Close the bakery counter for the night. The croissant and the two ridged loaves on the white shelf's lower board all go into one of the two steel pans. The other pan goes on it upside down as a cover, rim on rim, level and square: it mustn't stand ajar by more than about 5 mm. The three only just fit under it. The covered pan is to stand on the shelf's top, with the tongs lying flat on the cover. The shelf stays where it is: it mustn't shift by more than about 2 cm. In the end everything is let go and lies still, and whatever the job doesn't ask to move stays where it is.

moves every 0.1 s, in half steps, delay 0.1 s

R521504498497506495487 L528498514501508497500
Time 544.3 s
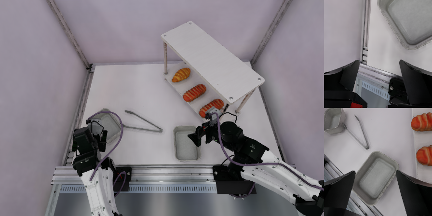C559 R533694336436540566576521561091 L404706327461566564589544508090

R543506495494512489487 L554496530502514492500
R562508492492518486490 L576494541503520489500
R553500497495518491500 L546492523504502491500
R555492498497518490486 L537482523508490489500
R558488499496520488486 L538472529512490489500
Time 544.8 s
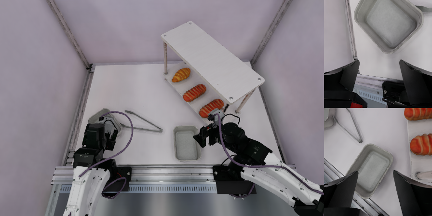C559 R540698335443547567581518556076 L417709333477570568591540490090

R569484497497524486490 L561470542513502486500
R554482499500518491500 L547472536512500489500
R556486495499518489487 L547468541516498487500
R562490497498520488487 L556464550519500485500
R571488494497522486490 L574462558520508482500
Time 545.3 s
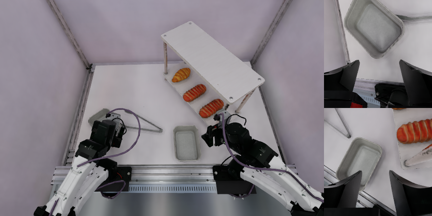C559 R549699334454554570587515546057 L426709336484572568592535484090

R554484496499516489500 L559466550519506485500
R555486493498516488486 L559464552518504483500
R555490489497514486486 L568460555519506481500
R564490489497516486490 L586460563518514479500
R550486492499512489500 L568462552517510482500
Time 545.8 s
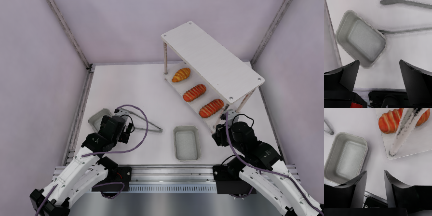C559 R560700333469561573594508533038 L438708343494571570592531477090

R548488488499510489487 L574462554518512479500
R547488486498506488487 L581460554517514477500
R556488486497510486490 L598458561516520475500
R542484489499508489500 L580462553514514479500
R515482490502496495500 L582460552516516478500
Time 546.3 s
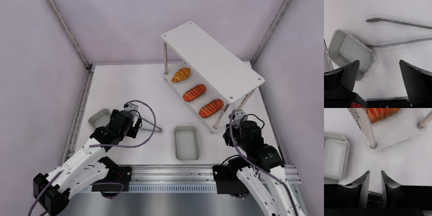C559 R572702332485567573598502518025 L449707350505570572591526469090

R495482491504488498500 L587458553516518475500
R493480495504490500500 L602452559518524474500
R495478498507494501500 L584454551517518477500
R497478499507496501500 L586456552516520478500
R498480501507498501500 L589452552517522477500
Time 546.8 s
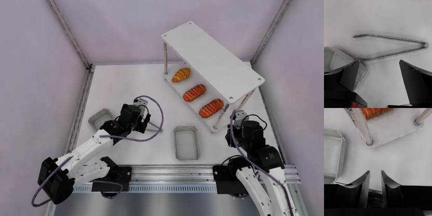C559 R573702331485568572598500520025 L461708357517569571590519460090

R497486499 L604452560517526477500
R497494499 L585454550516522480500
L587452549518522479500
L591450551517524477500
L606450559516526475500
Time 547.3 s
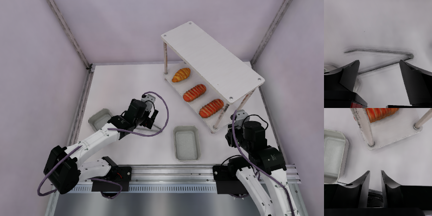C559 R573700331483566573597499522025 L473707363529566570586514451090

L587452549516522480500
L589450548517522477500
L593446548517524477500
L607446556516528475500
L588450546516522480500
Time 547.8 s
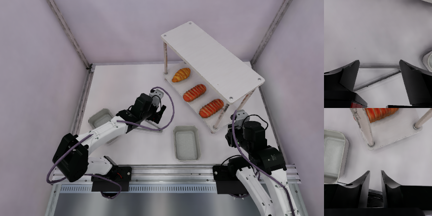C559 R573700331484566573598499522025 L486706370541562567581508443090

L589450543516524480500
L593448543517524477500
L608446554516528475500
L589450543516524478500
L590448541516524478500
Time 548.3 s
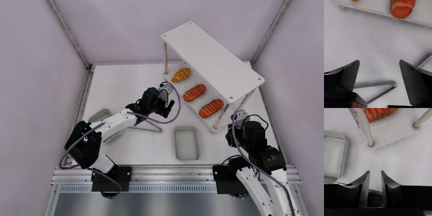C559 R573700331484566574598499521025 L499706378553558563575504434090

L592448542517526477500
L605448553517528477500
L585452541516524480500
L585454541515520481500
L586454543516518483500
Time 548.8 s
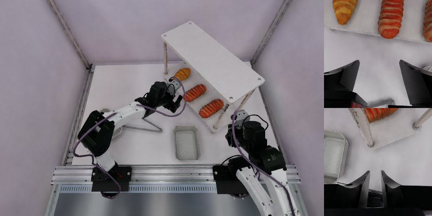C559 R573700331484566574598499521025 L512706384563553557567500426090

L596454553516516483500
L581458541515514485500
L568464534511510487500
L559464530510508490500
L560462532512506489500
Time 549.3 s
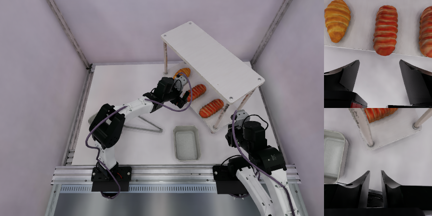C559 R573700331484566574598499521025 L523706391568549554563499422090

L554468528510506490500
L545472521510506493500
L540470520510504493500
L539466518509504491500
L538466516508504494500
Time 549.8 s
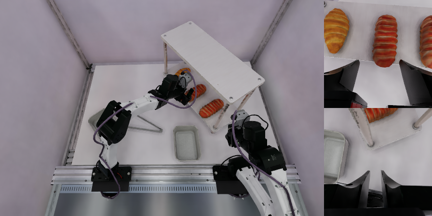C559 R573700331484566574598499521025 L529706396569548554562499422090

L536468517508504494500
L534472516508504494500
L525476509506502494500
L521476505504502495500
L521472505506502494500
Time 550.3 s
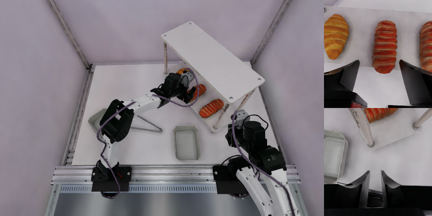C559 R573700331484566574598499521025 L532706398570547554562499421090

L521470505506502494500
L518470504506502494500
L518472504506502494500
L515476503506502494500
L511484503
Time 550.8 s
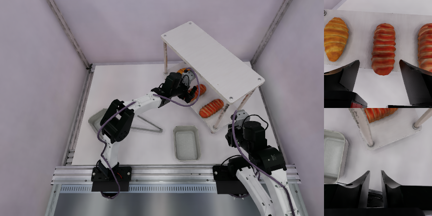C559 R573700331484566574598499521025 L533704398571545554561499421090

L504492503
L502494504
L502494504
L502494504
L502496504
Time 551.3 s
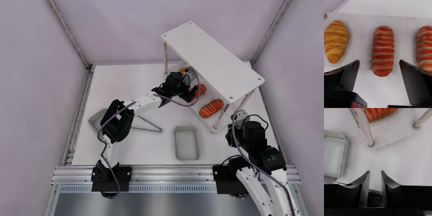C559 R573700331484566574598499521025 L534703398571544555561500421090

hold
hold
hold
hold
L520520508497506506500
L542540514492514511500
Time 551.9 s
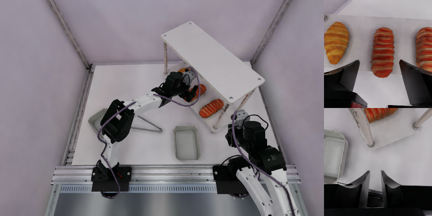C559 R573700331484566574598499521025 L534702399572543555561500421090

L542544511490514512500
L540568506484512517500
L535580502482508521500
L530564502485506519500
L519556497488504516500
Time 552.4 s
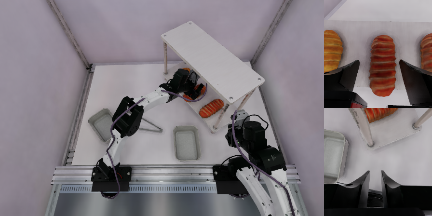C559 R573700331484566574598499521025 L544709405572547551557500418090

L505548488490504515500
L500528491492502511460
L498518492495502507460
L494514489495502507460
L493514488497500506460
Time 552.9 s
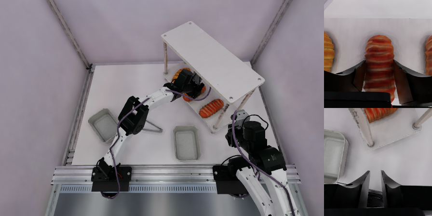C559 R573700331484566574598499521025 L547714406571551548556500417058

L493514488497500506460
L494514489496500505460
L489486488
L485458485497500504490
L462448471
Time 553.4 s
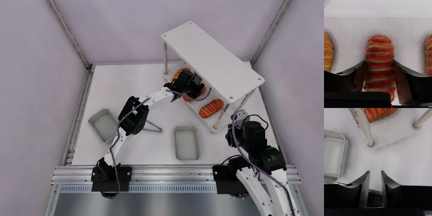C559 R573700331484566574598499521025 L547715405571552548556500417058

L439440458
L433438454
L425438454
L427444457505500493490
L418456453505500493490
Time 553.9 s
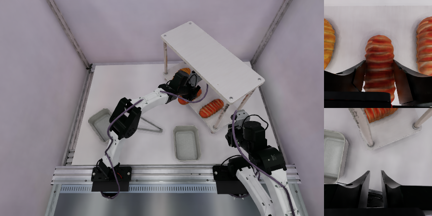C559 R573700331484566574598499521025 L538710396569556546556499417058

L420454452507500492490
L429448452508500489490
L450448461510502488490
L466456453508488485490
L474468446504474482490
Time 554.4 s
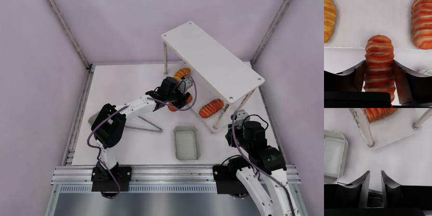C559 R573700331484566574598499521025 L524707385569557545556499417058

L482484432500460479490
L497484427498450476490
L511480431499444473490
L510482438498438471490
L506484443497434472490
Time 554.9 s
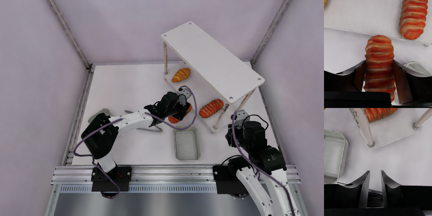C559 R573700331484566574598499521025 L523708369562555556569495428058

L499488444496432471490
L497488443496430471490
L494492442496428471490
L491494441497428472490
L486502440494428476490
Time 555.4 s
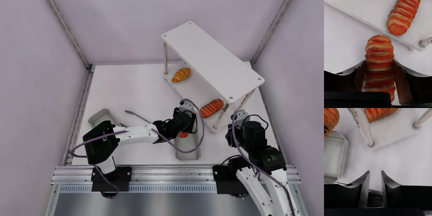C559 R573700331484566574598499521025 L529709353549551570586484451058

L483506448494430480490
L486508460495436482490
L482508471497442486490
L474506489500454491490
L474504494502460495490
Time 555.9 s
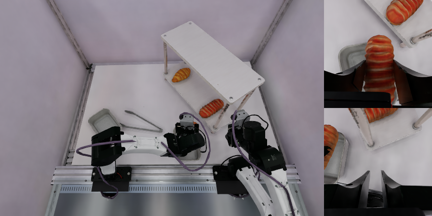C559 R573700331484566574598499521025 L531711339533551579594472479058

L475502495503466494490
L480500492504470495490
L482502492505474497490
L482500496505474497490
L483498498506476499490
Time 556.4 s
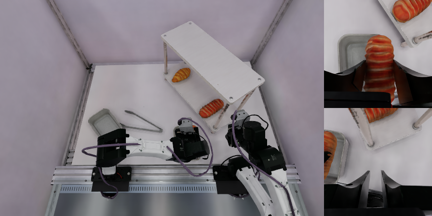C559 R573700331484566574598499521025 L531712335524552582595468492058

L482498496506476499490
L482498496506478499490
L479498502507482501490
L478496510508486502490
L478494514509488504490
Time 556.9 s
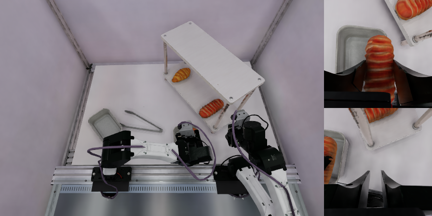C559 R573700331484566574598499521025 L531713332519553583594466500058

L482492517509490504490
L483492516509492504490
L483492516509492504490
L485494515509494504490
L490496512506494503490
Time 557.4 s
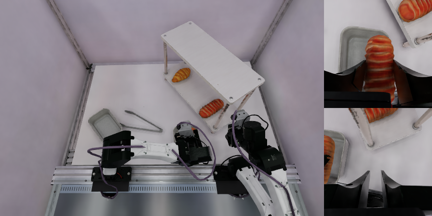C559 R573700331484566574598499521025 L530712333516552584594467502058

L495498507
L497500504
hold
hold
hold
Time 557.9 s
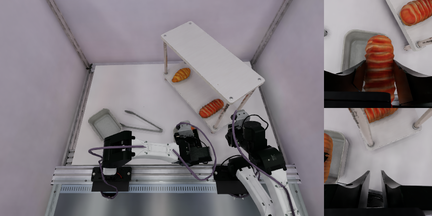C559 R573700331484566574598499521025 L529712334514550586595468503058

hold
L504528498
L505558497
L507586496499502498490
L504606495
L503590496
L507562496
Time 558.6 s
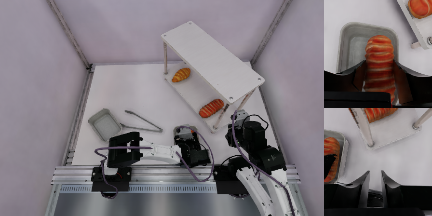C559 R573700331484566574598499521025 L529723334513550586595470503058

L504530495501502493515
L500516496499502494515
L487476489499502498514
L480436479
L472398472
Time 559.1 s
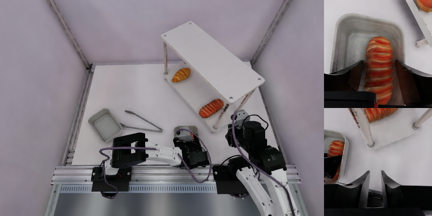C559 R573700331484566574598499521025 L529727334513550586595469504071

L474366468
L490386494504516498500
L497426520508528507500
L501468540513540516505
L510488549513548520505
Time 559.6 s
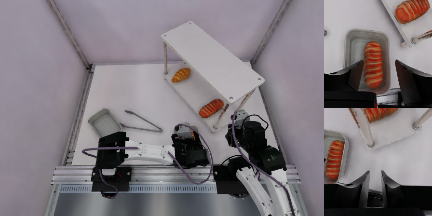C559 R573700331484566574598499521025 L528708332520548586594467497072

L525486550511554517506
L540474545510560510500
L548464540511564508505
L550464539513566507500
L551464536513568507505
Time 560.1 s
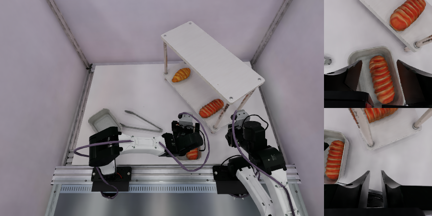C559 R573700331484566574598499521025 L529708344534546582594480473079

L548466535513568507500
L547464534514570506500
L548462531514570506500
L552460529516570505505
L557458531515572503505
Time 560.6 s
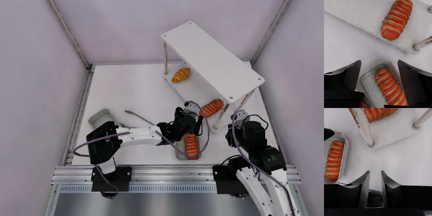C559 R573700331484566574598499521025 L533706354552547572584491446083

L570454533516572500506
L575458535518572500500
L582470535515562499500
L582476531512554498500
L571478519509542495500
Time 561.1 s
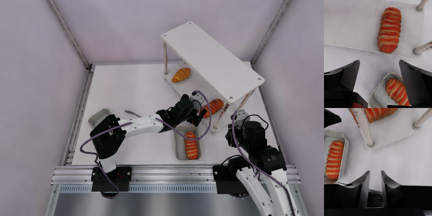C559 R573700331484566574598499521025 L540702365568547557565499424089

L562484510507532496500
L554490503504524495500
L553490506503520494500
L548492506503518494500
L542490503502516492500
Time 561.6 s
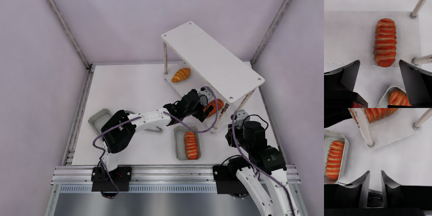C559 R573700331484566574598499521025 L549703369572546551558501418089

L539486502502514492500
L537486501502514492500
L535484502502514492500
L535486502502514492500
L533486498502514492500
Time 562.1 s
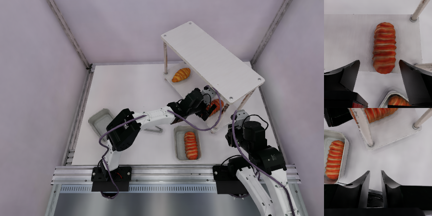C559 R573700331484566574598499521025 L553704372572547551557501418089

L528486497502514492500
L522484495502514492500
L521482493502514492500
L521482493502514492500
L521482493502514492500
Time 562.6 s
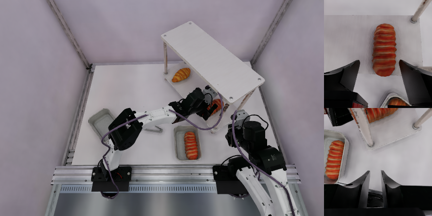C559 R573700331484566574598499521025 L554704372572547551557501418089

L520482491502514492500
L519484492502512492500
L516484496502510492500
L511486499503506494500
L508488502502504495500
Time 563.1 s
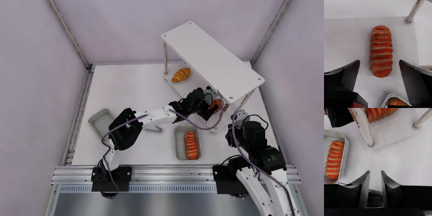C559 R573700331484566574598499521025 L556703371576545547553500415089

L504492503
L501496502
hold
hold
hold
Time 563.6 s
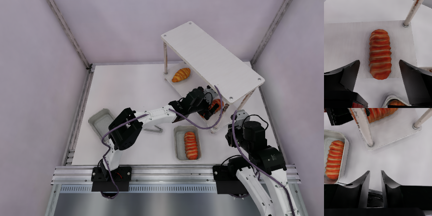C559 R573700331484566574598499521025 L557702371577543546551500414089

L497504499
hold
L497504499
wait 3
L515526510497496506500
L532550517493492513500
L532550517493492513500
L533564519489494517500
L531566520487496518500
L529544516490496515500
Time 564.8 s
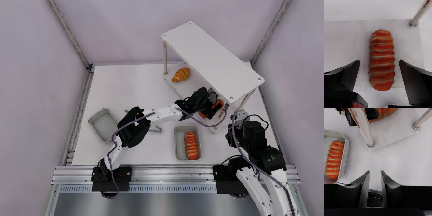C559 R573700331484566574598499521025 L562709376574548547553501415089

L518538508490496512500
L502534499492498511500
L500520500494498506460
L502510499496498505460
L500508496497498504460
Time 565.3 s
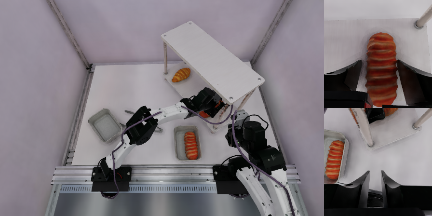C559 R573700331484566574598499521025 L566715378572553546553501416069

L499504494497498504460
L498506496496498502460
L498506496496498502460
L494478494
L491450491500498500490
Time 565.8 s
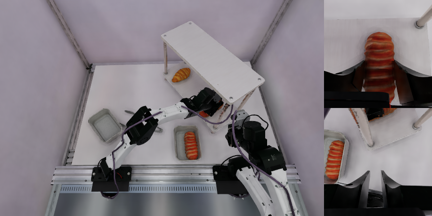C559 R573700331484566574598499521025 L566715378571553546554500416059

L467442477
L446436463
L435434455
L431432451505500493490
L435436451506500490490
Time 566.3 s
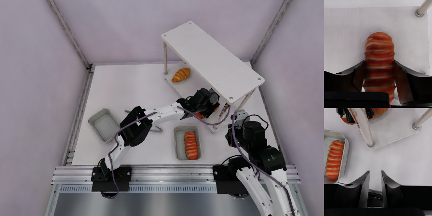C559 R573700331484566574598499521025 L558712374569557545555500416059

L430448445506500490490
L453454459506502490490
L457452457507502487490
L456452455507502487490
L450464452506502490490
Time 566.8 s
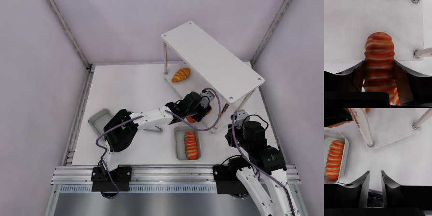C559 R573700331484566574598499521025 L546708366569557545555500416059

L449464448507490492490
L455464449508478494490
L453476446509464500490
L451484447510454502490
L449494455509446504490
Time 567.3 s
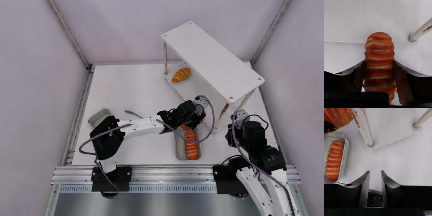C559 R573700331484566574598499521025 L538705356565556552561503421059

L440506459507442510490
L438512465508438511490
L435512467508438511490
L437510468508436511490
L442508467508436511490
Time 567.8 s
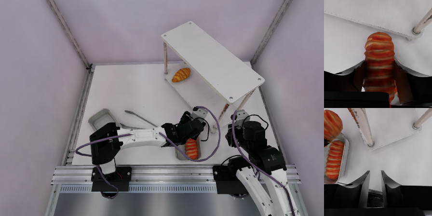C559 R573700331484566574598499521025 L532707346544556570581509442059

L446508470511436512490
L441514466510436515490
L434516469511438517490
L434514474511444517490
L432508479511452517490
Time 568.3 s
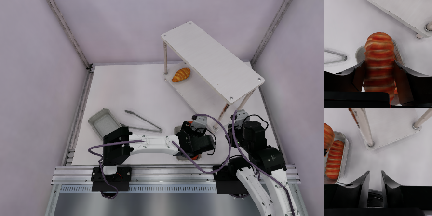C559 R573700331484566574598499521025 L529709338517557581595513471059

L440502489511466517490
L445496491512472514490
L451494492512476514490
L459494490512478514490
L462494488512480514490
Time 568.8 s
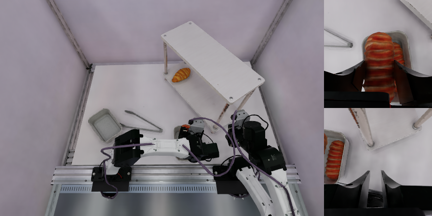C559 R573700331484566574598499521025 L524712335499557582598516491059

L459494488511480517490
L459492490511484517490
L463488495510488515490
L464488501510494515490
L471486504509498513490
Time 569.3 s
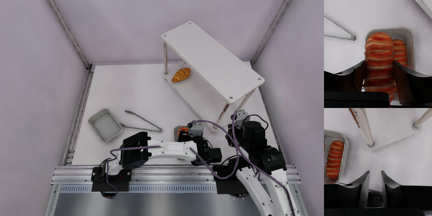C559 R573700331484566574598499521025 L522713332489556582598518502059

L475486504509500513490
L478486505509502513490
L480488504509502513490
L484488504508502511490
L488492502507502510490
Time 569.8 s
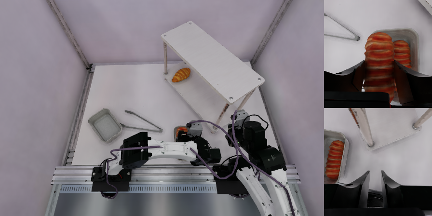C559 R573700331484566574598499521025 L520712332486554583598520503059

L492496502504502507490
L496498502
hold
hold
hold
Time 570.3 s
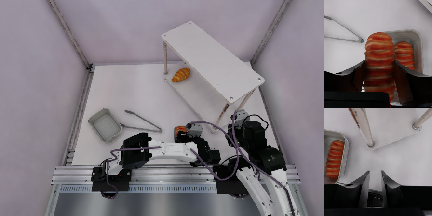C559 R573700331484566574598499521025 L518711332485551585597524503059

L502530499499502498490
L503558496499504498490
L503568496
L503562496
L507540496499504498515
L505524497499502498515
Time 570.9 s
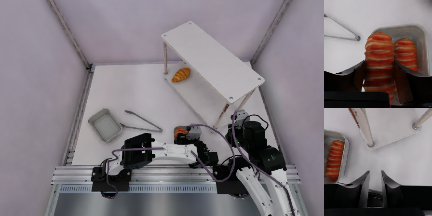C559 R573700331484566574598499521025 L518718332485551585597524502059

L501516497500502500514
L499514498
L498514496
L498514496
L496512497
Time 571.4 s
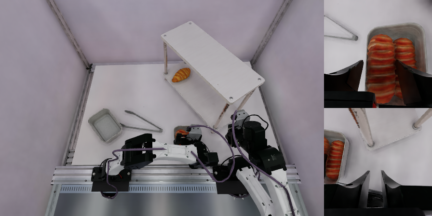C559 R573700331484566574598499521025 L519719332487551585597523502072

L504464491
L514416484
L510410515499508498500
L499426548499514494500
L473458580498520496500
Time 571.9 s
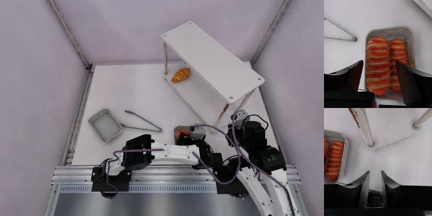C559 R573700331484566574598499521025 L522713331490551585597523498072

L481464576500518491500
L503458582500520484505
L518460581500526479505
L516466589501530481500
L516466573499524480500
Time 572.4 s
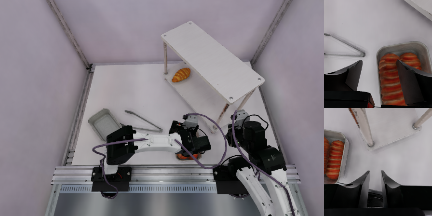C559 R573700331484566574598499521025 L514711345497551586596526489077

L525460577499526478500
L531460576498532476500
L523464585497536477500
L521462573498530476500
L526454574500532475505
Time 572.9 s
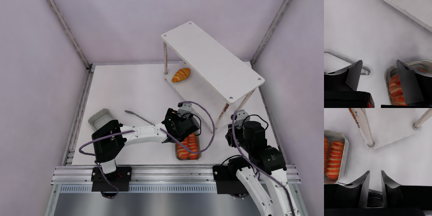C559 R573700331484566574598499521025 L511710360507552585595523478077

L531452574502536474505
L526454583501538472500
L522452572502532474500
L525448573504534473500
L531444572506538472500
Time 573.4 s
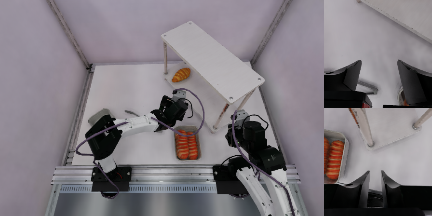C559 R573700331484566574598499521025 L508710375518554582593518468081

L528444582506542472500
L524444571506534474500
L526444574506536474506
L535442579508540473506
L538440593508542473500
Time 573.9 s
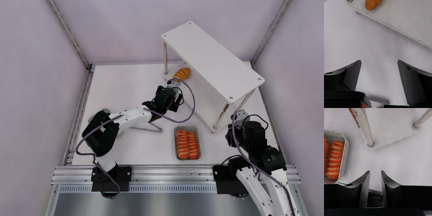C559 R573700331484566574598499521025 L505709387531555578589512456084

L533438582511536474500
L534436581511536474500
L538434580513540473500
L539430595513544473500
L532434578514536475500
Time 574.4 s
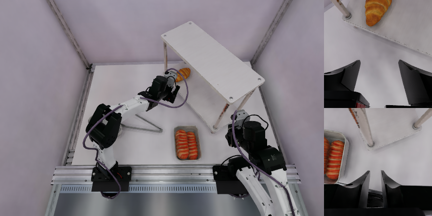C559 R573700331484566574598499521025 L505708402545554571583506444086

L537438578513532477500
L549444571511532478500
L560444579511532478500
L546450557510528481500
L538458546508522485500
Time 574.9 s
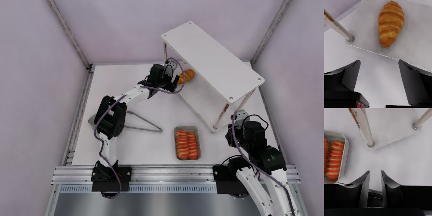C559 R573700331484566574598499521025 L509706417556549567576502435086

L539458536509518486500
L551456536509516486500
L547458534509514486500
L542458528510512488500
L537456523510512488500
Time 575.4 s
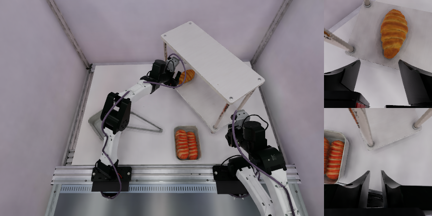C559 R573700331484566574598499521025 L512708424558549565575501433086

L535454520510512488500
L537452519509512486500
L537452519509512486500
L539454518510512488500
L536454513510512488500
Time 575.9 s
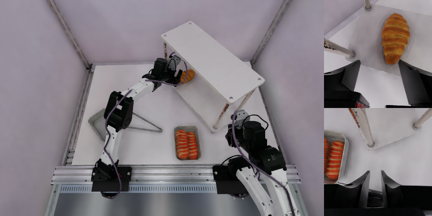C559 R573700331484566574598499521025 L514708428558549565575501433086

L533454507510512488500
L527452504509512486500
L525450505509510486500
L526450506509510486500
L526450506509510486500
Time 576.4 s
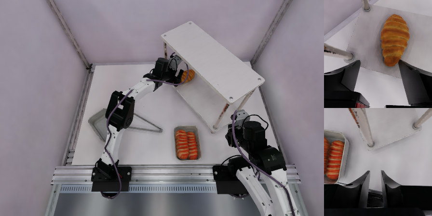C559 R573700331484566574598499521025 L516709428558549565574501433086

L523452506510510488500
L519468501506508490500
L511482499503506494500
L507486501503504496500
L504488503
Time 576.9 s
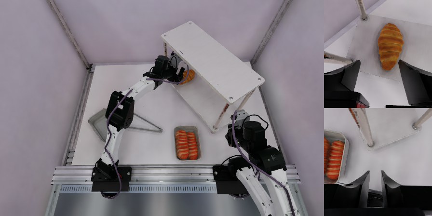C559 R573700331484566574598499521025 L518704429563545563571500430086

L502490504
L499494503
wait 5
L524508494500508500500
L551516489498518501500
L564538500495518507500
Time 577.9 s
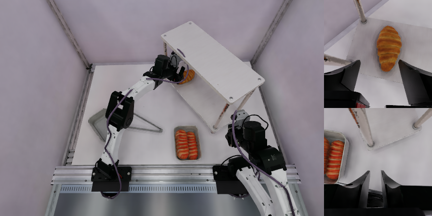C559 R573700331484566574598499521025 L520702429564543563570499429086

L566564508487516514500
L552590513479510520500
L537604514475506525500
L516592505477504521500
L503576494481502519500
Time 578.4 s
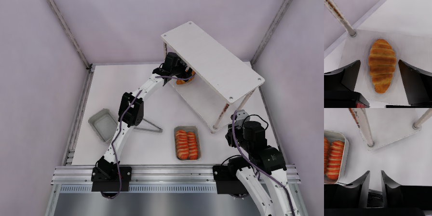C559 R573700331484566574598499521025 L533707435568545558565500424086

L492560481483500516460
L492536486490500512460
L494526489494500510460
L494526489493500508460
L495524491495500507460
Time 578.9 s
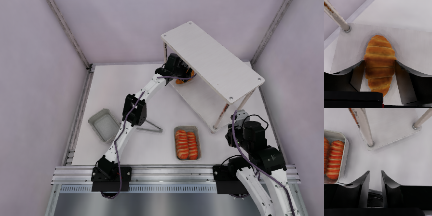C559 R573700331484566574598499521025 L534713435566551555565499424065

L495524491495500507460
L492496489497500506490
L489468488497500504490
L466460470
L445454452
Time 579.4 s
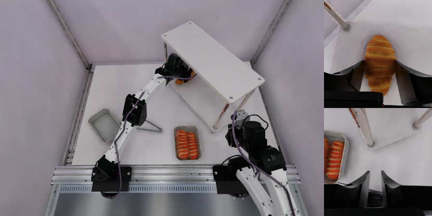C559 R573700331484566574598499521025 L533713434565552555565499424065

L435450446
L427448444
L433446454508500494490
L425446456511500492490
L443440474512500489490
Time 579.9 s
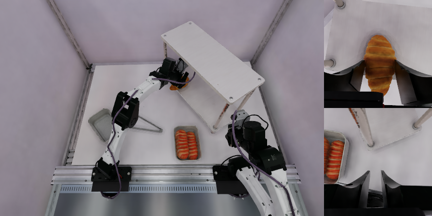C559 R573700331484566574598499521025 L523712421563559551564498424065

L446438472512502489490
L451438467514502488490
L441444450510504490490
L450442436511498492490
L462438432515492490490
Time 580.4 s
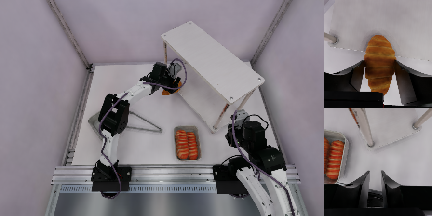C559 R573700331484566574598499521025 L511710411562559552565498424064

L476446438516488492490
L493458436514480492490
L513466432512474493490
L520474423511468494490
L519478422509464495490
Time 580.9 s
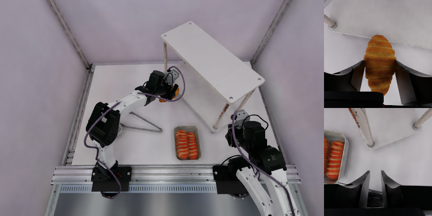C559 R573700331484566574598499521025 L509707397558558557569502428064

L516474428511460494490
L512476433511456494490
L501476459511462494490
L500480457508462494490
L497484452509460495490
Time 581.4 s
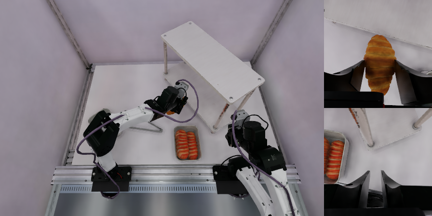C559 R573700331484566574598499521025 L516707380548558566578507438064

L499488435507456496490
L495490444505466497490
L492492443504464498490
L485492447504460498490
L490494435504454500490
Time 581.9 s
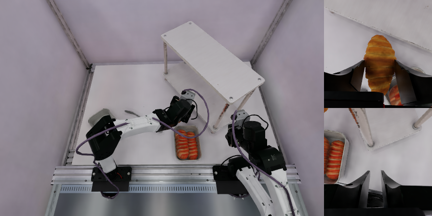C559 R573700331484566574598499521025 L521707368537556574586510450064

L495488448506464499490
L501488450506462499490
L495498453505458502490
L498506440505454504490
L493506449505464504490
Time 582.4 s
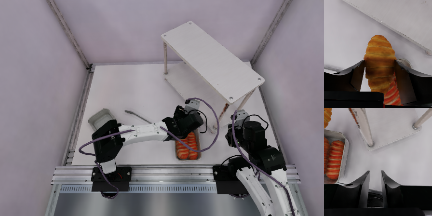C559 R573700331484566574598499521025 L525706355524556579593511464064

L488504448506464503490
L481502451507460505490
L489500445508458507490
L488502452508464507490
L477504456509468509490
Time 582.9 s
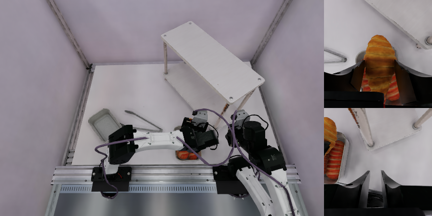C559 R573700331484566574598499521025 L532708341512557582597511478064

L465500473510468510490
L470494477512472510490
L473492483512474510490
L471492484512480510490
L472490490512482510490
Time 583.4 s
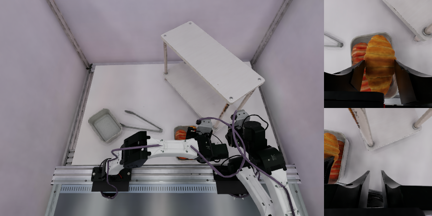C559 R573700331484566574598499521025 L534710333501557582599512490064

L473488496512484510490
L476486497514486509490
L478488496514488509490
L478488496512490510490
L477488503512492510490
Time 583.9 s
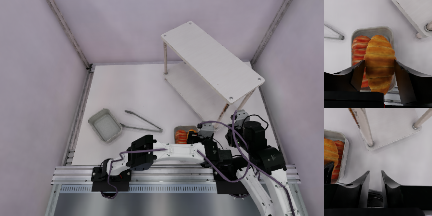C559 R573700331484566574598499521025 L534710329495557582599513497064

L477486508512494510490
L475486513512496510490
L478488514511496508490
L480488513511498508490
L482488512511498508490
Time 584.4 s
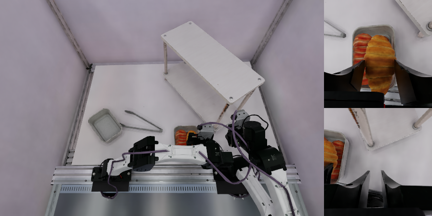C559 R573700331484566574598499521025 L533710328493557582599514499064

L483490511511498508490
L487492509507498505490
L492496506506500503490
L497498504
hold
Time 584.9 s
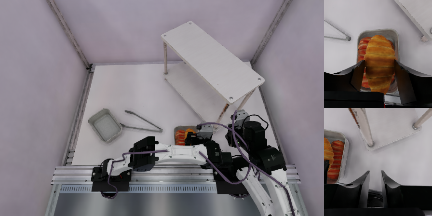C559 R573700331484566574598499521025 L531708329490552585599517501064

hold
L499504498
L499504498
L499504498
L499504498
L499504498
hold
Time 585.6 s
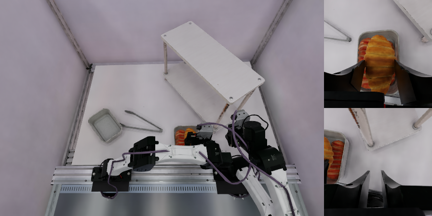C559 R573700331484566574598499521025 L531708330490551585599517501064

hold
hold
hold
hold
hold
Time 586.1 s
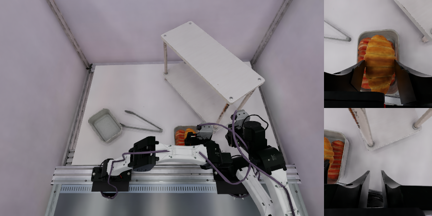C559 R573700331484566574598499521025 L531709330490551585599517501063

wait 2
L501526502
L500556504
L500562504
L505550504
L511526503497500495518
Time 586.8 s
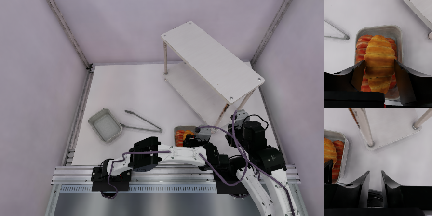C559 R573700331484566574598499521025 L530715330490551585598519501063

L508520502497500495518
L507516501495498496517
L503514501
L503506501
L503506501
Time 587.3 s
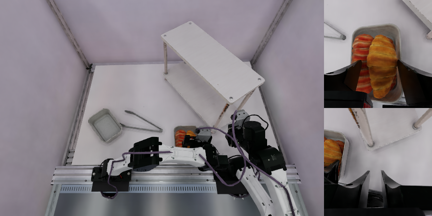C559 R573700331484566574598499521025 L531717330491550586599517500080

L502506499
L504476495
L508444489
L510416485
L503432489
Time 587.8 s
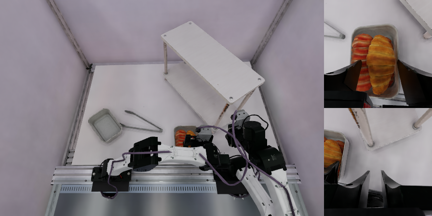C559 R573700331484566574598499521025 L533713329492553585599514500080

L463452495505500509500
L429470499509500513500
L410466505512500510500
L405450510512494496493
L413444515509490484493
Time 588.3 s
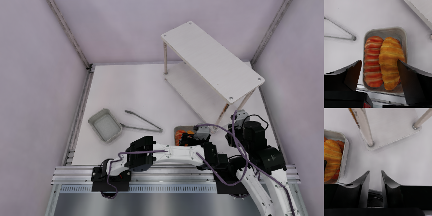C559 R573700331484566574598499521025 L524708329488552585598521501079

L415458518509486479494
L412476522508482480492
L412486522505482479493
L411490525502480478495
L440488519503484480500
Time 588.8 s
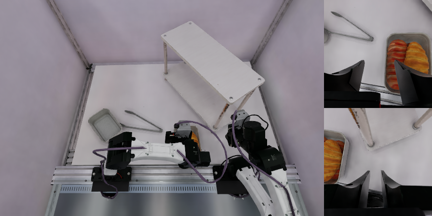C559 R573700331484566574598499521025 L506703330485551585599515508067

R494502497499500503500 L440490516501484481492
R485504492 L434496512500484482492
R478506489500502504500 L411504516499482485494
R488506490500506504500 L433498511499484485500
R498510492500516504500 L438494511499484485493
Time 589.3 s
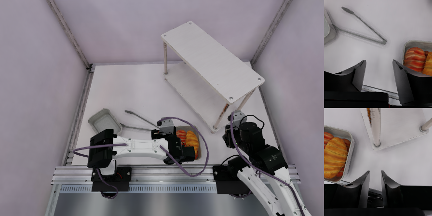C559 R568699330477565572596501529025 L492702333482553583598507517060

R505514493499522503500 L435500510499484485493
R496518488498518501500 L410508514498482488494
R502518490497516499500 L431502512498486488500
R508520494497524499500 L435498510497486486492
R508524494497528499500 L433502511498486488493
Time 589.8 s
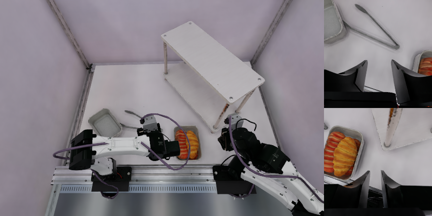C559 R563699327474562573595505530025 L478702335479555581597500526052

R499528489496522497500 L411510511497482490495
R503526494497520495500 L432506509498488492500
R511524499500528496500 L434504508496490493492
R508524498504528498500 L432506509496490493492
R494528489504522498500 L411510511494486494494
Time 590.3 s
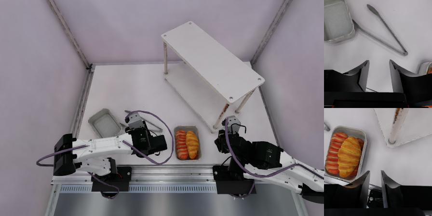C559 R559701325475563573596510525025 L465702337476558578593492535042

R503524496504520495500 L434506508495490496500
R503524501506526499500 L437508504495492496495
R496526500508526502500 L434514503495494498495
R483530493510522502500 L414522505494490497500
R492524498511518499500 L437512504496494497500
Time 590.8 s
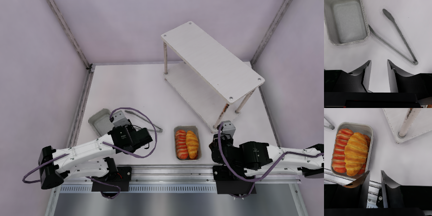C559 R552705321475564572597514522025 L450703339472561574589487544035

R487526498513522502500 L443514503496496497500
R478530498513522507500 L443520503495498498500
R465538489514518509500 L423528505494494497500
R477530499514516504500 L445518502
R490512507513514507500 L454514504497504495500
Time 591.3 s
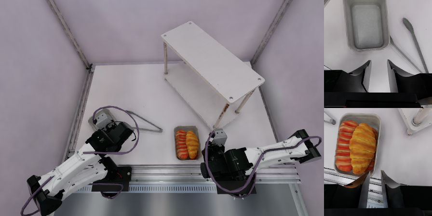C559 R545713315478564574598514517025 L433705339466563570582482555035

R504496516513512507500 L455520508494506497500
R513490520514508504500 L437526509494500494500
R515492519512504498500 L456518510498504496500
R517492518513502495500 L477512517498516496500
R518496517512502493500 L489508522500520496500
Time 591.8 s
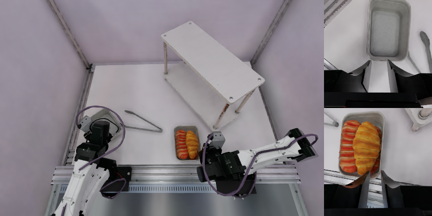C559 R542714315478562575597520512025 L419709337462566565575481564035

R516498514510502493500 L480506522503514494500
R515500510507500492500 L482504521506512494500
R509500504503500494500 L492502523507516496500
R505502502 L494498523508514498500
R504502500 L494496523508512498500
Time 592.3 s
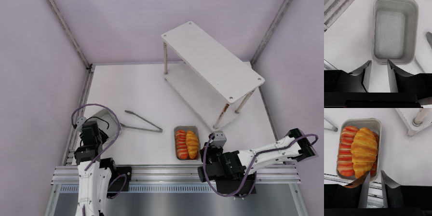C559 R544713317480559579598517512025 L414711337464569563574481564035

L492496523508510498500
L489498522508508498500
L489498522508506498500
L493500522506506499500
L500498521506508499500
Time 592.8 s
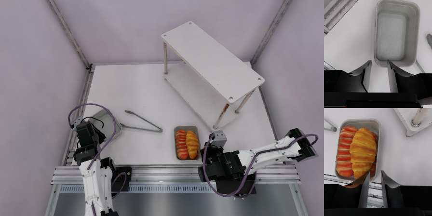C559 R544713317481559579598516512025 L411711337465569563574479564035

L502496521506508499500
L500496518506506499500
L500496518507504501500
L499496519507504501500
L500496516505504502500
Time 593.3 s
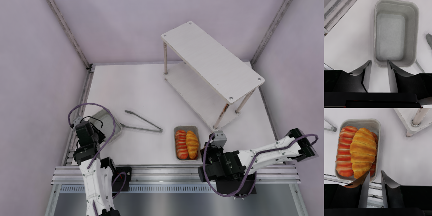C559 R544713317481559579598516512025 L411711338466569565575479562035

L499498512
L501498506
hold
hold
hold
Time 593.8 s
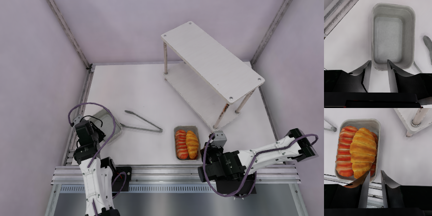C559 R544713317481559579598516512025 L411711340467567566576478561035

hold
R491516521504502503500 L491526509495500496500
R485530544508504502500 L484554520492500493500
R482532548510504502500 L483558523492502493500
R474538541509500504500 L476562531492504493500
R463542529506494508500 L471552543499506494500
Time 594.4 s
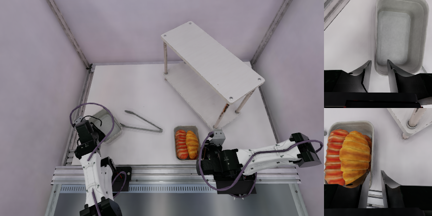C559 R546719322486558580599513507025 L409720341469573561575479563035

R467540522506494508500 L471540543503506496500
R471530518505496509500 L477532537504506498500
R480534504500494504500 L483514536510508502500
R486534499497494499488 L485496531512506505465
R493536495494496497488 L491494521509504504465
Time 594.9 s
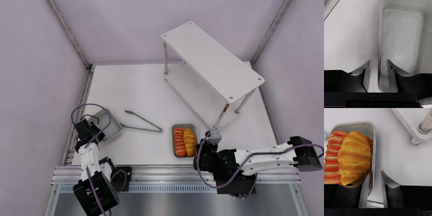C559 R541723327482552584598519510023 L405730345474577558575479562029

R497528495493496495479 L495462512506502503477
R494512497496498500487 L497434506
R495504498496498502494 L497420506
R495476498496498502495 L497396515
R495446498496498502495 L499386523507500501496
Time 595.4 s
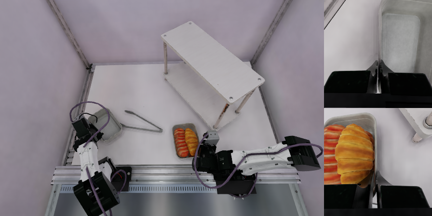C559 R542727326483554583598515511006 L405725346474577559576479561005

R492416502495500503495 L505390531512510510496
R486388508497500506495 L512398539516522517496
R476378522501500511495 L516420543518528520496
R474378532504498512495 L515428544519530524496
R476392536505498509495 L509428547523526522496
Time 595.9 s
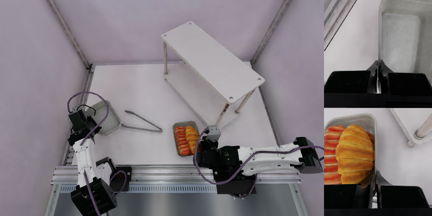C559 R542715327484557580599512512006 L407712351476573564583481553005

R471392540505496509495 L506424554527526524496
R466388543504492512495 L504414563531526524496
R461382546505492513495 L505410570534526525496
R456378549506490515495 L505406572536528526496
R453376548506488515495 L507408573536528524496
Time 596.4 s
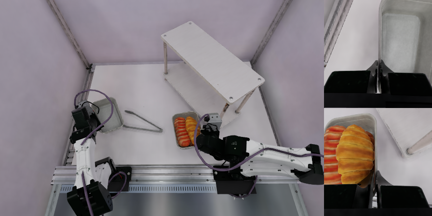C559 R541701333485559579599509512006 L410709355480569570592488537005

R454376549507488517495 L508410570536528524496
R455374551508488519495 L513406572537530523496
R454372549509488518495 L516402573537532523496
R454370549510488519495 L518400572537532523496
R454368549510488519495 L520398571539532522496
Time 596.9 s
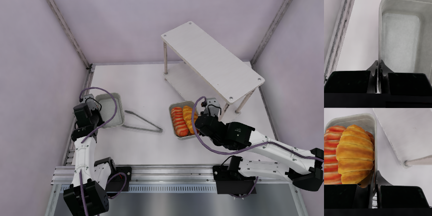C559 R538686341483561577599508515006 L412704362485561578598497521005

R457366550511490521495 L523396569539532522496
R457366552511490521495 L524396566538532521496
R457366552511490521495 L526394566538532521496
R460366553511490521495 L528392565541530521496
R461366550511490521495 L529392564541530521496
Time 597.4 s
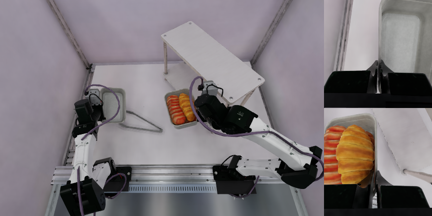C559 R534670350481562576598508518006 L415698369493553585600506504005

R465364550511490521495 L533390562544530522496
R467364549513488520495 L533386562545528521496
R470368545513488520495 L533384557546526523496
R484370542513488520495 L537380557548526522496
R496370539513488520495 L539376556549528524496
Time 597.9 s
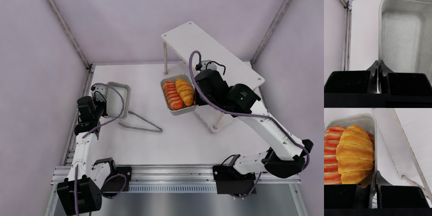C559 R530654358478563574597509521006 L420693376502543590598518489005

R502380533513490520495 L534380552547524520496
R521388523515488519495 L535378549547524520496
R537398514514486518495 L539376547549524519496
R550402509513486516495 L541374546549526519496
R531416506516488517495 L548364547552528522496
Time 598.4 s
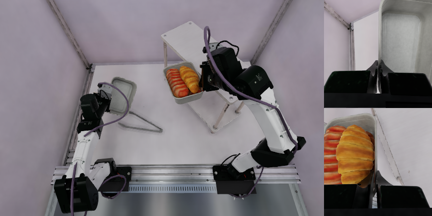C559 R537640364475564573597511523006 L426687381511533594592532479005

R504432503517488516495 L553356549556532525496
R488452504516490514495 L544368540551526518496
R485452506517492516495 L530382531542518511496
R483446511521494518495 L528382528542516511496
R482442514522496520495 L536380529543520513496
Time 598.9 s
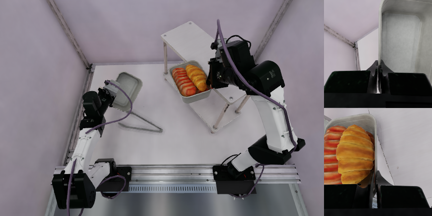C559 R541638363474566571596511526006 L432679386521522595585545471005

R483442516522496520495 L542376532544522515496
R486444516521498518495 L534384525542518511496
R486454516519498515495 L530384523541516510496
R489468513515500510495 L526390520539514509496
R491480509510500506495 L528392519538514507496
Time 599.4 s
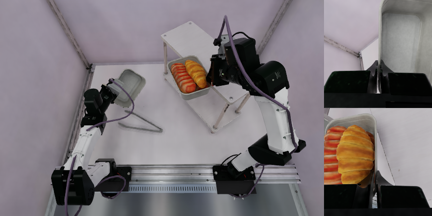C559 R540633364469560574595515528006 L437674389528516595578554468005

R496488505506500503495 L527394517535514506496
R498494501 L526394515535514506496
L524394515534514505496
L525394514534512505496
R501504497 L523400513533512503496
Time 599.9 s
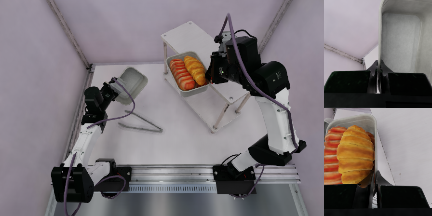C559 R539630365467556576594516529006 L439671391533513594573559466005

R502506499 L519404510532508501496
R501508502 L515408508530508500496
R501508502 L512410505529506498496
R500508500 L512412505526506498496
R500508500 L509414504526504498496
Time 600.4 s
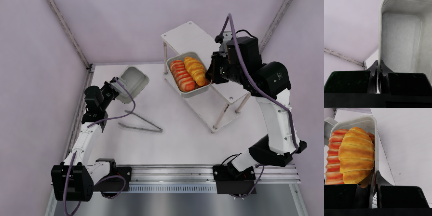C559 R539630365467556576594516529006 L441670392535511593571562466005

R500508500 L509414504526504498496
R500504500 L509422504523502497496
L507442501519502497496
L504470498511502499496
L500492496
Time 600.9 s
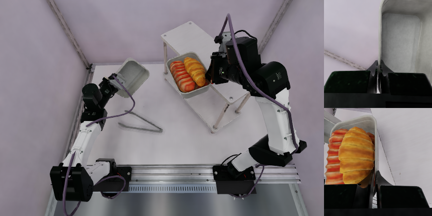C559 R539631365467556576594516529006 L442659393537500593571565472005

L498502496
L496506497
L496508497
L496510500
L496510500
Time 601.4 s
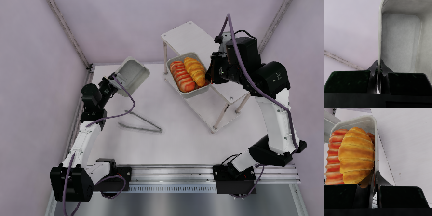C559 R539631365467556576594516529006 L442658393538498593570565472005

L497510499
L498510501
L500510500
L497510499
L500510500
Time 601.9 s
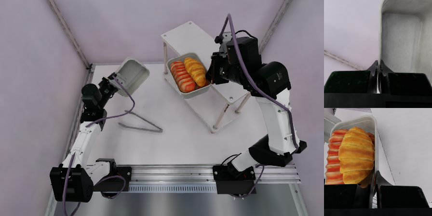C559 R539631365467556576594516529006 L442658393538498593570565472005

L498510501
L500510500
L498510501
L500510500
L500510500
R531500506501500502495 L514494497505502504496
R558502512500500504495 L528480494514506509496
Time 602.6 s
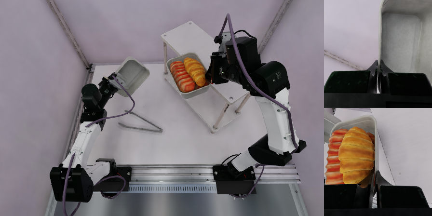C559 R539631365467557576594516529006 L442658393538498593571565472005

R585502518 L538462491524510515496
R564498509 L532462492524508512496
R552492504506490506495 L530446493531506515496
R549496503505486509495 L532438492535506515496
R561498508503484510495 L540430490540510520496
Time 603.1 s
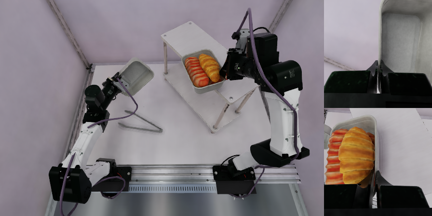C559 R554632369471558576596518523006 L449656392543495590566570472005

R552496509504490507495 L528440492535506515496
R542496507506486506495 L528440492535506515496
R540498506504482507495 L532438492536508517496
R556500511503482510495 L544434488539510518496
R547502511501486506495 L535446493533508514496
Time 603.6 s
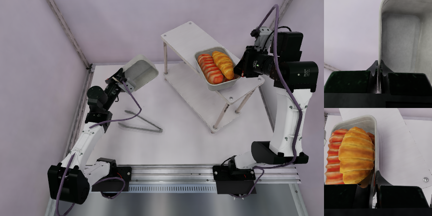C559 R569631372470555578595521522006 L455648390549484586559578480005

R540508511499484507495 L538440491536508517496
R538512507498480508495 L543434491540510520496
R532512501497482511495 L544434490540510520496
R537522501498486508495 L551420482547514520496
R522534499498484508495 L555406475553514524496
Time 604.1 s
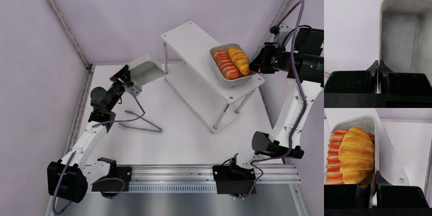C559 R584632376471554579596522520006 L462643389557477579551585488005

R503538494498482510495 L561392465562516523496
R492536493498484510495 L566382458568514521496
R485516490504486507514 L564378450572512516496
R484510486502490504512 L559380446575508512496
R493482470509492500511 L554382440575504510496
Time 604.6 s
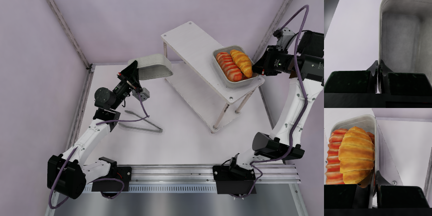C559 R587636377467553578594524524012 L474633383569466564540592506005

R503460451515494494500 L549382435576502507496
R505452441522494490500 L548382429577502504496
R497446434528490485500 L544382425578500502496
R476462438528478485508 L542388421578500502496
R468476449527470483508 L539392420575500501496
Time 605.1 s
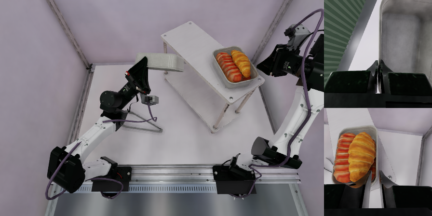C559 R590625371471541586596512527018 L486620373575450544537586535005

R476504472514472488506 L524414439559498500496
R478518484512470489506 L524418439558496499496
R477522487513468486506 L530420437559496500496
R480526488509474491500 L527434449547496500496
R474514480516472487506 L516450466536496499496
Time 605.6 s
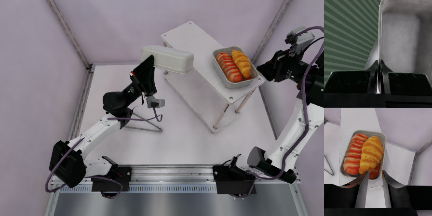C559 R586620365463530588591495540030 L493608362577441523538572559005

R469508476519468485506 L502466483524494498496
R467510472522464482510 L499476494515492499496
R465508473525462480507 L499478498511492499496
R462510475525460480510 L498478501510492497496
R462512475525460480506 L498480501507494496496
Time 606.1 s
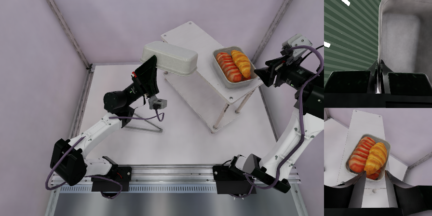C559 R582616361453520586582473551043 L494605359577439517537565566005

R457510475525460480510 L500490504
R456512478525460482507 L500498504
R452512478525460482511 L500500504
R448510480525462482507
R440510482525462482511 L497498504
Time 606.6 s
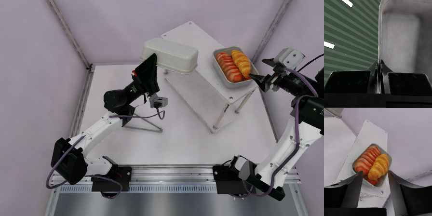C559 R574612356439511579564447556057 L495603359577438516537563568005

R435508485525462482507 L497500504
R422508489522462482511 L496500502
R417506497522464482507
R443516508510476488505
R450520517510484488507
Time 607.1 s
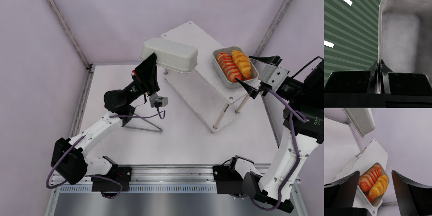C559 R558606350422505562539425554072 L494603359576437517536563568005

R450522525509490486506
R456528528503492489500
R451528526504492486507
R460530535503496485506
R455532535502496483505
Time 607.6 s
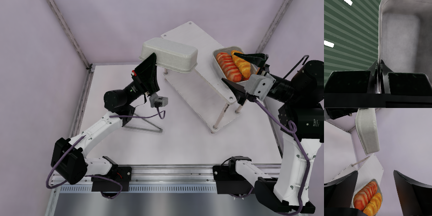C559 R546602348414502551526415545082 L494603359576437517537563569005

R468532533499498485500
R477530530500502487507
R481528524500502487506
R475528518498498488505
R476526515498498488500
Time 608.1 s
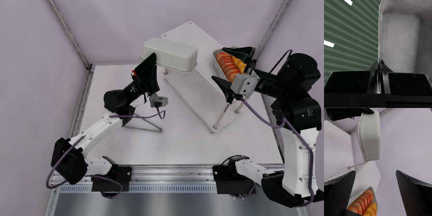C559 R538602351411504546518410541090 L494603359576437517537563568005

R481528515496500488500
R482532514496500488500
R482534514493500488500
R482534517493500488500
R483534516492500489500
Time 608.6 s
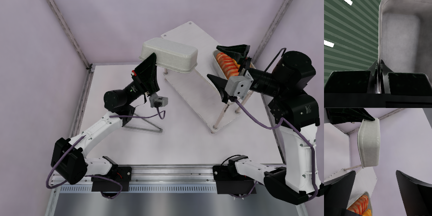C559 R534600351410503544514407535090 L494603359576437517537563568005

R490540515488500490500
R496544514486502491500
R498542513486502491500
R498542513486502491500
R498542513485502492500
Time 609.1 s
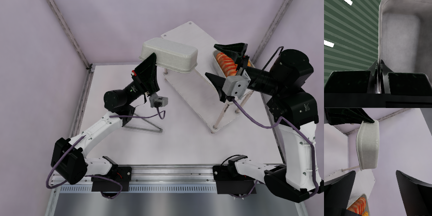C559 R533599351410504543512406533090 L494603359576437517537563568005

R497542511485502492500
R496538509486500494500
R497530506488500495500
R498520505494500497500
R497512504
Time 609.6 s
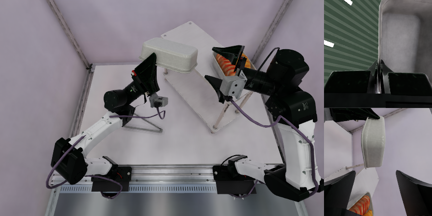C559 R533604352410509544510408538090 L494603359576437517537563568005

R499506503
hold
R499496498
R501492497
R501492497
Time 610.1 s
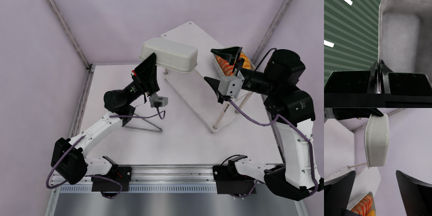C559 R533606353411510544509409540090 L494603359576437517537563568005

R501494497
R501494497
R501494497
R502494499
R502494499
R478502514499500503500
R457510530497500506500
R436514541494498506500
R427516555494502506500
R441508552496506505500
R456504541497508504500
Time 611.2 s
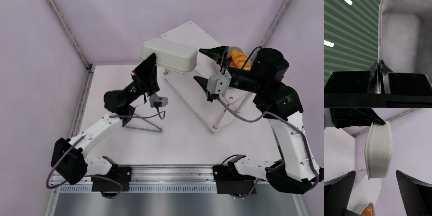C559 R522608356409510539508409541090 L494603359576437517537563568005

R484496525499508503460
R496490514500506504460
R498490510500504504460
R497498504496502502460
R497498504496502502460
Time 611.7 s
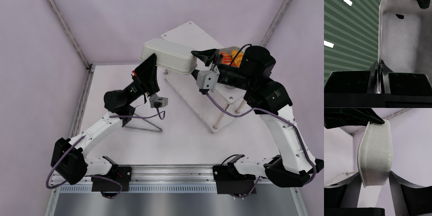C559 R519608360410509543510409540057 L494603359576438517537563568005

R496498502496500502460
R496498502 L500498500500500500536
R496498502 L500496500500500500536
R496496502 L501498502500500500531
R503482496506500503490 L507506510
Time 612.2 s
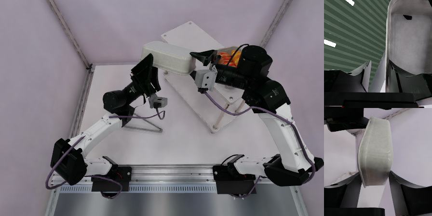C559 R518611361410512542509411544057 L493602358575436516538561569038

R506476494509500504490 L508508511
R506476494509500504490 L508508511
R506476494509500504490 L508508511
R506476494509500504490 L498528501
R506476494509500504490 L485550490
R506476494509500504490 L477570478
R505478493508500502490 L469580467
R526476502508500502490 L473566483486502494500
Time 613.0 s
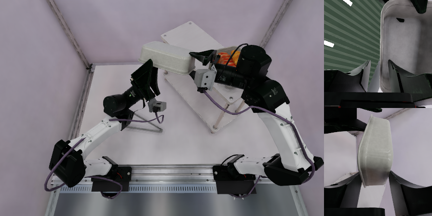C559 R518610361410511542510411544057 L492609357576438517536564568040

R545478512 L481560503472502490500
R567492514508514494490 L491558525458502484500
R575508505509526486490 L494564540448500483500
R572528491508532480490 L496568543442500481500
R578540490507540476490 L495572546439500483500
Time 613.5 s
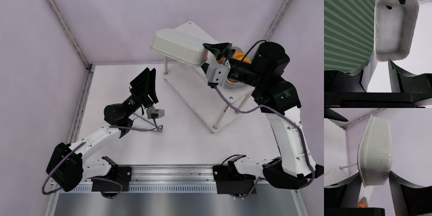C559 R529603362414506551514407534057 L490618358573437527540572557040

R585556502506548474490 L495578550436500482500
R586572520501552472490 L495580550434500483500
R586582534497556470490 L498584551434500483500
R586582538497556470490 L499586550434500483500
R589578536497558470490 L500588547434502483500
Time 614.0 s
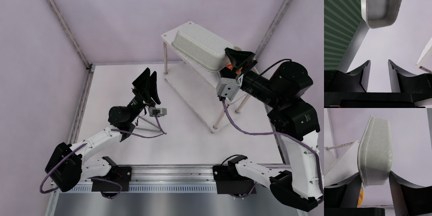C559 R544602357430504572513402517057 L489628366566442548548582532040

R590572529500558470490 L499590546434502483500
R595564524503558471490 L501594545435502485500
R595560524506556472490 L503594544435502485500
R593564530504548478490 L505588538440504485500
R588566533503538480490 L505580536441504484500
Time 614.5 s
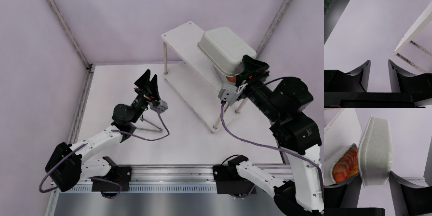C559 R561610356457506590504400508057 L489640374561456567556583504040

R577564534501528486490 L506564528451504485500
R539548531499512489490 L505562531451504485500
R501532527496496493490 L504560534449504482500
R481520524497490495490 L507564539445502482500
R477524526494490497490 L506568542442502481500
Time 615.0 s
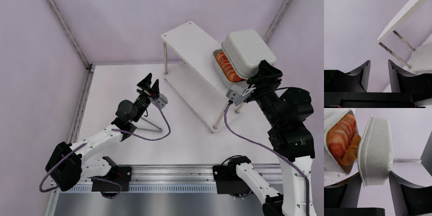C559 R576614357476504597499400504057 L490651379559473576562576480040

R485528526492494498490 L504572541440502480500
R485530526492494498490 L503572539441502479500
R488530524492494498490 L502556526455502483500
R491528521492496498490 L506552520458504486500
R494516510 L508544514463504486500
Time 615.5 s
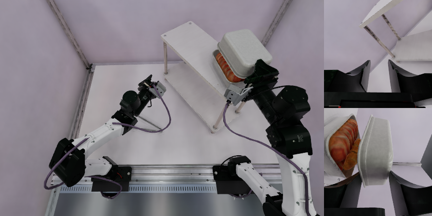C559 R574617359473505596498400505057 L489662386555493583569560460040

L507538517465504485500
R502496495 L508528511471506488500
R503496496 L508526507474508489500
R503498496 L509520504478508489500
L509520504478508489500
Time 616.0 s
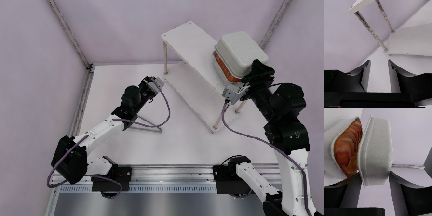C559 R573618361472508596497400507057 L488668389554505584572549451040

L511520503479506491500
L511520503479506491500
L511516503481506490500
L508510502486506491500
L509504500492506493500
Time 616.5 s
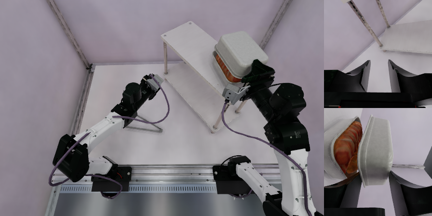C559 R573618361472508596497400507057 L488672391554513583574540446040

L510498497494506494500
L511496499497506495500
L511492499499506494500
L511492499499506494500
L509492500500506496500
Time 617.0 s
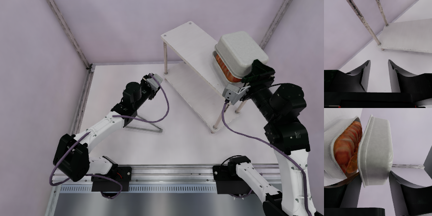C559 R573618361472508596497400507057 L488673391555515582574538444040

L505494502
L503496501
hold
hold
hold
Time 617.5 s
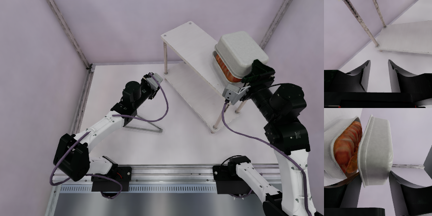C559 R573618361472508596497400507057 L489673390557514581573536442040

hold
R496514509497506495490 L497514506486500494500
R491528516495512487490 L494530510470500491500
R492540515493512488490 L490546512455500488500
R504548512494512489490 L490558507447500485500
R520536499497514495490 L490566498445494486500
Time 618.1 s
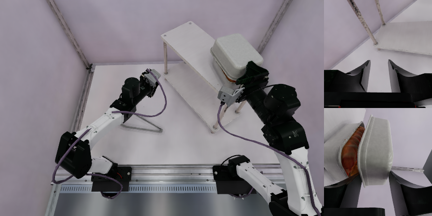C559 R570621361472511595493401509057 L488674393557519580575526440040

R523522488501512497490 L489570492446486488500
R518512479502508499490 L487568489450474488500
R516510478 L483564489454466490500
R510516485 L475562491458456493500
R508524494497504499490 L469558494460452494500
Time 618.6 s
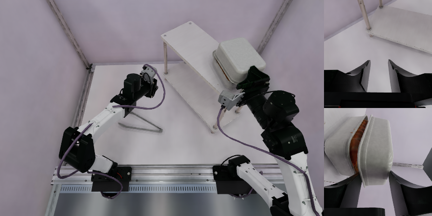C559 R573623358477509597492401507057 L486684394551537578583503444040

R503530501497502499490 L471556488461450496500
R499534507500502500490 L470556486461450496500
R500528509 L466554484461448496500
R499518507505500502490 L465554480462448497500
R501510506 L463552477462450497500
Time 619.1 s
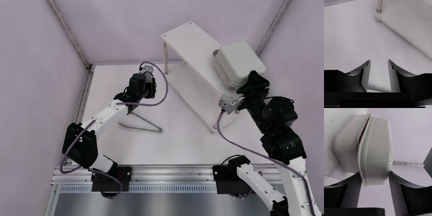C559 R574627356477508597492401507057 L481692394532552579595488470040

R499506507 L466546475468456499500
R498504505 L467540477470462500500
R498504505 L475532479480472504500
R498504505 L478526480482478505500
R498504505 L478524480484478504500
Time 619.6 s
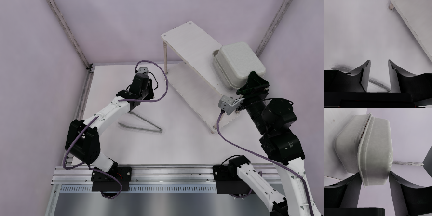C559 R574628356477507597492400505057 L477698392518563575598481493040

R498502505 L478524480484478504500
R498502505 L479524482482478505500
L478526480482478505500
L480522484486484508500
L481518485490488507500
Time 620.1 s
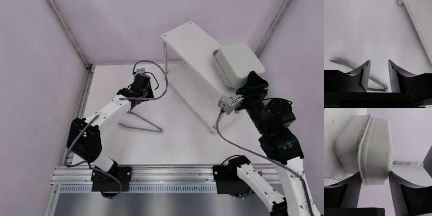C559 R573628357477507597493400505057 L476701391511569572598479505040

L484512488493492508500
L485508490496494509500
L486508491496496509500
L486508491497496511500
L489508492498498508500
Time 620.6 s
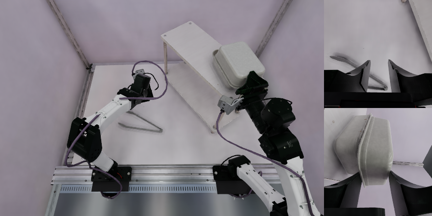C559 R573628357477506597493400505057 L475702390509571570597479509040

L493504495498498505500
L498502496
L501502497
hold
hold
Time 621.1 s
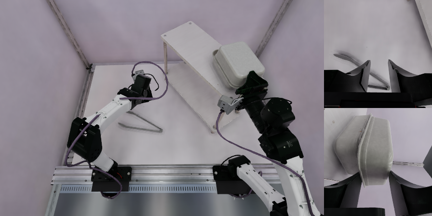C559 R573628357477507597493400505057 L473702389505572569598483510040

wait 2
R502500499 L492512493492488498500
R504500500 L484522486482474496500
L474532480472462494500
L467538477467456493500
R499500498500500500521 L460540471465452494500
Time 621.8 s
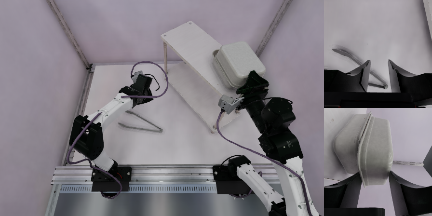C559 R574628358478507597493400505057 L473705388501577564596482520040

R497500499500500500521 L455542467464450492500
R501500486502500504518 L453542466462448493500
R507512471499500507500 L453540466462448493500
R511522460496498509500 L456540464462450493500
R511532460495498512500 L459540461461450491500
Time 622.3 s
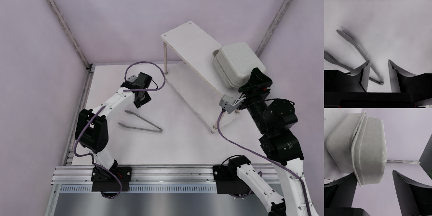C559 R574625356477501597494400500076 L467712384488588547586485549040

R507540471491498509482 L462538459463452490500
R502554487488498507483 L468534461466456491500
R498560501484498504487 L476528463468464492500
R497552504483498502500 L484518470476474493500
R497548504484498504484 L486516474478478493500
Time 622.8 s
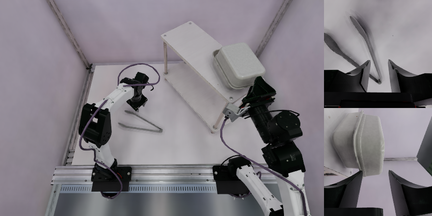C559 R576626350476496597497400495058 L461718381482594528571493571040

R497546504486500503485 L486514474481480494500
R497552504486500503489 L483516473481478494500
R498554505485500501500 L481518474478478493500
R498552505486500503500 L481518474478478493500
R498546505486500503500 L485514476481484494500
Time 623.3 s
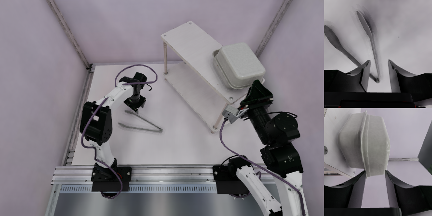C559 R576629350476496597497400496043 L460720379482596520562496578040

R500542504486500503500 L490508476485488497500
R500538504486502503500 L493504479487492498500
R500536504486502503500 L495502482489494497500
R497538504486500503500 L495502482490496498500
R500538504485500501500 L495504482490496498500
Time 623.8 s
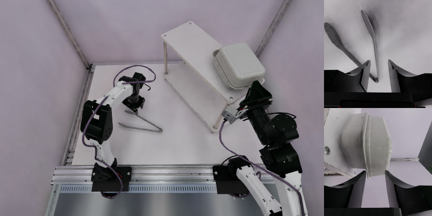C559 R576630350476496597498400495043 L459721379482597516558498581040

R502536504485502501500 L494504485492496498500
R501530502487502500500 L494502489495498498500
R498522501489500501500 L496502493
R501516502493500499500 L498502496
R501508502
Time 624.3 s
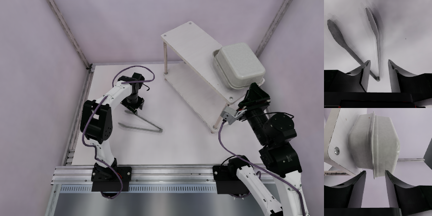C559 R575634350476501597499400501043 L458721377483598512557500582040

hold
hold
hold
R500496500
R501496502
R501496502
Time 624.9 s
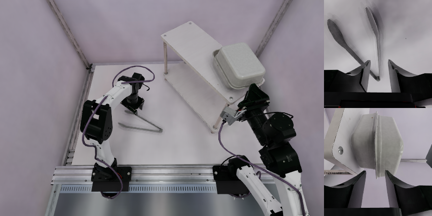C559 R576635350476503597499400503043 L458721377483598512557500582040

R498496501
R496496500
R496496500
R498496501
R498496501
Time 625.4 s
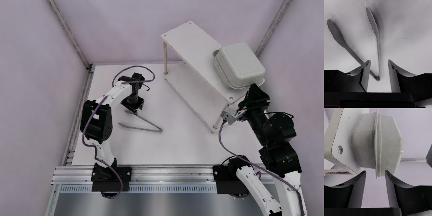C559 R576635350476503597499400503043 L458721377483598512557500582040

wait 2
R500496500
R502496499
R502494499
R501496502
R497498504
R496498509
R496498514
R496500518
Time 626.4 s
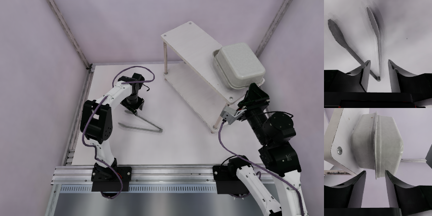C559 R575635351476503597499400503043 L458722376483598511557501582040

R496502518
R496502518
R496502518
R497504520
R495506521
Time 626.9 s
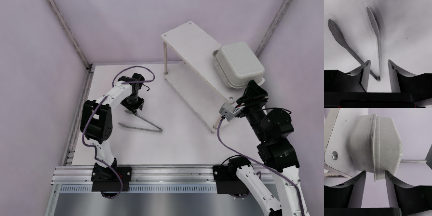C559 R575634354476502597499400502043 L458722376483598511557501582040

R497506520
R497508520
R495508521
R497510520
R498510517
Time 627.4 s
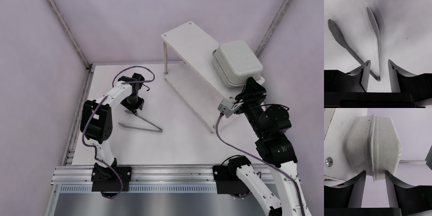C559 R574634357476502597499400502043 L458722376483598511557501582040

R499510512
R501510506
R500512504
R499512503
R500512504
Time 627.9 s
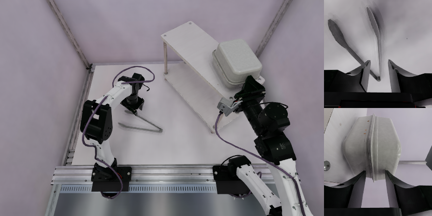C559 R574633358476502597499400501043 L458722376483598511557501582040

R502512504
R501508502
R500510500
R500508500
R500508500
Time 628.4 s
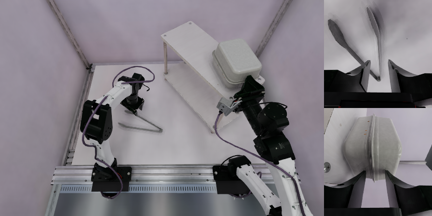C559 R574634359476501597499400501043 L458722376483598511557501582040

R500508500
R500508500
R500508500
R500508500
R500508500
R500508500
R500508500495500498500
R500508500490500498500
R501508502487500498500
R499506503486500499500
R499508503485500497500
R500508504485500497500
R499508503487500498500
R499508503487500498500
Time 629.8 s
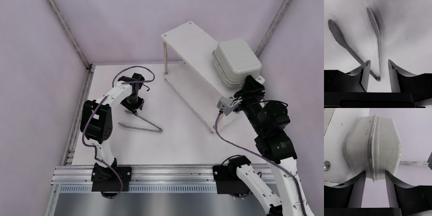C559 R574634359476505597498400505043 L458722376482598511557501582040

R499508503490500498500
R499508503490500498500
R499508503493500499500
R499508503
R499506503
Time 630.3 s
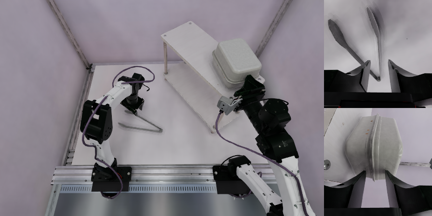C559 R574634359476508597497400508043 L458722376482598511557501582040

R499506503
R499508503
R499506503
R499506503
R498506501
R498506501
R499506503495500498500
R498504505490500498500
R500504504490500498500
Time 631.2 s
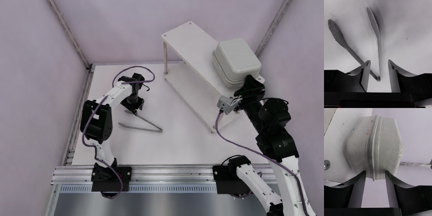C559 R574634359476510597497400509043 L458722376482598511557501582040

R499504503493500499500
R499506498
R502504495
R500502496
R500502496
R500502496
R500502496
R500502496
R500502496
R500502496
R500502496
R500502496
hold
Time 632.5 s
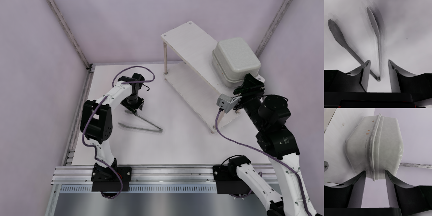C559 R573634360476512596496401512043 L458722376482598511557501582040

hold
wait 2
R504498486 L493528499495496496500
R508494473 L486556499493492490500
R511488460500500500505 L480582501490492485500
R510482454500502500505 L487594509490494481500
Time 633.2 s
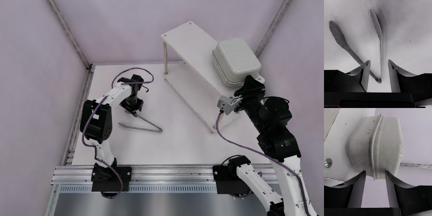C559 R574635358476514596496401513044 L456725375483598509555502583040

R482464458502496504500 L500580516492498481500
R454416461516490514500 L510566515494502485500
R437386468523488522500 L515542510497504490460
R443380478524496528500 L513526507498504492460
R460390494520506530500 L510522502496502493473
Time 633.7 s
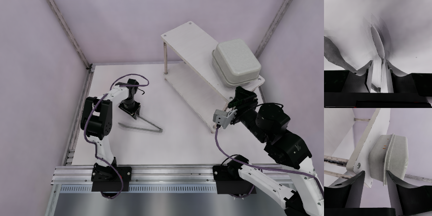C559 R562639348462527588492404526048 L453735377488599506553501585016

R457404505519510531511 L509498500494502494500
R454412511518514534511 L509476500494500494500
R443416512519512535508 L509454500494500494500
R456414512520510537500 L511454503496500493497
R453410514520508542511 L516436505501502493497
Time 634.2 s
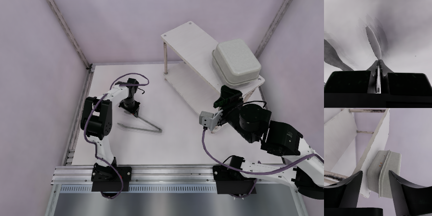C559 R548637347457530585490405528058 L453733377488599506554502584004

R448402512521506548511 L518426500502502492497
R428398509520502550508 L522410499505502488497
R437400509519500549500 L520424503505502488497
R436404511516502548511 L530420500510504485497
R434404512516500548511 L539420497516506483497
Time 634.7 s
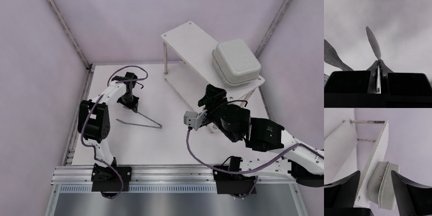C559 R535638348455529584492405529071 L454722378490599510554497584004

R421398508517498552508 L549406499521508480497
R436398507516498551500 L547420502519508481497
R434400508514498552511 L548416506521508480497
R432400509514498552511 L549418508520508478497
R418398507512496552508 L556408507524508476497
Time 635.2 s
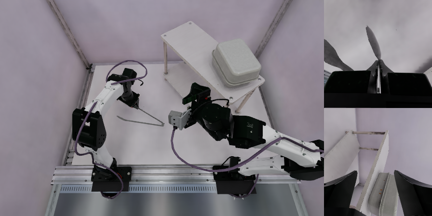C559 R522638348451529582495405530086 L458709377496598521556485581004

R429402506513496550500 L552416509522506477497
R455406506514498547500 L552410509524506478497
R482404505515500544500 L555408509524506478497
R494400506515500544500 L559400509527508474497
R496404505515500542500 L553412510524506476497
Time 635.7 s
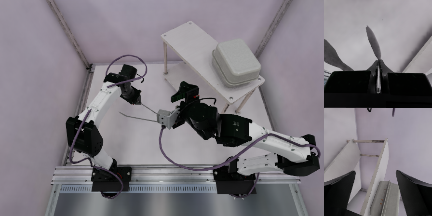C559 R513637349448527581499405531091 L464696377504594534559470575004

R496404505515500542500 L553408510525506475497
R496404505514500540500 L554406512525506475497
R497408504513500538500 L562396515529508473497
R497422504513500534500 L555408514525508475497
R496446505510500527500 L555402514529508473497
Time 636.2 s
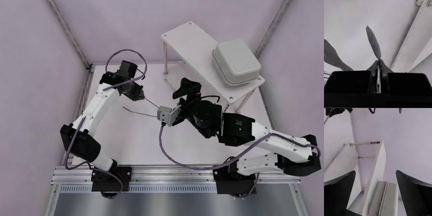C559 R512631349446521582507404529091 L470683378513588545559456568004

R496464505508500519500 L555398514529508473497
R493476504505500513500 L563386516534508471497
R494484501503500510500 L560394518531508472497
R494492501502500508500 L560390518532508471497
R496498502 L560388518532508471497
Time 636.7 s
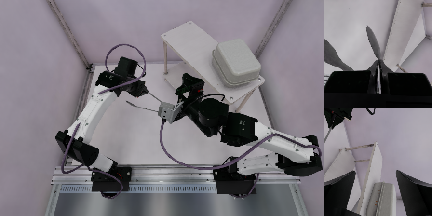C559 R512625349445513582515404525091 L476670378521580556557444560004

L565378520536510470497
R498508501 L557392517532508471497
R497510499 L555386518534508471497
R497512499 L556382516536508470497
R498512501 L563368516539510468497
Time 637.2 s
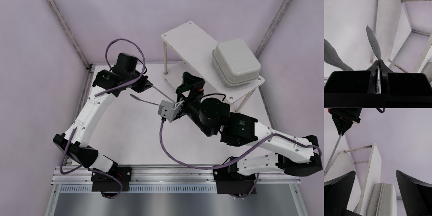C559 R512624349444510582518405524091 L482658378529571564555433550004

R498512501 L556380516537510471497
R498510501 L554378517537508471497
R497510499 L554376517537508471497
R500508500 L559368516539508470497
R500506500 L552382517535508472497
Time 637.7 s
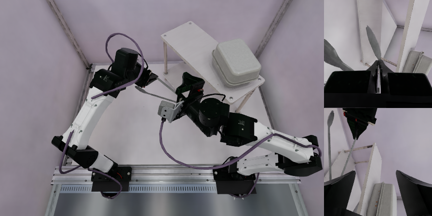C559 R512624349444511582518405524091 L489644378539558572550422536004

R500506500 L550396521532506474497
L546414523526506477497
L546418523524506478497
L545420521524506478497
L540422520524506478497
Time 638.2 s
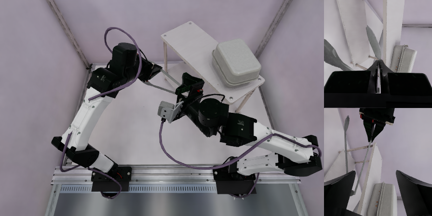C559 R512625349444511582517405525091 L494632378544546577545415525004

L537428519524506481497
L536432517522504482497
L536432517520504482497
L535434515520506482497
L534434516520506482497
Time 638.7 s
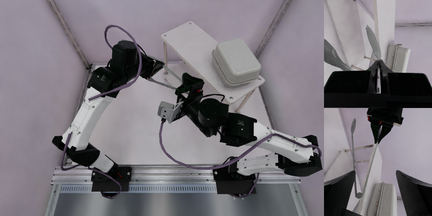C559 R512625349444512582516405525091 L496627379547541579543412520004

L531440515518504483497
L530446514517504484497
L527448513517504484497
L525452514515504485497
L525454514515504485497
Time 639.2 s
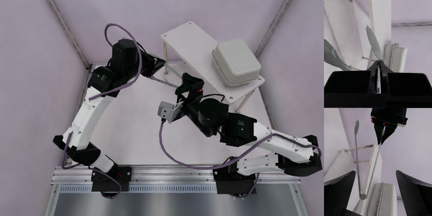C559 R512625349444512582516405525091 L497625379547538579542411518004

L525454514515504485497
L522458511513504486497
L517464507510504488497
L511474503507504492497
L507484501503502494497
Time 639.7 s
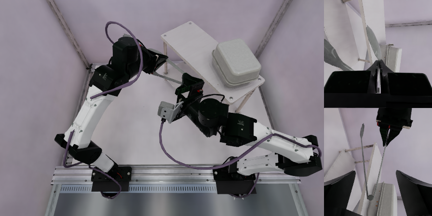C559 R512625349444512582517405525091 L499621381549532581538408513004

L504496498
L502502499
L501506497
L501508497
L499508498
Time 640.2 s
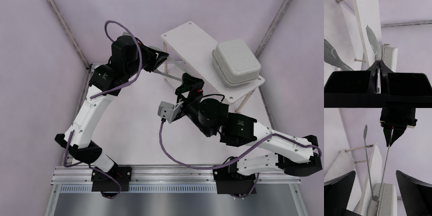C559 R512625349444512582517405525091 L500619381551529581535407511004

L499508498
L499508498
L499508498
L499508498
L499508498
R501504522496502502500 L498508501
R502512546494506506500 L498508501
R494516565494504506500 L497506499
R484516572494500506500 L497506499
R469512564497494506500
R464506560499490507500
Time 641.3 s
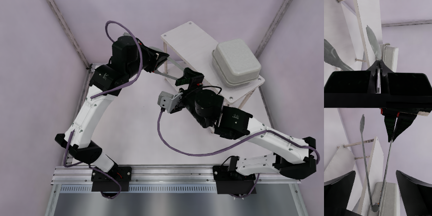C559 R514629359451515586518405527091 L500619381551530581536407512004

R467496545502488508500
R471486531503490510500
R478478514506490511460
R482476505506490511460
R488474502505492509460 L498496501
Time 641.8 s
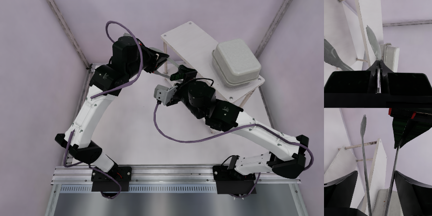C559 R511633367450517585518406529072 L500621381550531580537408513004

R488480499504492507460 L501486502
R488480499504492507460 L501486502
R488480499504492507460 L501486502
R488480499503492505490 L500486500504500498533
R487482498503494505490 L502486499504502498533
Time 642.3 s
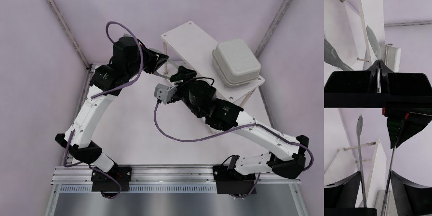C559 R510632367449516585518406529064 L500621381550532581537408514006

R489482497503494505490 L502488499504502498528
R500480500505500504490 L500496500
R506476499506502506490
R507480501505504504490 L498506501
R509484500504504503490 L498506501
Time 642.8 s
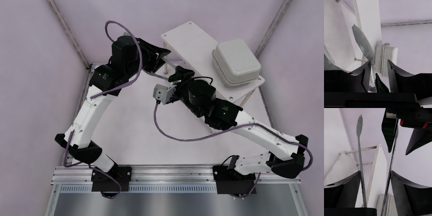C559 R508632367445515582519406530064 L500619381551529581535407511036

R509490500 L482498483
R506496499 L464488467
R507500501 L449482450
R507500501 L440476439
R522488504494508510490 L425486440
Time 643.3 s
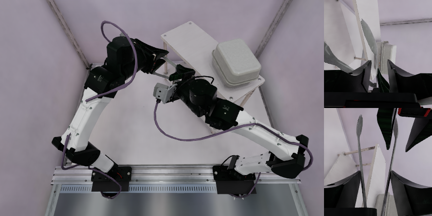C559 R508630367445513583520406529064 L497616377552528581534407510036

R535474506487512523490 L418502448497500506500
R534474505487512523490 L437520468493500508500
R542474507482516530490 L440538468490502510500
R547482507477516533490 L446548470488504511500
R539496504479512525490 L459556483486504512500
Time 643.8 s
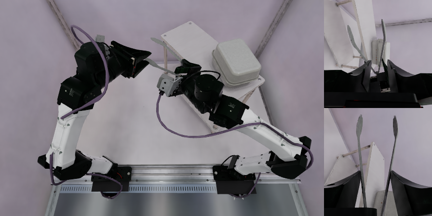C559 R512623368449509585533410530064 L482608367551523583531405507036

R542490507477514528490 L450546474488504511500
R544490506473514530490 L445538466490506510500
R537496505476512524490 L456542476490506510500
R539494509475514529490 L474542485489506508500
R535508511472514528490 L502542492489508508500
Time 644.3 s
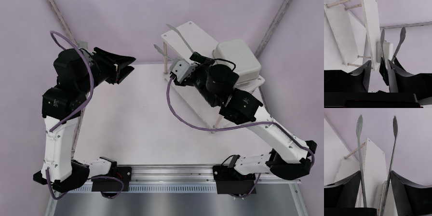C559 R521615369455506589554422533064 L470609363549523584532406507036

R546508514468516533490 L512546505486508508500
R551502516465516537490 L510548510484504508500
R556506516464516539490 L507544510486504508500
R556514516463514540490 L506540511488502507500
R558526515462512539490 L504528507491500505500
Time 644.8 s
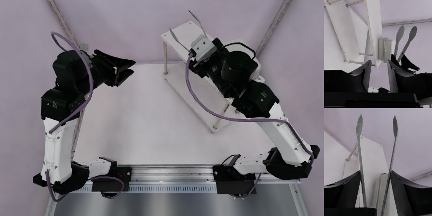C559 R534607372465506594575442531064 L470612362551527582534406509036

R559534516459510538490 L502512504
R564540518458508536490
R564546518457506534490 L498494501
R543552513462500527490 L498494501
R540556511462498527490 L498494501
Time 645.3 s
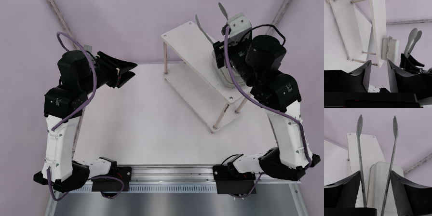C559 R552605376477511597591466525064 L471615362551531580535407513036

R535556511464496526490 L498494501
R541550512465498528490 L500494500
R525542509471496522490 L499494498
R510542506475492520490 L500494500
R505540504475490518490 L499494498
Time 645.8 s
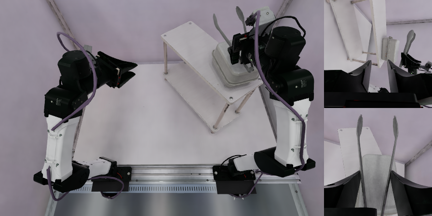C559 R564608379481519596596482522064 L471615362551531580536407513036

R512538505477494517490 L499494498
R515534508479496516490 L499494498
R507534505481494515490 L499494498
R503532505482494514490 L499494498
R501530506482494514490 L499494498
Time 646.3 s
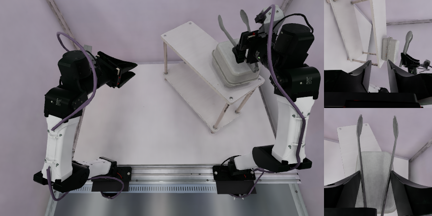C559 R569610379480523595597490522064 L471615362551531580536407513036

R503528505484496513490 L500496500
R505528504483496511490
R500530504485496510490
R495528503484494508490
R490528503486494508490
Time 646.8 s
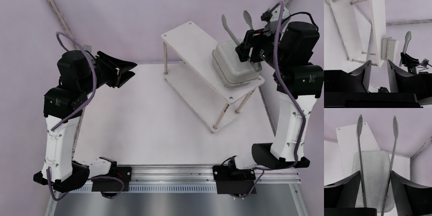C559 R572610380481525595598494521064 L471615362551530581535407512036

R490528503488494507490
R492528502488496507490
R493528504488496507490
R495528503487496505490
R496526505488498504490
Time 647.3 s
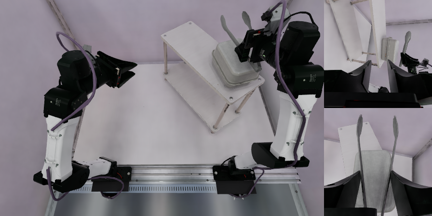C559 R571611380479526594597497523064 L471615362551530581535407512036

R497522506492498502490
R497512504
R498504501
R501494497
R501492497
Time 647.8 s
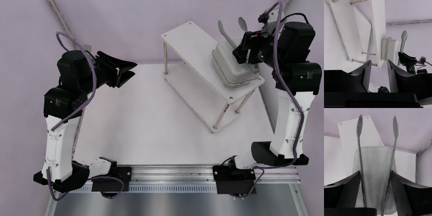C559 R571615381477531592597500524064 L471615362551530581535407512036

R501492497
R501492497
R501492497
R501492497
R501492497
R501492497
R501492497
R501492497 L529508503500508496500
R500494500 L558516507500514491500
R500494500 L583526510500520487500
R501496502 L591530517499522485500
L588524521501520481500
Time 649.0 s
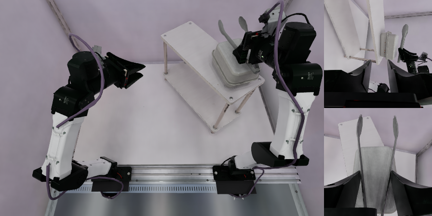C559 R571614380477530593597500524064 L479618362559529576533406510036

L588514521503520480500
L594516520503520480500
L599518520503522480500
L600522517502524478500
L598520518502524478500
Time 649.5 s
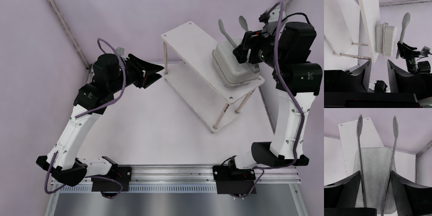C559 R571614380477530593597499524064 L496623365570523568525403507036

L599520515502524478500
L600516513502526478500
L598518509502526478506
L598520509500528479505
L597522507501528481500
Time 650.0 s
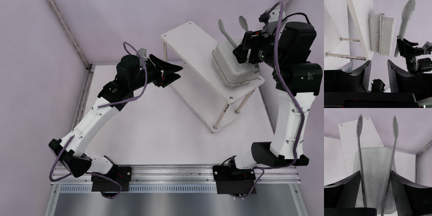C559 R571614380477530593597499524064 L514628369580514558515401504039

L599522506501528481500
L599522506501526481500
L586520504502524483500
L580514505502516487500
L571504505502510490500
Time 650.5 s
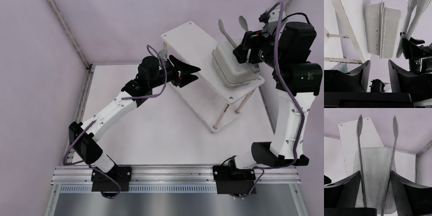C559 R571614380477530593597499524064 L532635372589508546507400504040

L564494505504506491500
L546482505505504493500
L534484509506500494500
L529486512
L528490510
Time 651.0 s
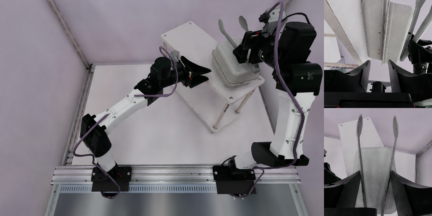C559 R571614380477530593597499524064 L542637372591505542504400503040

L530496509
L525498509
L523496508
L523494508
L522494507
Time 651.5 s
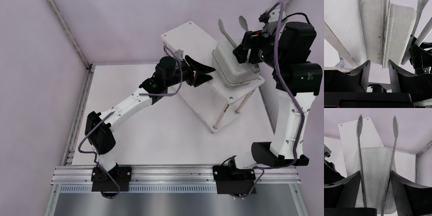C559 R571614380477530593597499524064 L546638374591505542504400503040

L519494506
L514494504
L508494502
L506492503
L505492502
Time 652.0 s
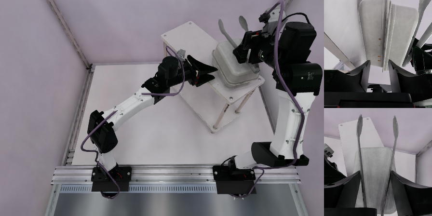C559 R571614380477530593597499524064 L548638374591505542504400502040

L505492502
L505494502
L503496501
hold
hold
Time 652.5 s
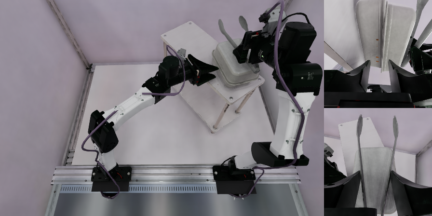C559 R571614380477530593597499524064 L549637375590503542503400502040

hold
L505500504
L509498509
L509498509
L511500508
L510502506
L510504506
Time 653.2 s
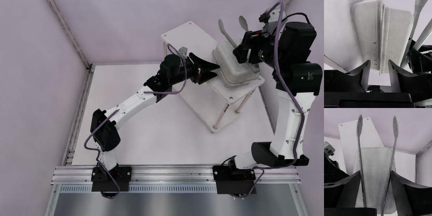C559 R571614380477530593597499524064 L551635376590502543502400500040

L511508503
L508512502496500505500
L507514501496500505500
L504514500496500505500
L502514499496500505500
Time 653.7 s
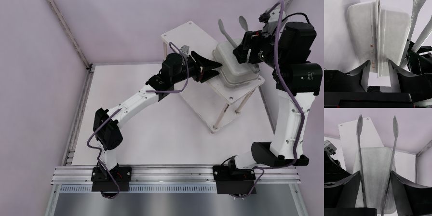C559 R571614380477530593597499524064 L552634377590501543501400500040

L502514499496500505500
L500512500496500505500
L500512500496500505500
L500508500
L500504500
hold
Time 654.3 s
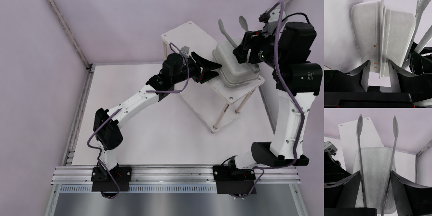C559 R571614380477530593597499524064 L553636377590503543503400501040

hold
hold
L503500501
L504500500
L505498502
L507498501
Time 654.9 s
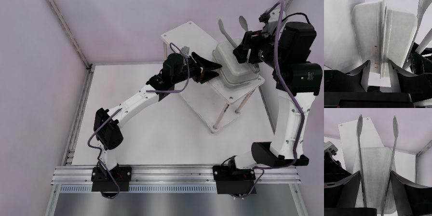C559 R571614380477530593597499524064 L553636377590504543503400502040

L507496501
L507496501
L504498500
L504498500
L504498500
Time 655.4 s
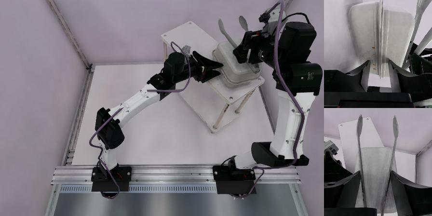C559 R571614380477530593597499524064 L554635377590503543503400502040

L507498501
L507498501
L507500501
L505500502
L507500501
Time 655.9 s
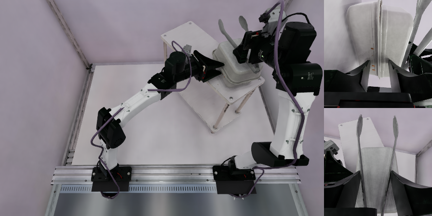C559 R571614380477530593597499524064 L555635378590503543503400502040

L507500501
L506500499
L504500500
hold
hold
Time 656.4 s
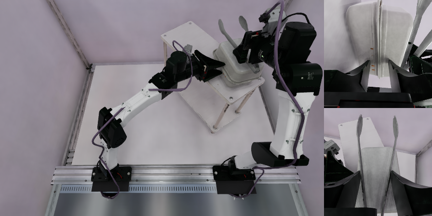C559 R571614380477530593597499524064 L556635378590504543503400502040

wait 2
L499500498
L496500497
L492500498
L489500497
L479500491
L470500486
L465498473
L461480462503496496500
L473466437506486494500
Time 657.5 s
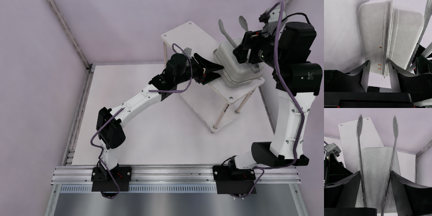C559 R571614380477530593597499524064 L555639377590508543506400505040

L490460417507476492500
L497462422507474492500
L500468428505468493500
L495476444503462494500
L489484458503462496500
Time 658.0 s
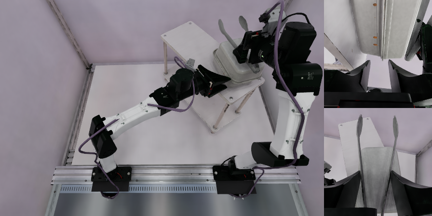C559 R571614380477530593597499524064 L558636360586506550506400503040

L497484456503458496500
L503482458503454494500
L515484474503454494500
L527484490502456495500
L543486525502458495500
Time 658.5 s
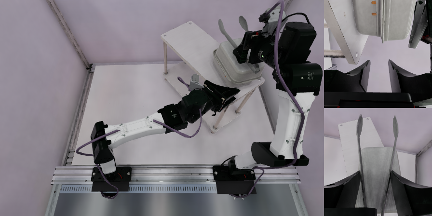C559 R571614380477530593597499524064 L563635346575505566505400502040

L546494544501462497500
L533504541498470501500
L525512534498476505500
L519508526498482505500
L518506522499484503500
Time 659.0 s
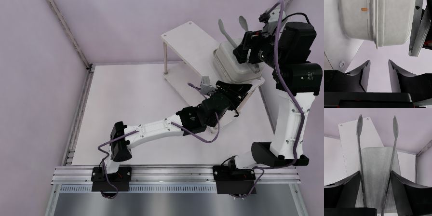C559 R571614380477530593597499524064 L573633351562502578501400501040

L517510518498488505500
L513516516498490505500
L512514514499494507500
L510512515498496505500
L510510515498498505500
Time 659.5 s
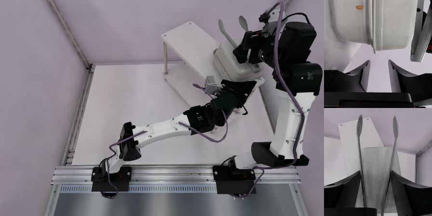C559 R571614380477530593597499524064 L577633353558501582500400501040

L511512517498498505500
L506514515499498507500
L500516513499498507500
L498514513498498508500
L495512512498498505500
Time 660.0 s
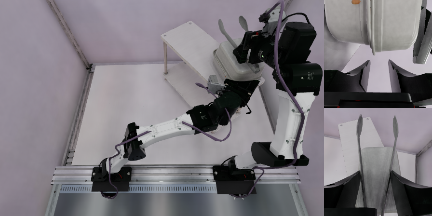C559 R571614380477530593597499524064 L580633354558501582500400501040

L495510512498498505500
L493512513
L496512509
L497510506
L497508504
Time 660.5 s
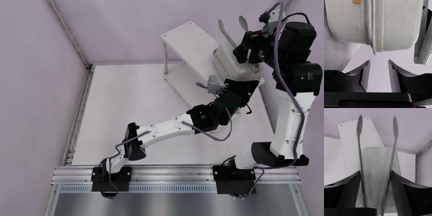C559 R571614380477530593597499524064 L580633354558502582502400501040

L497504504
L497504504
L497504504
L497502504
hold
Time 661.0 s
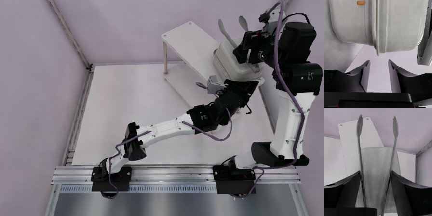C559 R571614380477530593597499524064 L580635354557503582503400502040

L497492499
L497492499
L499492498
L499492498
L496494505
L495496512
L493496517
L492496520
L494490514
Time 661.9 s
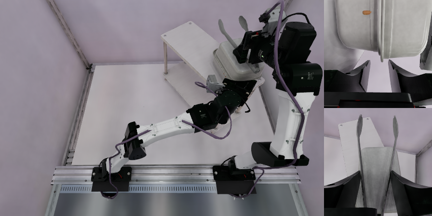C559 R571614380477530593597499524064 L579636357556504583505400502040

L496490509
L497484504502504495500
L497484504503504496500
L495482503502504495500
L492480506502502495500
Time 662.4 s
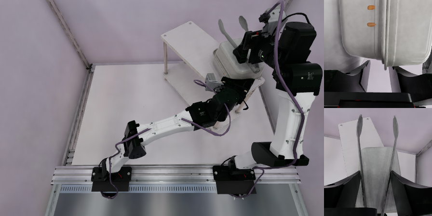C559 R571614380477530593597499524064 L578637359556505583505400502040

L493480508
L490478510
L490476510502502495500
L489478508502502495500
L490478507502500495500
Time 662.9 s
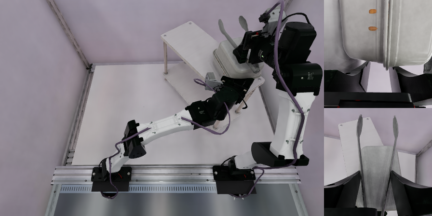C559 R571614380477530593597499524064 L578638360557505582506400503040

L489478506
L492476502502500495500
L491476500502500495500
L491476500502500495500
L491476500502500495500
L492478502
L493480499
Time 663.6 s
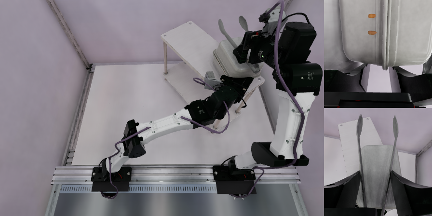C559 R571614380477530593597499524064 L578637361557505582505400503040

L497486499
L499490498
hold
hold
hold
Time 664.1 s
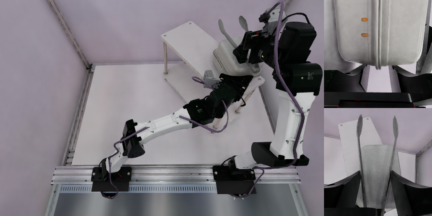C559 R571614380477530593597499524064 L577635361557504582504400502040

L503500496
L503500494
L504500491
L505500488
L503500480
L500500475
L494500467
L489502458
L463504456501508502500
L439504462500516500500
L447504474500514500500
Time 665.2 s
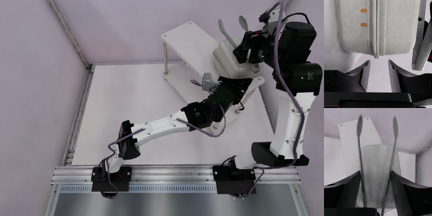C559 R571614380477530593597499524064 L573635357558504582504400502040

L443488478503520496500
L441490484502522495500
L456522489499520503500
L457520505500524504500
L463514515501530502500
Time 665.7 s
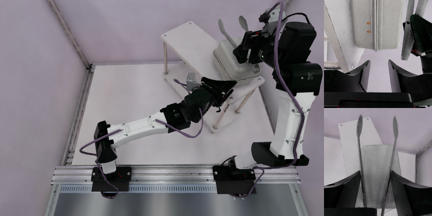C559 R571614380477530593597499524064 L559632354565502576502400502040

L467526540500536504500
L473526560501538506500
L491522550500538504500
L499528546501540506500
L506528542501542506500
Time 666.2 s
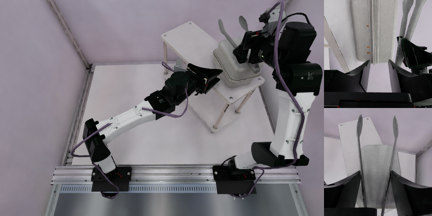C559 R571614380477530593597499524064 L548631367574501568500400502040

L509528547501540506500
L517528536501532506500
L518530529499528507500
L519530519499526507500
L518528522499526507500
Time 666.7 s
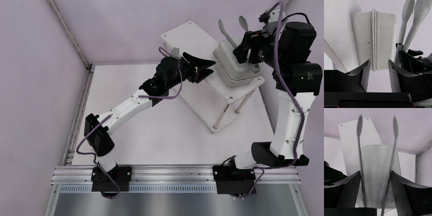C559 R571614380477530593597499524064 L545631376583501556500400502040

L516532526499522507500
L512538527498516510500
L516542521498516510500
L517540518498514510500
L515538519498512508500
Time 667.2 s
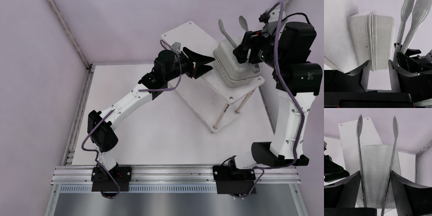C559 R571614380477530593597499524064 L545630380588500548499400501040

L512538523498512508500
L513538520496510509500
L516538517498508508500
L517538511496506509500
L517538507496506509500
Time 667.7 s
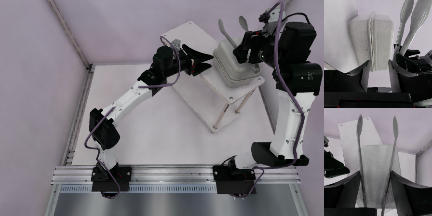C559 R571614380477530593597499524064 L544630383589499545499400501040

L518538508496504509500
L518538508498504508500
L516538509498504508500
L512528505498502505500
L504510500
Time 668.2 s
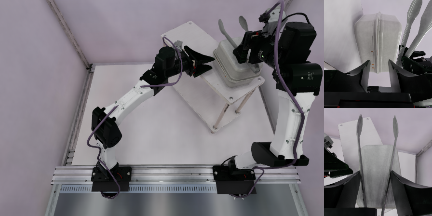C559 R571614380477530593597499524064 L546634384590503543502400502040

L499494498
L498490496
L498488496
L498488496
L498490496
L496490497
L496490497
L496490497
L498490496
R522496499 L497490499
R544490497502502499490 L497490499
R568490496502504499490 L497492499
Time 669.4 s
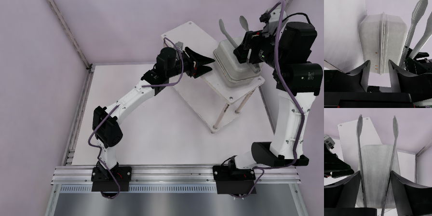C559 R573614380479530593597500523064 L547636384590504543503400503040

R570488495 L498494496
R571494496502496499490 L498494496
R570502499500494500490 L497494499
R547508500498492501490 L497496499
R546506501498492501490
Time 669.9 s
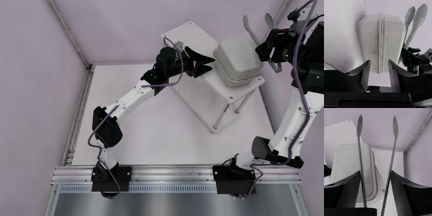C559 R592612379488528595599499512064 L547635384590503543503400502040

R548504501500492500490
R543502500500492500490
R555508498500496500490
R555510498501494502490
R538508498501492502490
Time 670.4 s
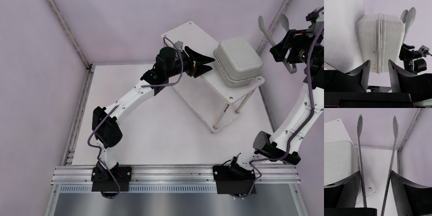C559 R605613378492528596600499509064 L546634384590503543502400502040

R521530498498484501490
R497548499494472501490
R488548499494472501490
R485536492499474498490
R476526490501474497490
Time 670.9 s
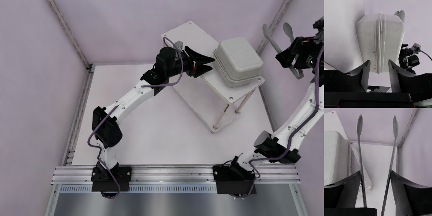C559 R612621377488532594599501513064 L546634384590503543502400502040

R471524488503474496490
R474516489503478496490
R477516492502480499490
R481508494504484498490
R481508494502484499490
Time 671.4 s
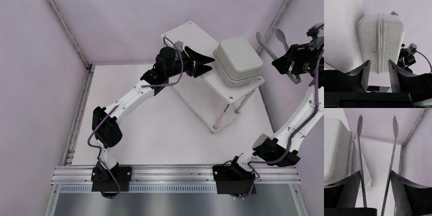C559 R610626376480533592598500521064 L546634384590503543502400502040

R478510493502486499490
R477510494501484502490
R476516493499484503490
R478510496501486502490
R479508495499488503490
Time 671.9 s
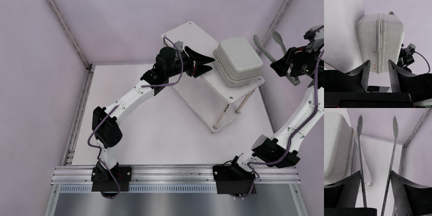C559 R610628376477534591597499525064 L546634384590503543502400502041

R479502495502490504490
R479496495502490504490
R479498495502490504490
R482496496502490504490
R482498496502492504490
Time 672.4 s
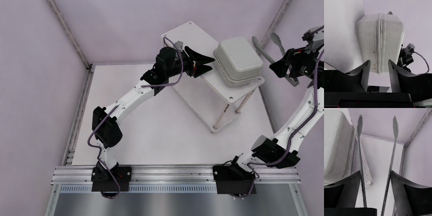C559 R609629376476534591596499526064 L546634384590503543502400502041

R486498496499494503490
R491500496
R494502497
hold
hold
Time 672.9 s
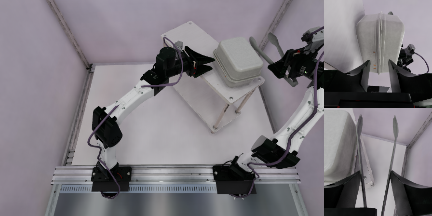C559 R607629375472534590596500529064 L546634384590503543502400502041

hold
R503496501
R504498503
R504500503
R505502504
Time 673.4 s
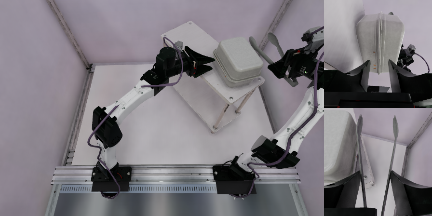C559 R607628374472534590596500529064 L546634384590503543502400502041

R505502504
R505502504
R505504504
R504504503
R503504501
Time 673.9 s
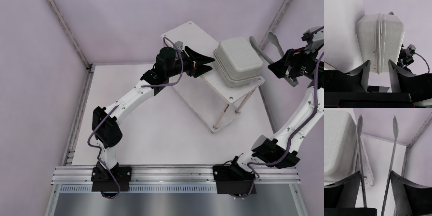C559 R607628375472534590596500529064 L546634384590503543502400502041

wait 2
R496502500
R488504499
R483504498
R478506498
R480502497
R484498495
R485496497
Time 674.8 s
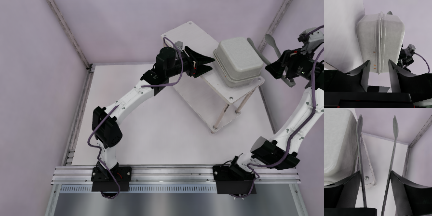C559 R605630375472535590595500530064 L546635384590503543503400502041

R486498499
R487500500
R490500498
R490500498
R490498498
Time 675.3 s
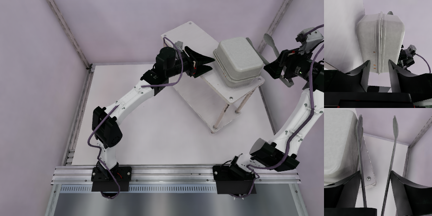C559 R604630375472535590596500529063 L546635384590503543503400502041

R488498499
R490498498
R490498498
R492498498
R492498498
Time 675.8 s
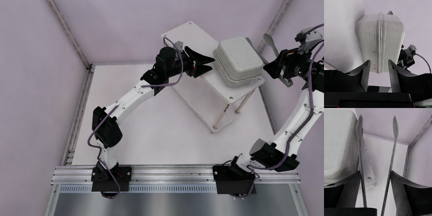C559 R603630375473535590596500529063 L546635384590503543503400502041

R492498498
R494498497
R495498498
hold
hold
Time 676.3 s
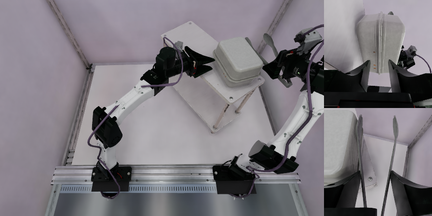C559 R602629374474534590596499528063 L546635384590503543503400502041

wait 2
R501500502
R504500503
R508498502
R514498504
R522488507
R530480509
R530456509504506500490
R529442507505512502490
R519428506508520502490
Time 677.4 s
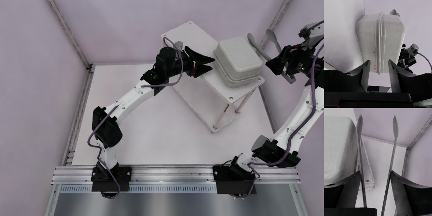C559 R605625377473532591596499529063 L546635384590503543503400502041

R517420507509526504490
R495444507504522507490
R472468508498516508490
R446496509490508507490
R435508505489504506490
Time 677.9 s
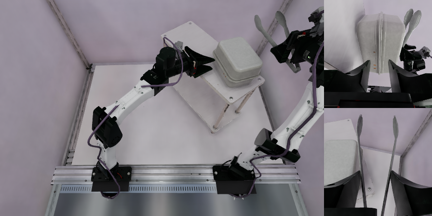C559 R601611378479525595597496523063 L546635384590503543503400502041

R457512505490506503490
R457512500492508502490
R455506497493508499490
R458504497495508498490
R461500498496506497490
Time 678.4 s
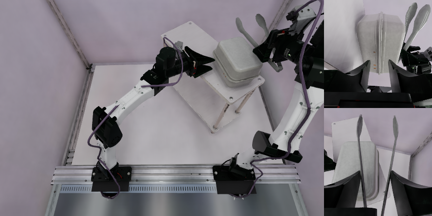C559 R586613380472529592596500529063 L546635384590503543503400502041

R476500497498510496490
R478500496498510496490
R482498496499508498490
R496498497501510497490
R503502501498510496490
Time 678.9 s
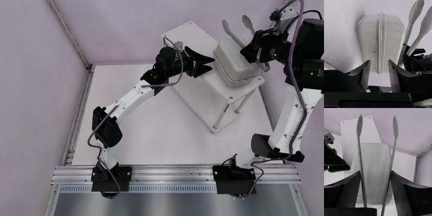C559 R576613380470531590595500532063 L546635384590503543503400502041

R503504501498510496490
R498502501498508496490
R498504501496508497490
R500506500496508497490
R503504501496508497490
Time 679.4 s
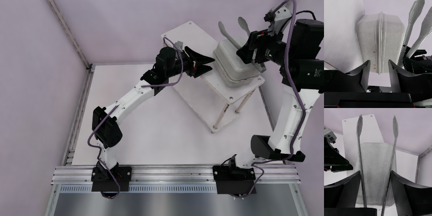C559 R573614380469532589595500532063 L546635384590503543503400502041

R508502502498508496490
R511500503498508496490
R514498506501508497490
R514496506501508497490
R515498508501508497490
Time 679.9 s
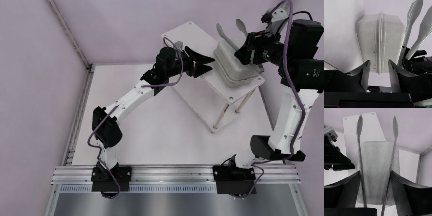C559 R572615379469534589595500533063 L546635384590503543503400502041

R514496506501508497490
R513496507501508497490
R510498506501506497490
R506502503
hold
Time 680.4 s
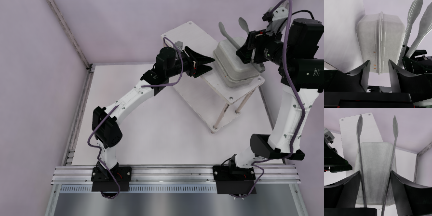C559 R573614380473534590596499529063 L546635384590503543503400502041

hold
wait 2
R496506500
R494512501497498499490
R492516502496496500490
R493510499
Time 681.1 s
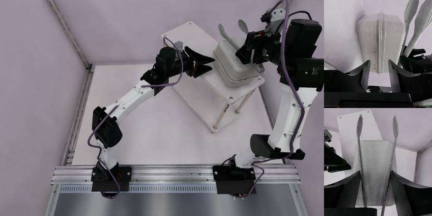C559 R573616380473536589596499529063 L546635384590503543503400502041

R495506498
R495506498
R494496497506498499517
R495496498504498498517
R496494497502498499516
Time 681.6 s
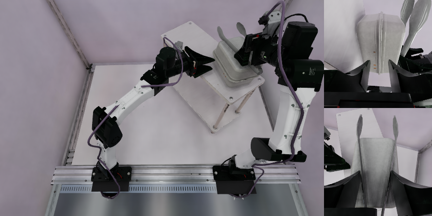C559 R573619381473537589596500529070 L546635384590503543503400502041

R499496498
R499496498
hold
hold
R501486497504498500500
R501476497
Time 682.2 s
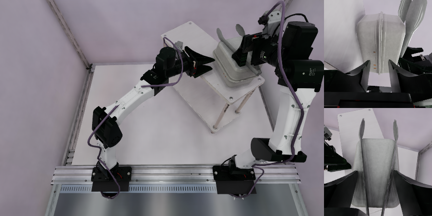C559 R572618380472536589595499530079 L546635384590503543503400502041

R503464489508498502500 L476500502
R505462479506498503500 L454498502
R511474453503498505500 L433494502
R518474432506500506500 L421476501
R516492441 L443468494506504494500
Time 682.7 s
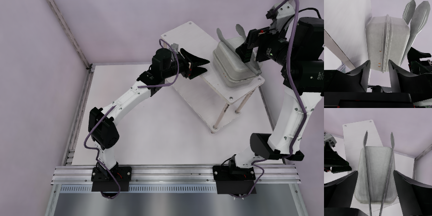C559 R573608377472528592595497530079 L540638385589507544505400505041

R512494428501498506500 L453470489506506494500
R509492423503496505500 L462480488505506497500
R514498424501496506500 L460492492504506498500
R507506444498494505500 L467490497
R500508453497492506500 L479488495504504498500
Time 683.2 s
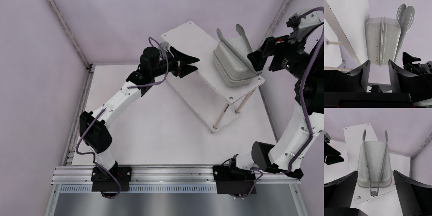C559 R579603364476521595597497525079 L531635385589505544504400504041

R496512463496490505500 L494486492505506497500
R503516467494492506500 L500490491504506498500
R501512468496494505500 L499490494504504498500
R494510467496492505500 L499490494
R491508471497492504500 L498490496
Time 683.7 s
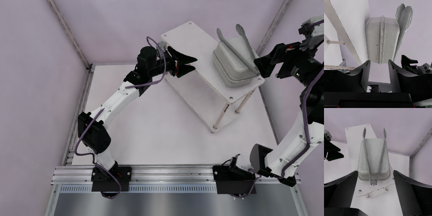C559 R581602357475519595597498525079 L529635385590505543503400504041

R492508472497492504500 L498490496
R495506473497492504500 L497492499
R495506473497492504500 L498492501
R492506477497492504500 L498494501
R488510486496492505500
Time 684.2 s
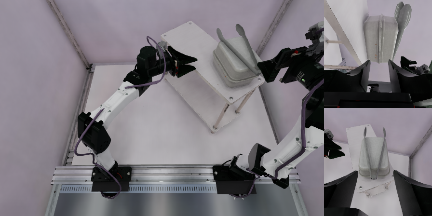C559 R582601353476517596597498525079 L529634384591504542503400503041

R490514494494492506500
R494514497496494505500
R494512497495494503500
R496512497495496503500
R497510499
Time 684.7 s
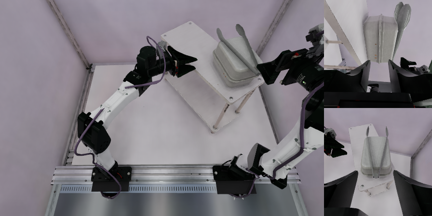C559 R581601352473517595596499528079 L529634384591504542503400503041

R500508500
R501506502
R501504502
R501504502
R501504502
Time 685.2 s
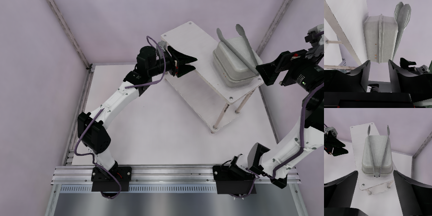C559 R580602351472518594596500529079 L529634384591504542503400503041

hold
hold
hold
hold
hold
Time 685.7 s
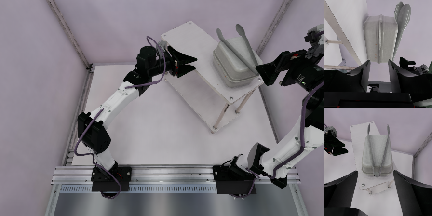C559 R581603352472519594596501529079 L529634384591504542503400503041

hold
hold
hold
hold
hold
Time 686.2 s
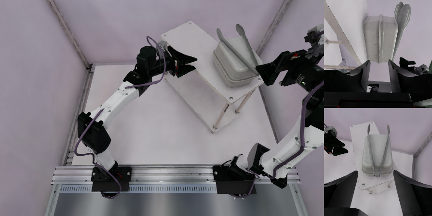C559 R581603351472519594596501529079 L529634384591504542503400503041

hold
R503498501
R504498503
R504498503
hold
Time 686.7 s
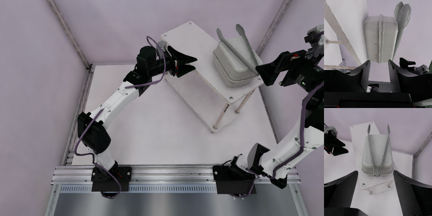C559 R580603351472519594596501529079 L529634384591504542503400503041

done
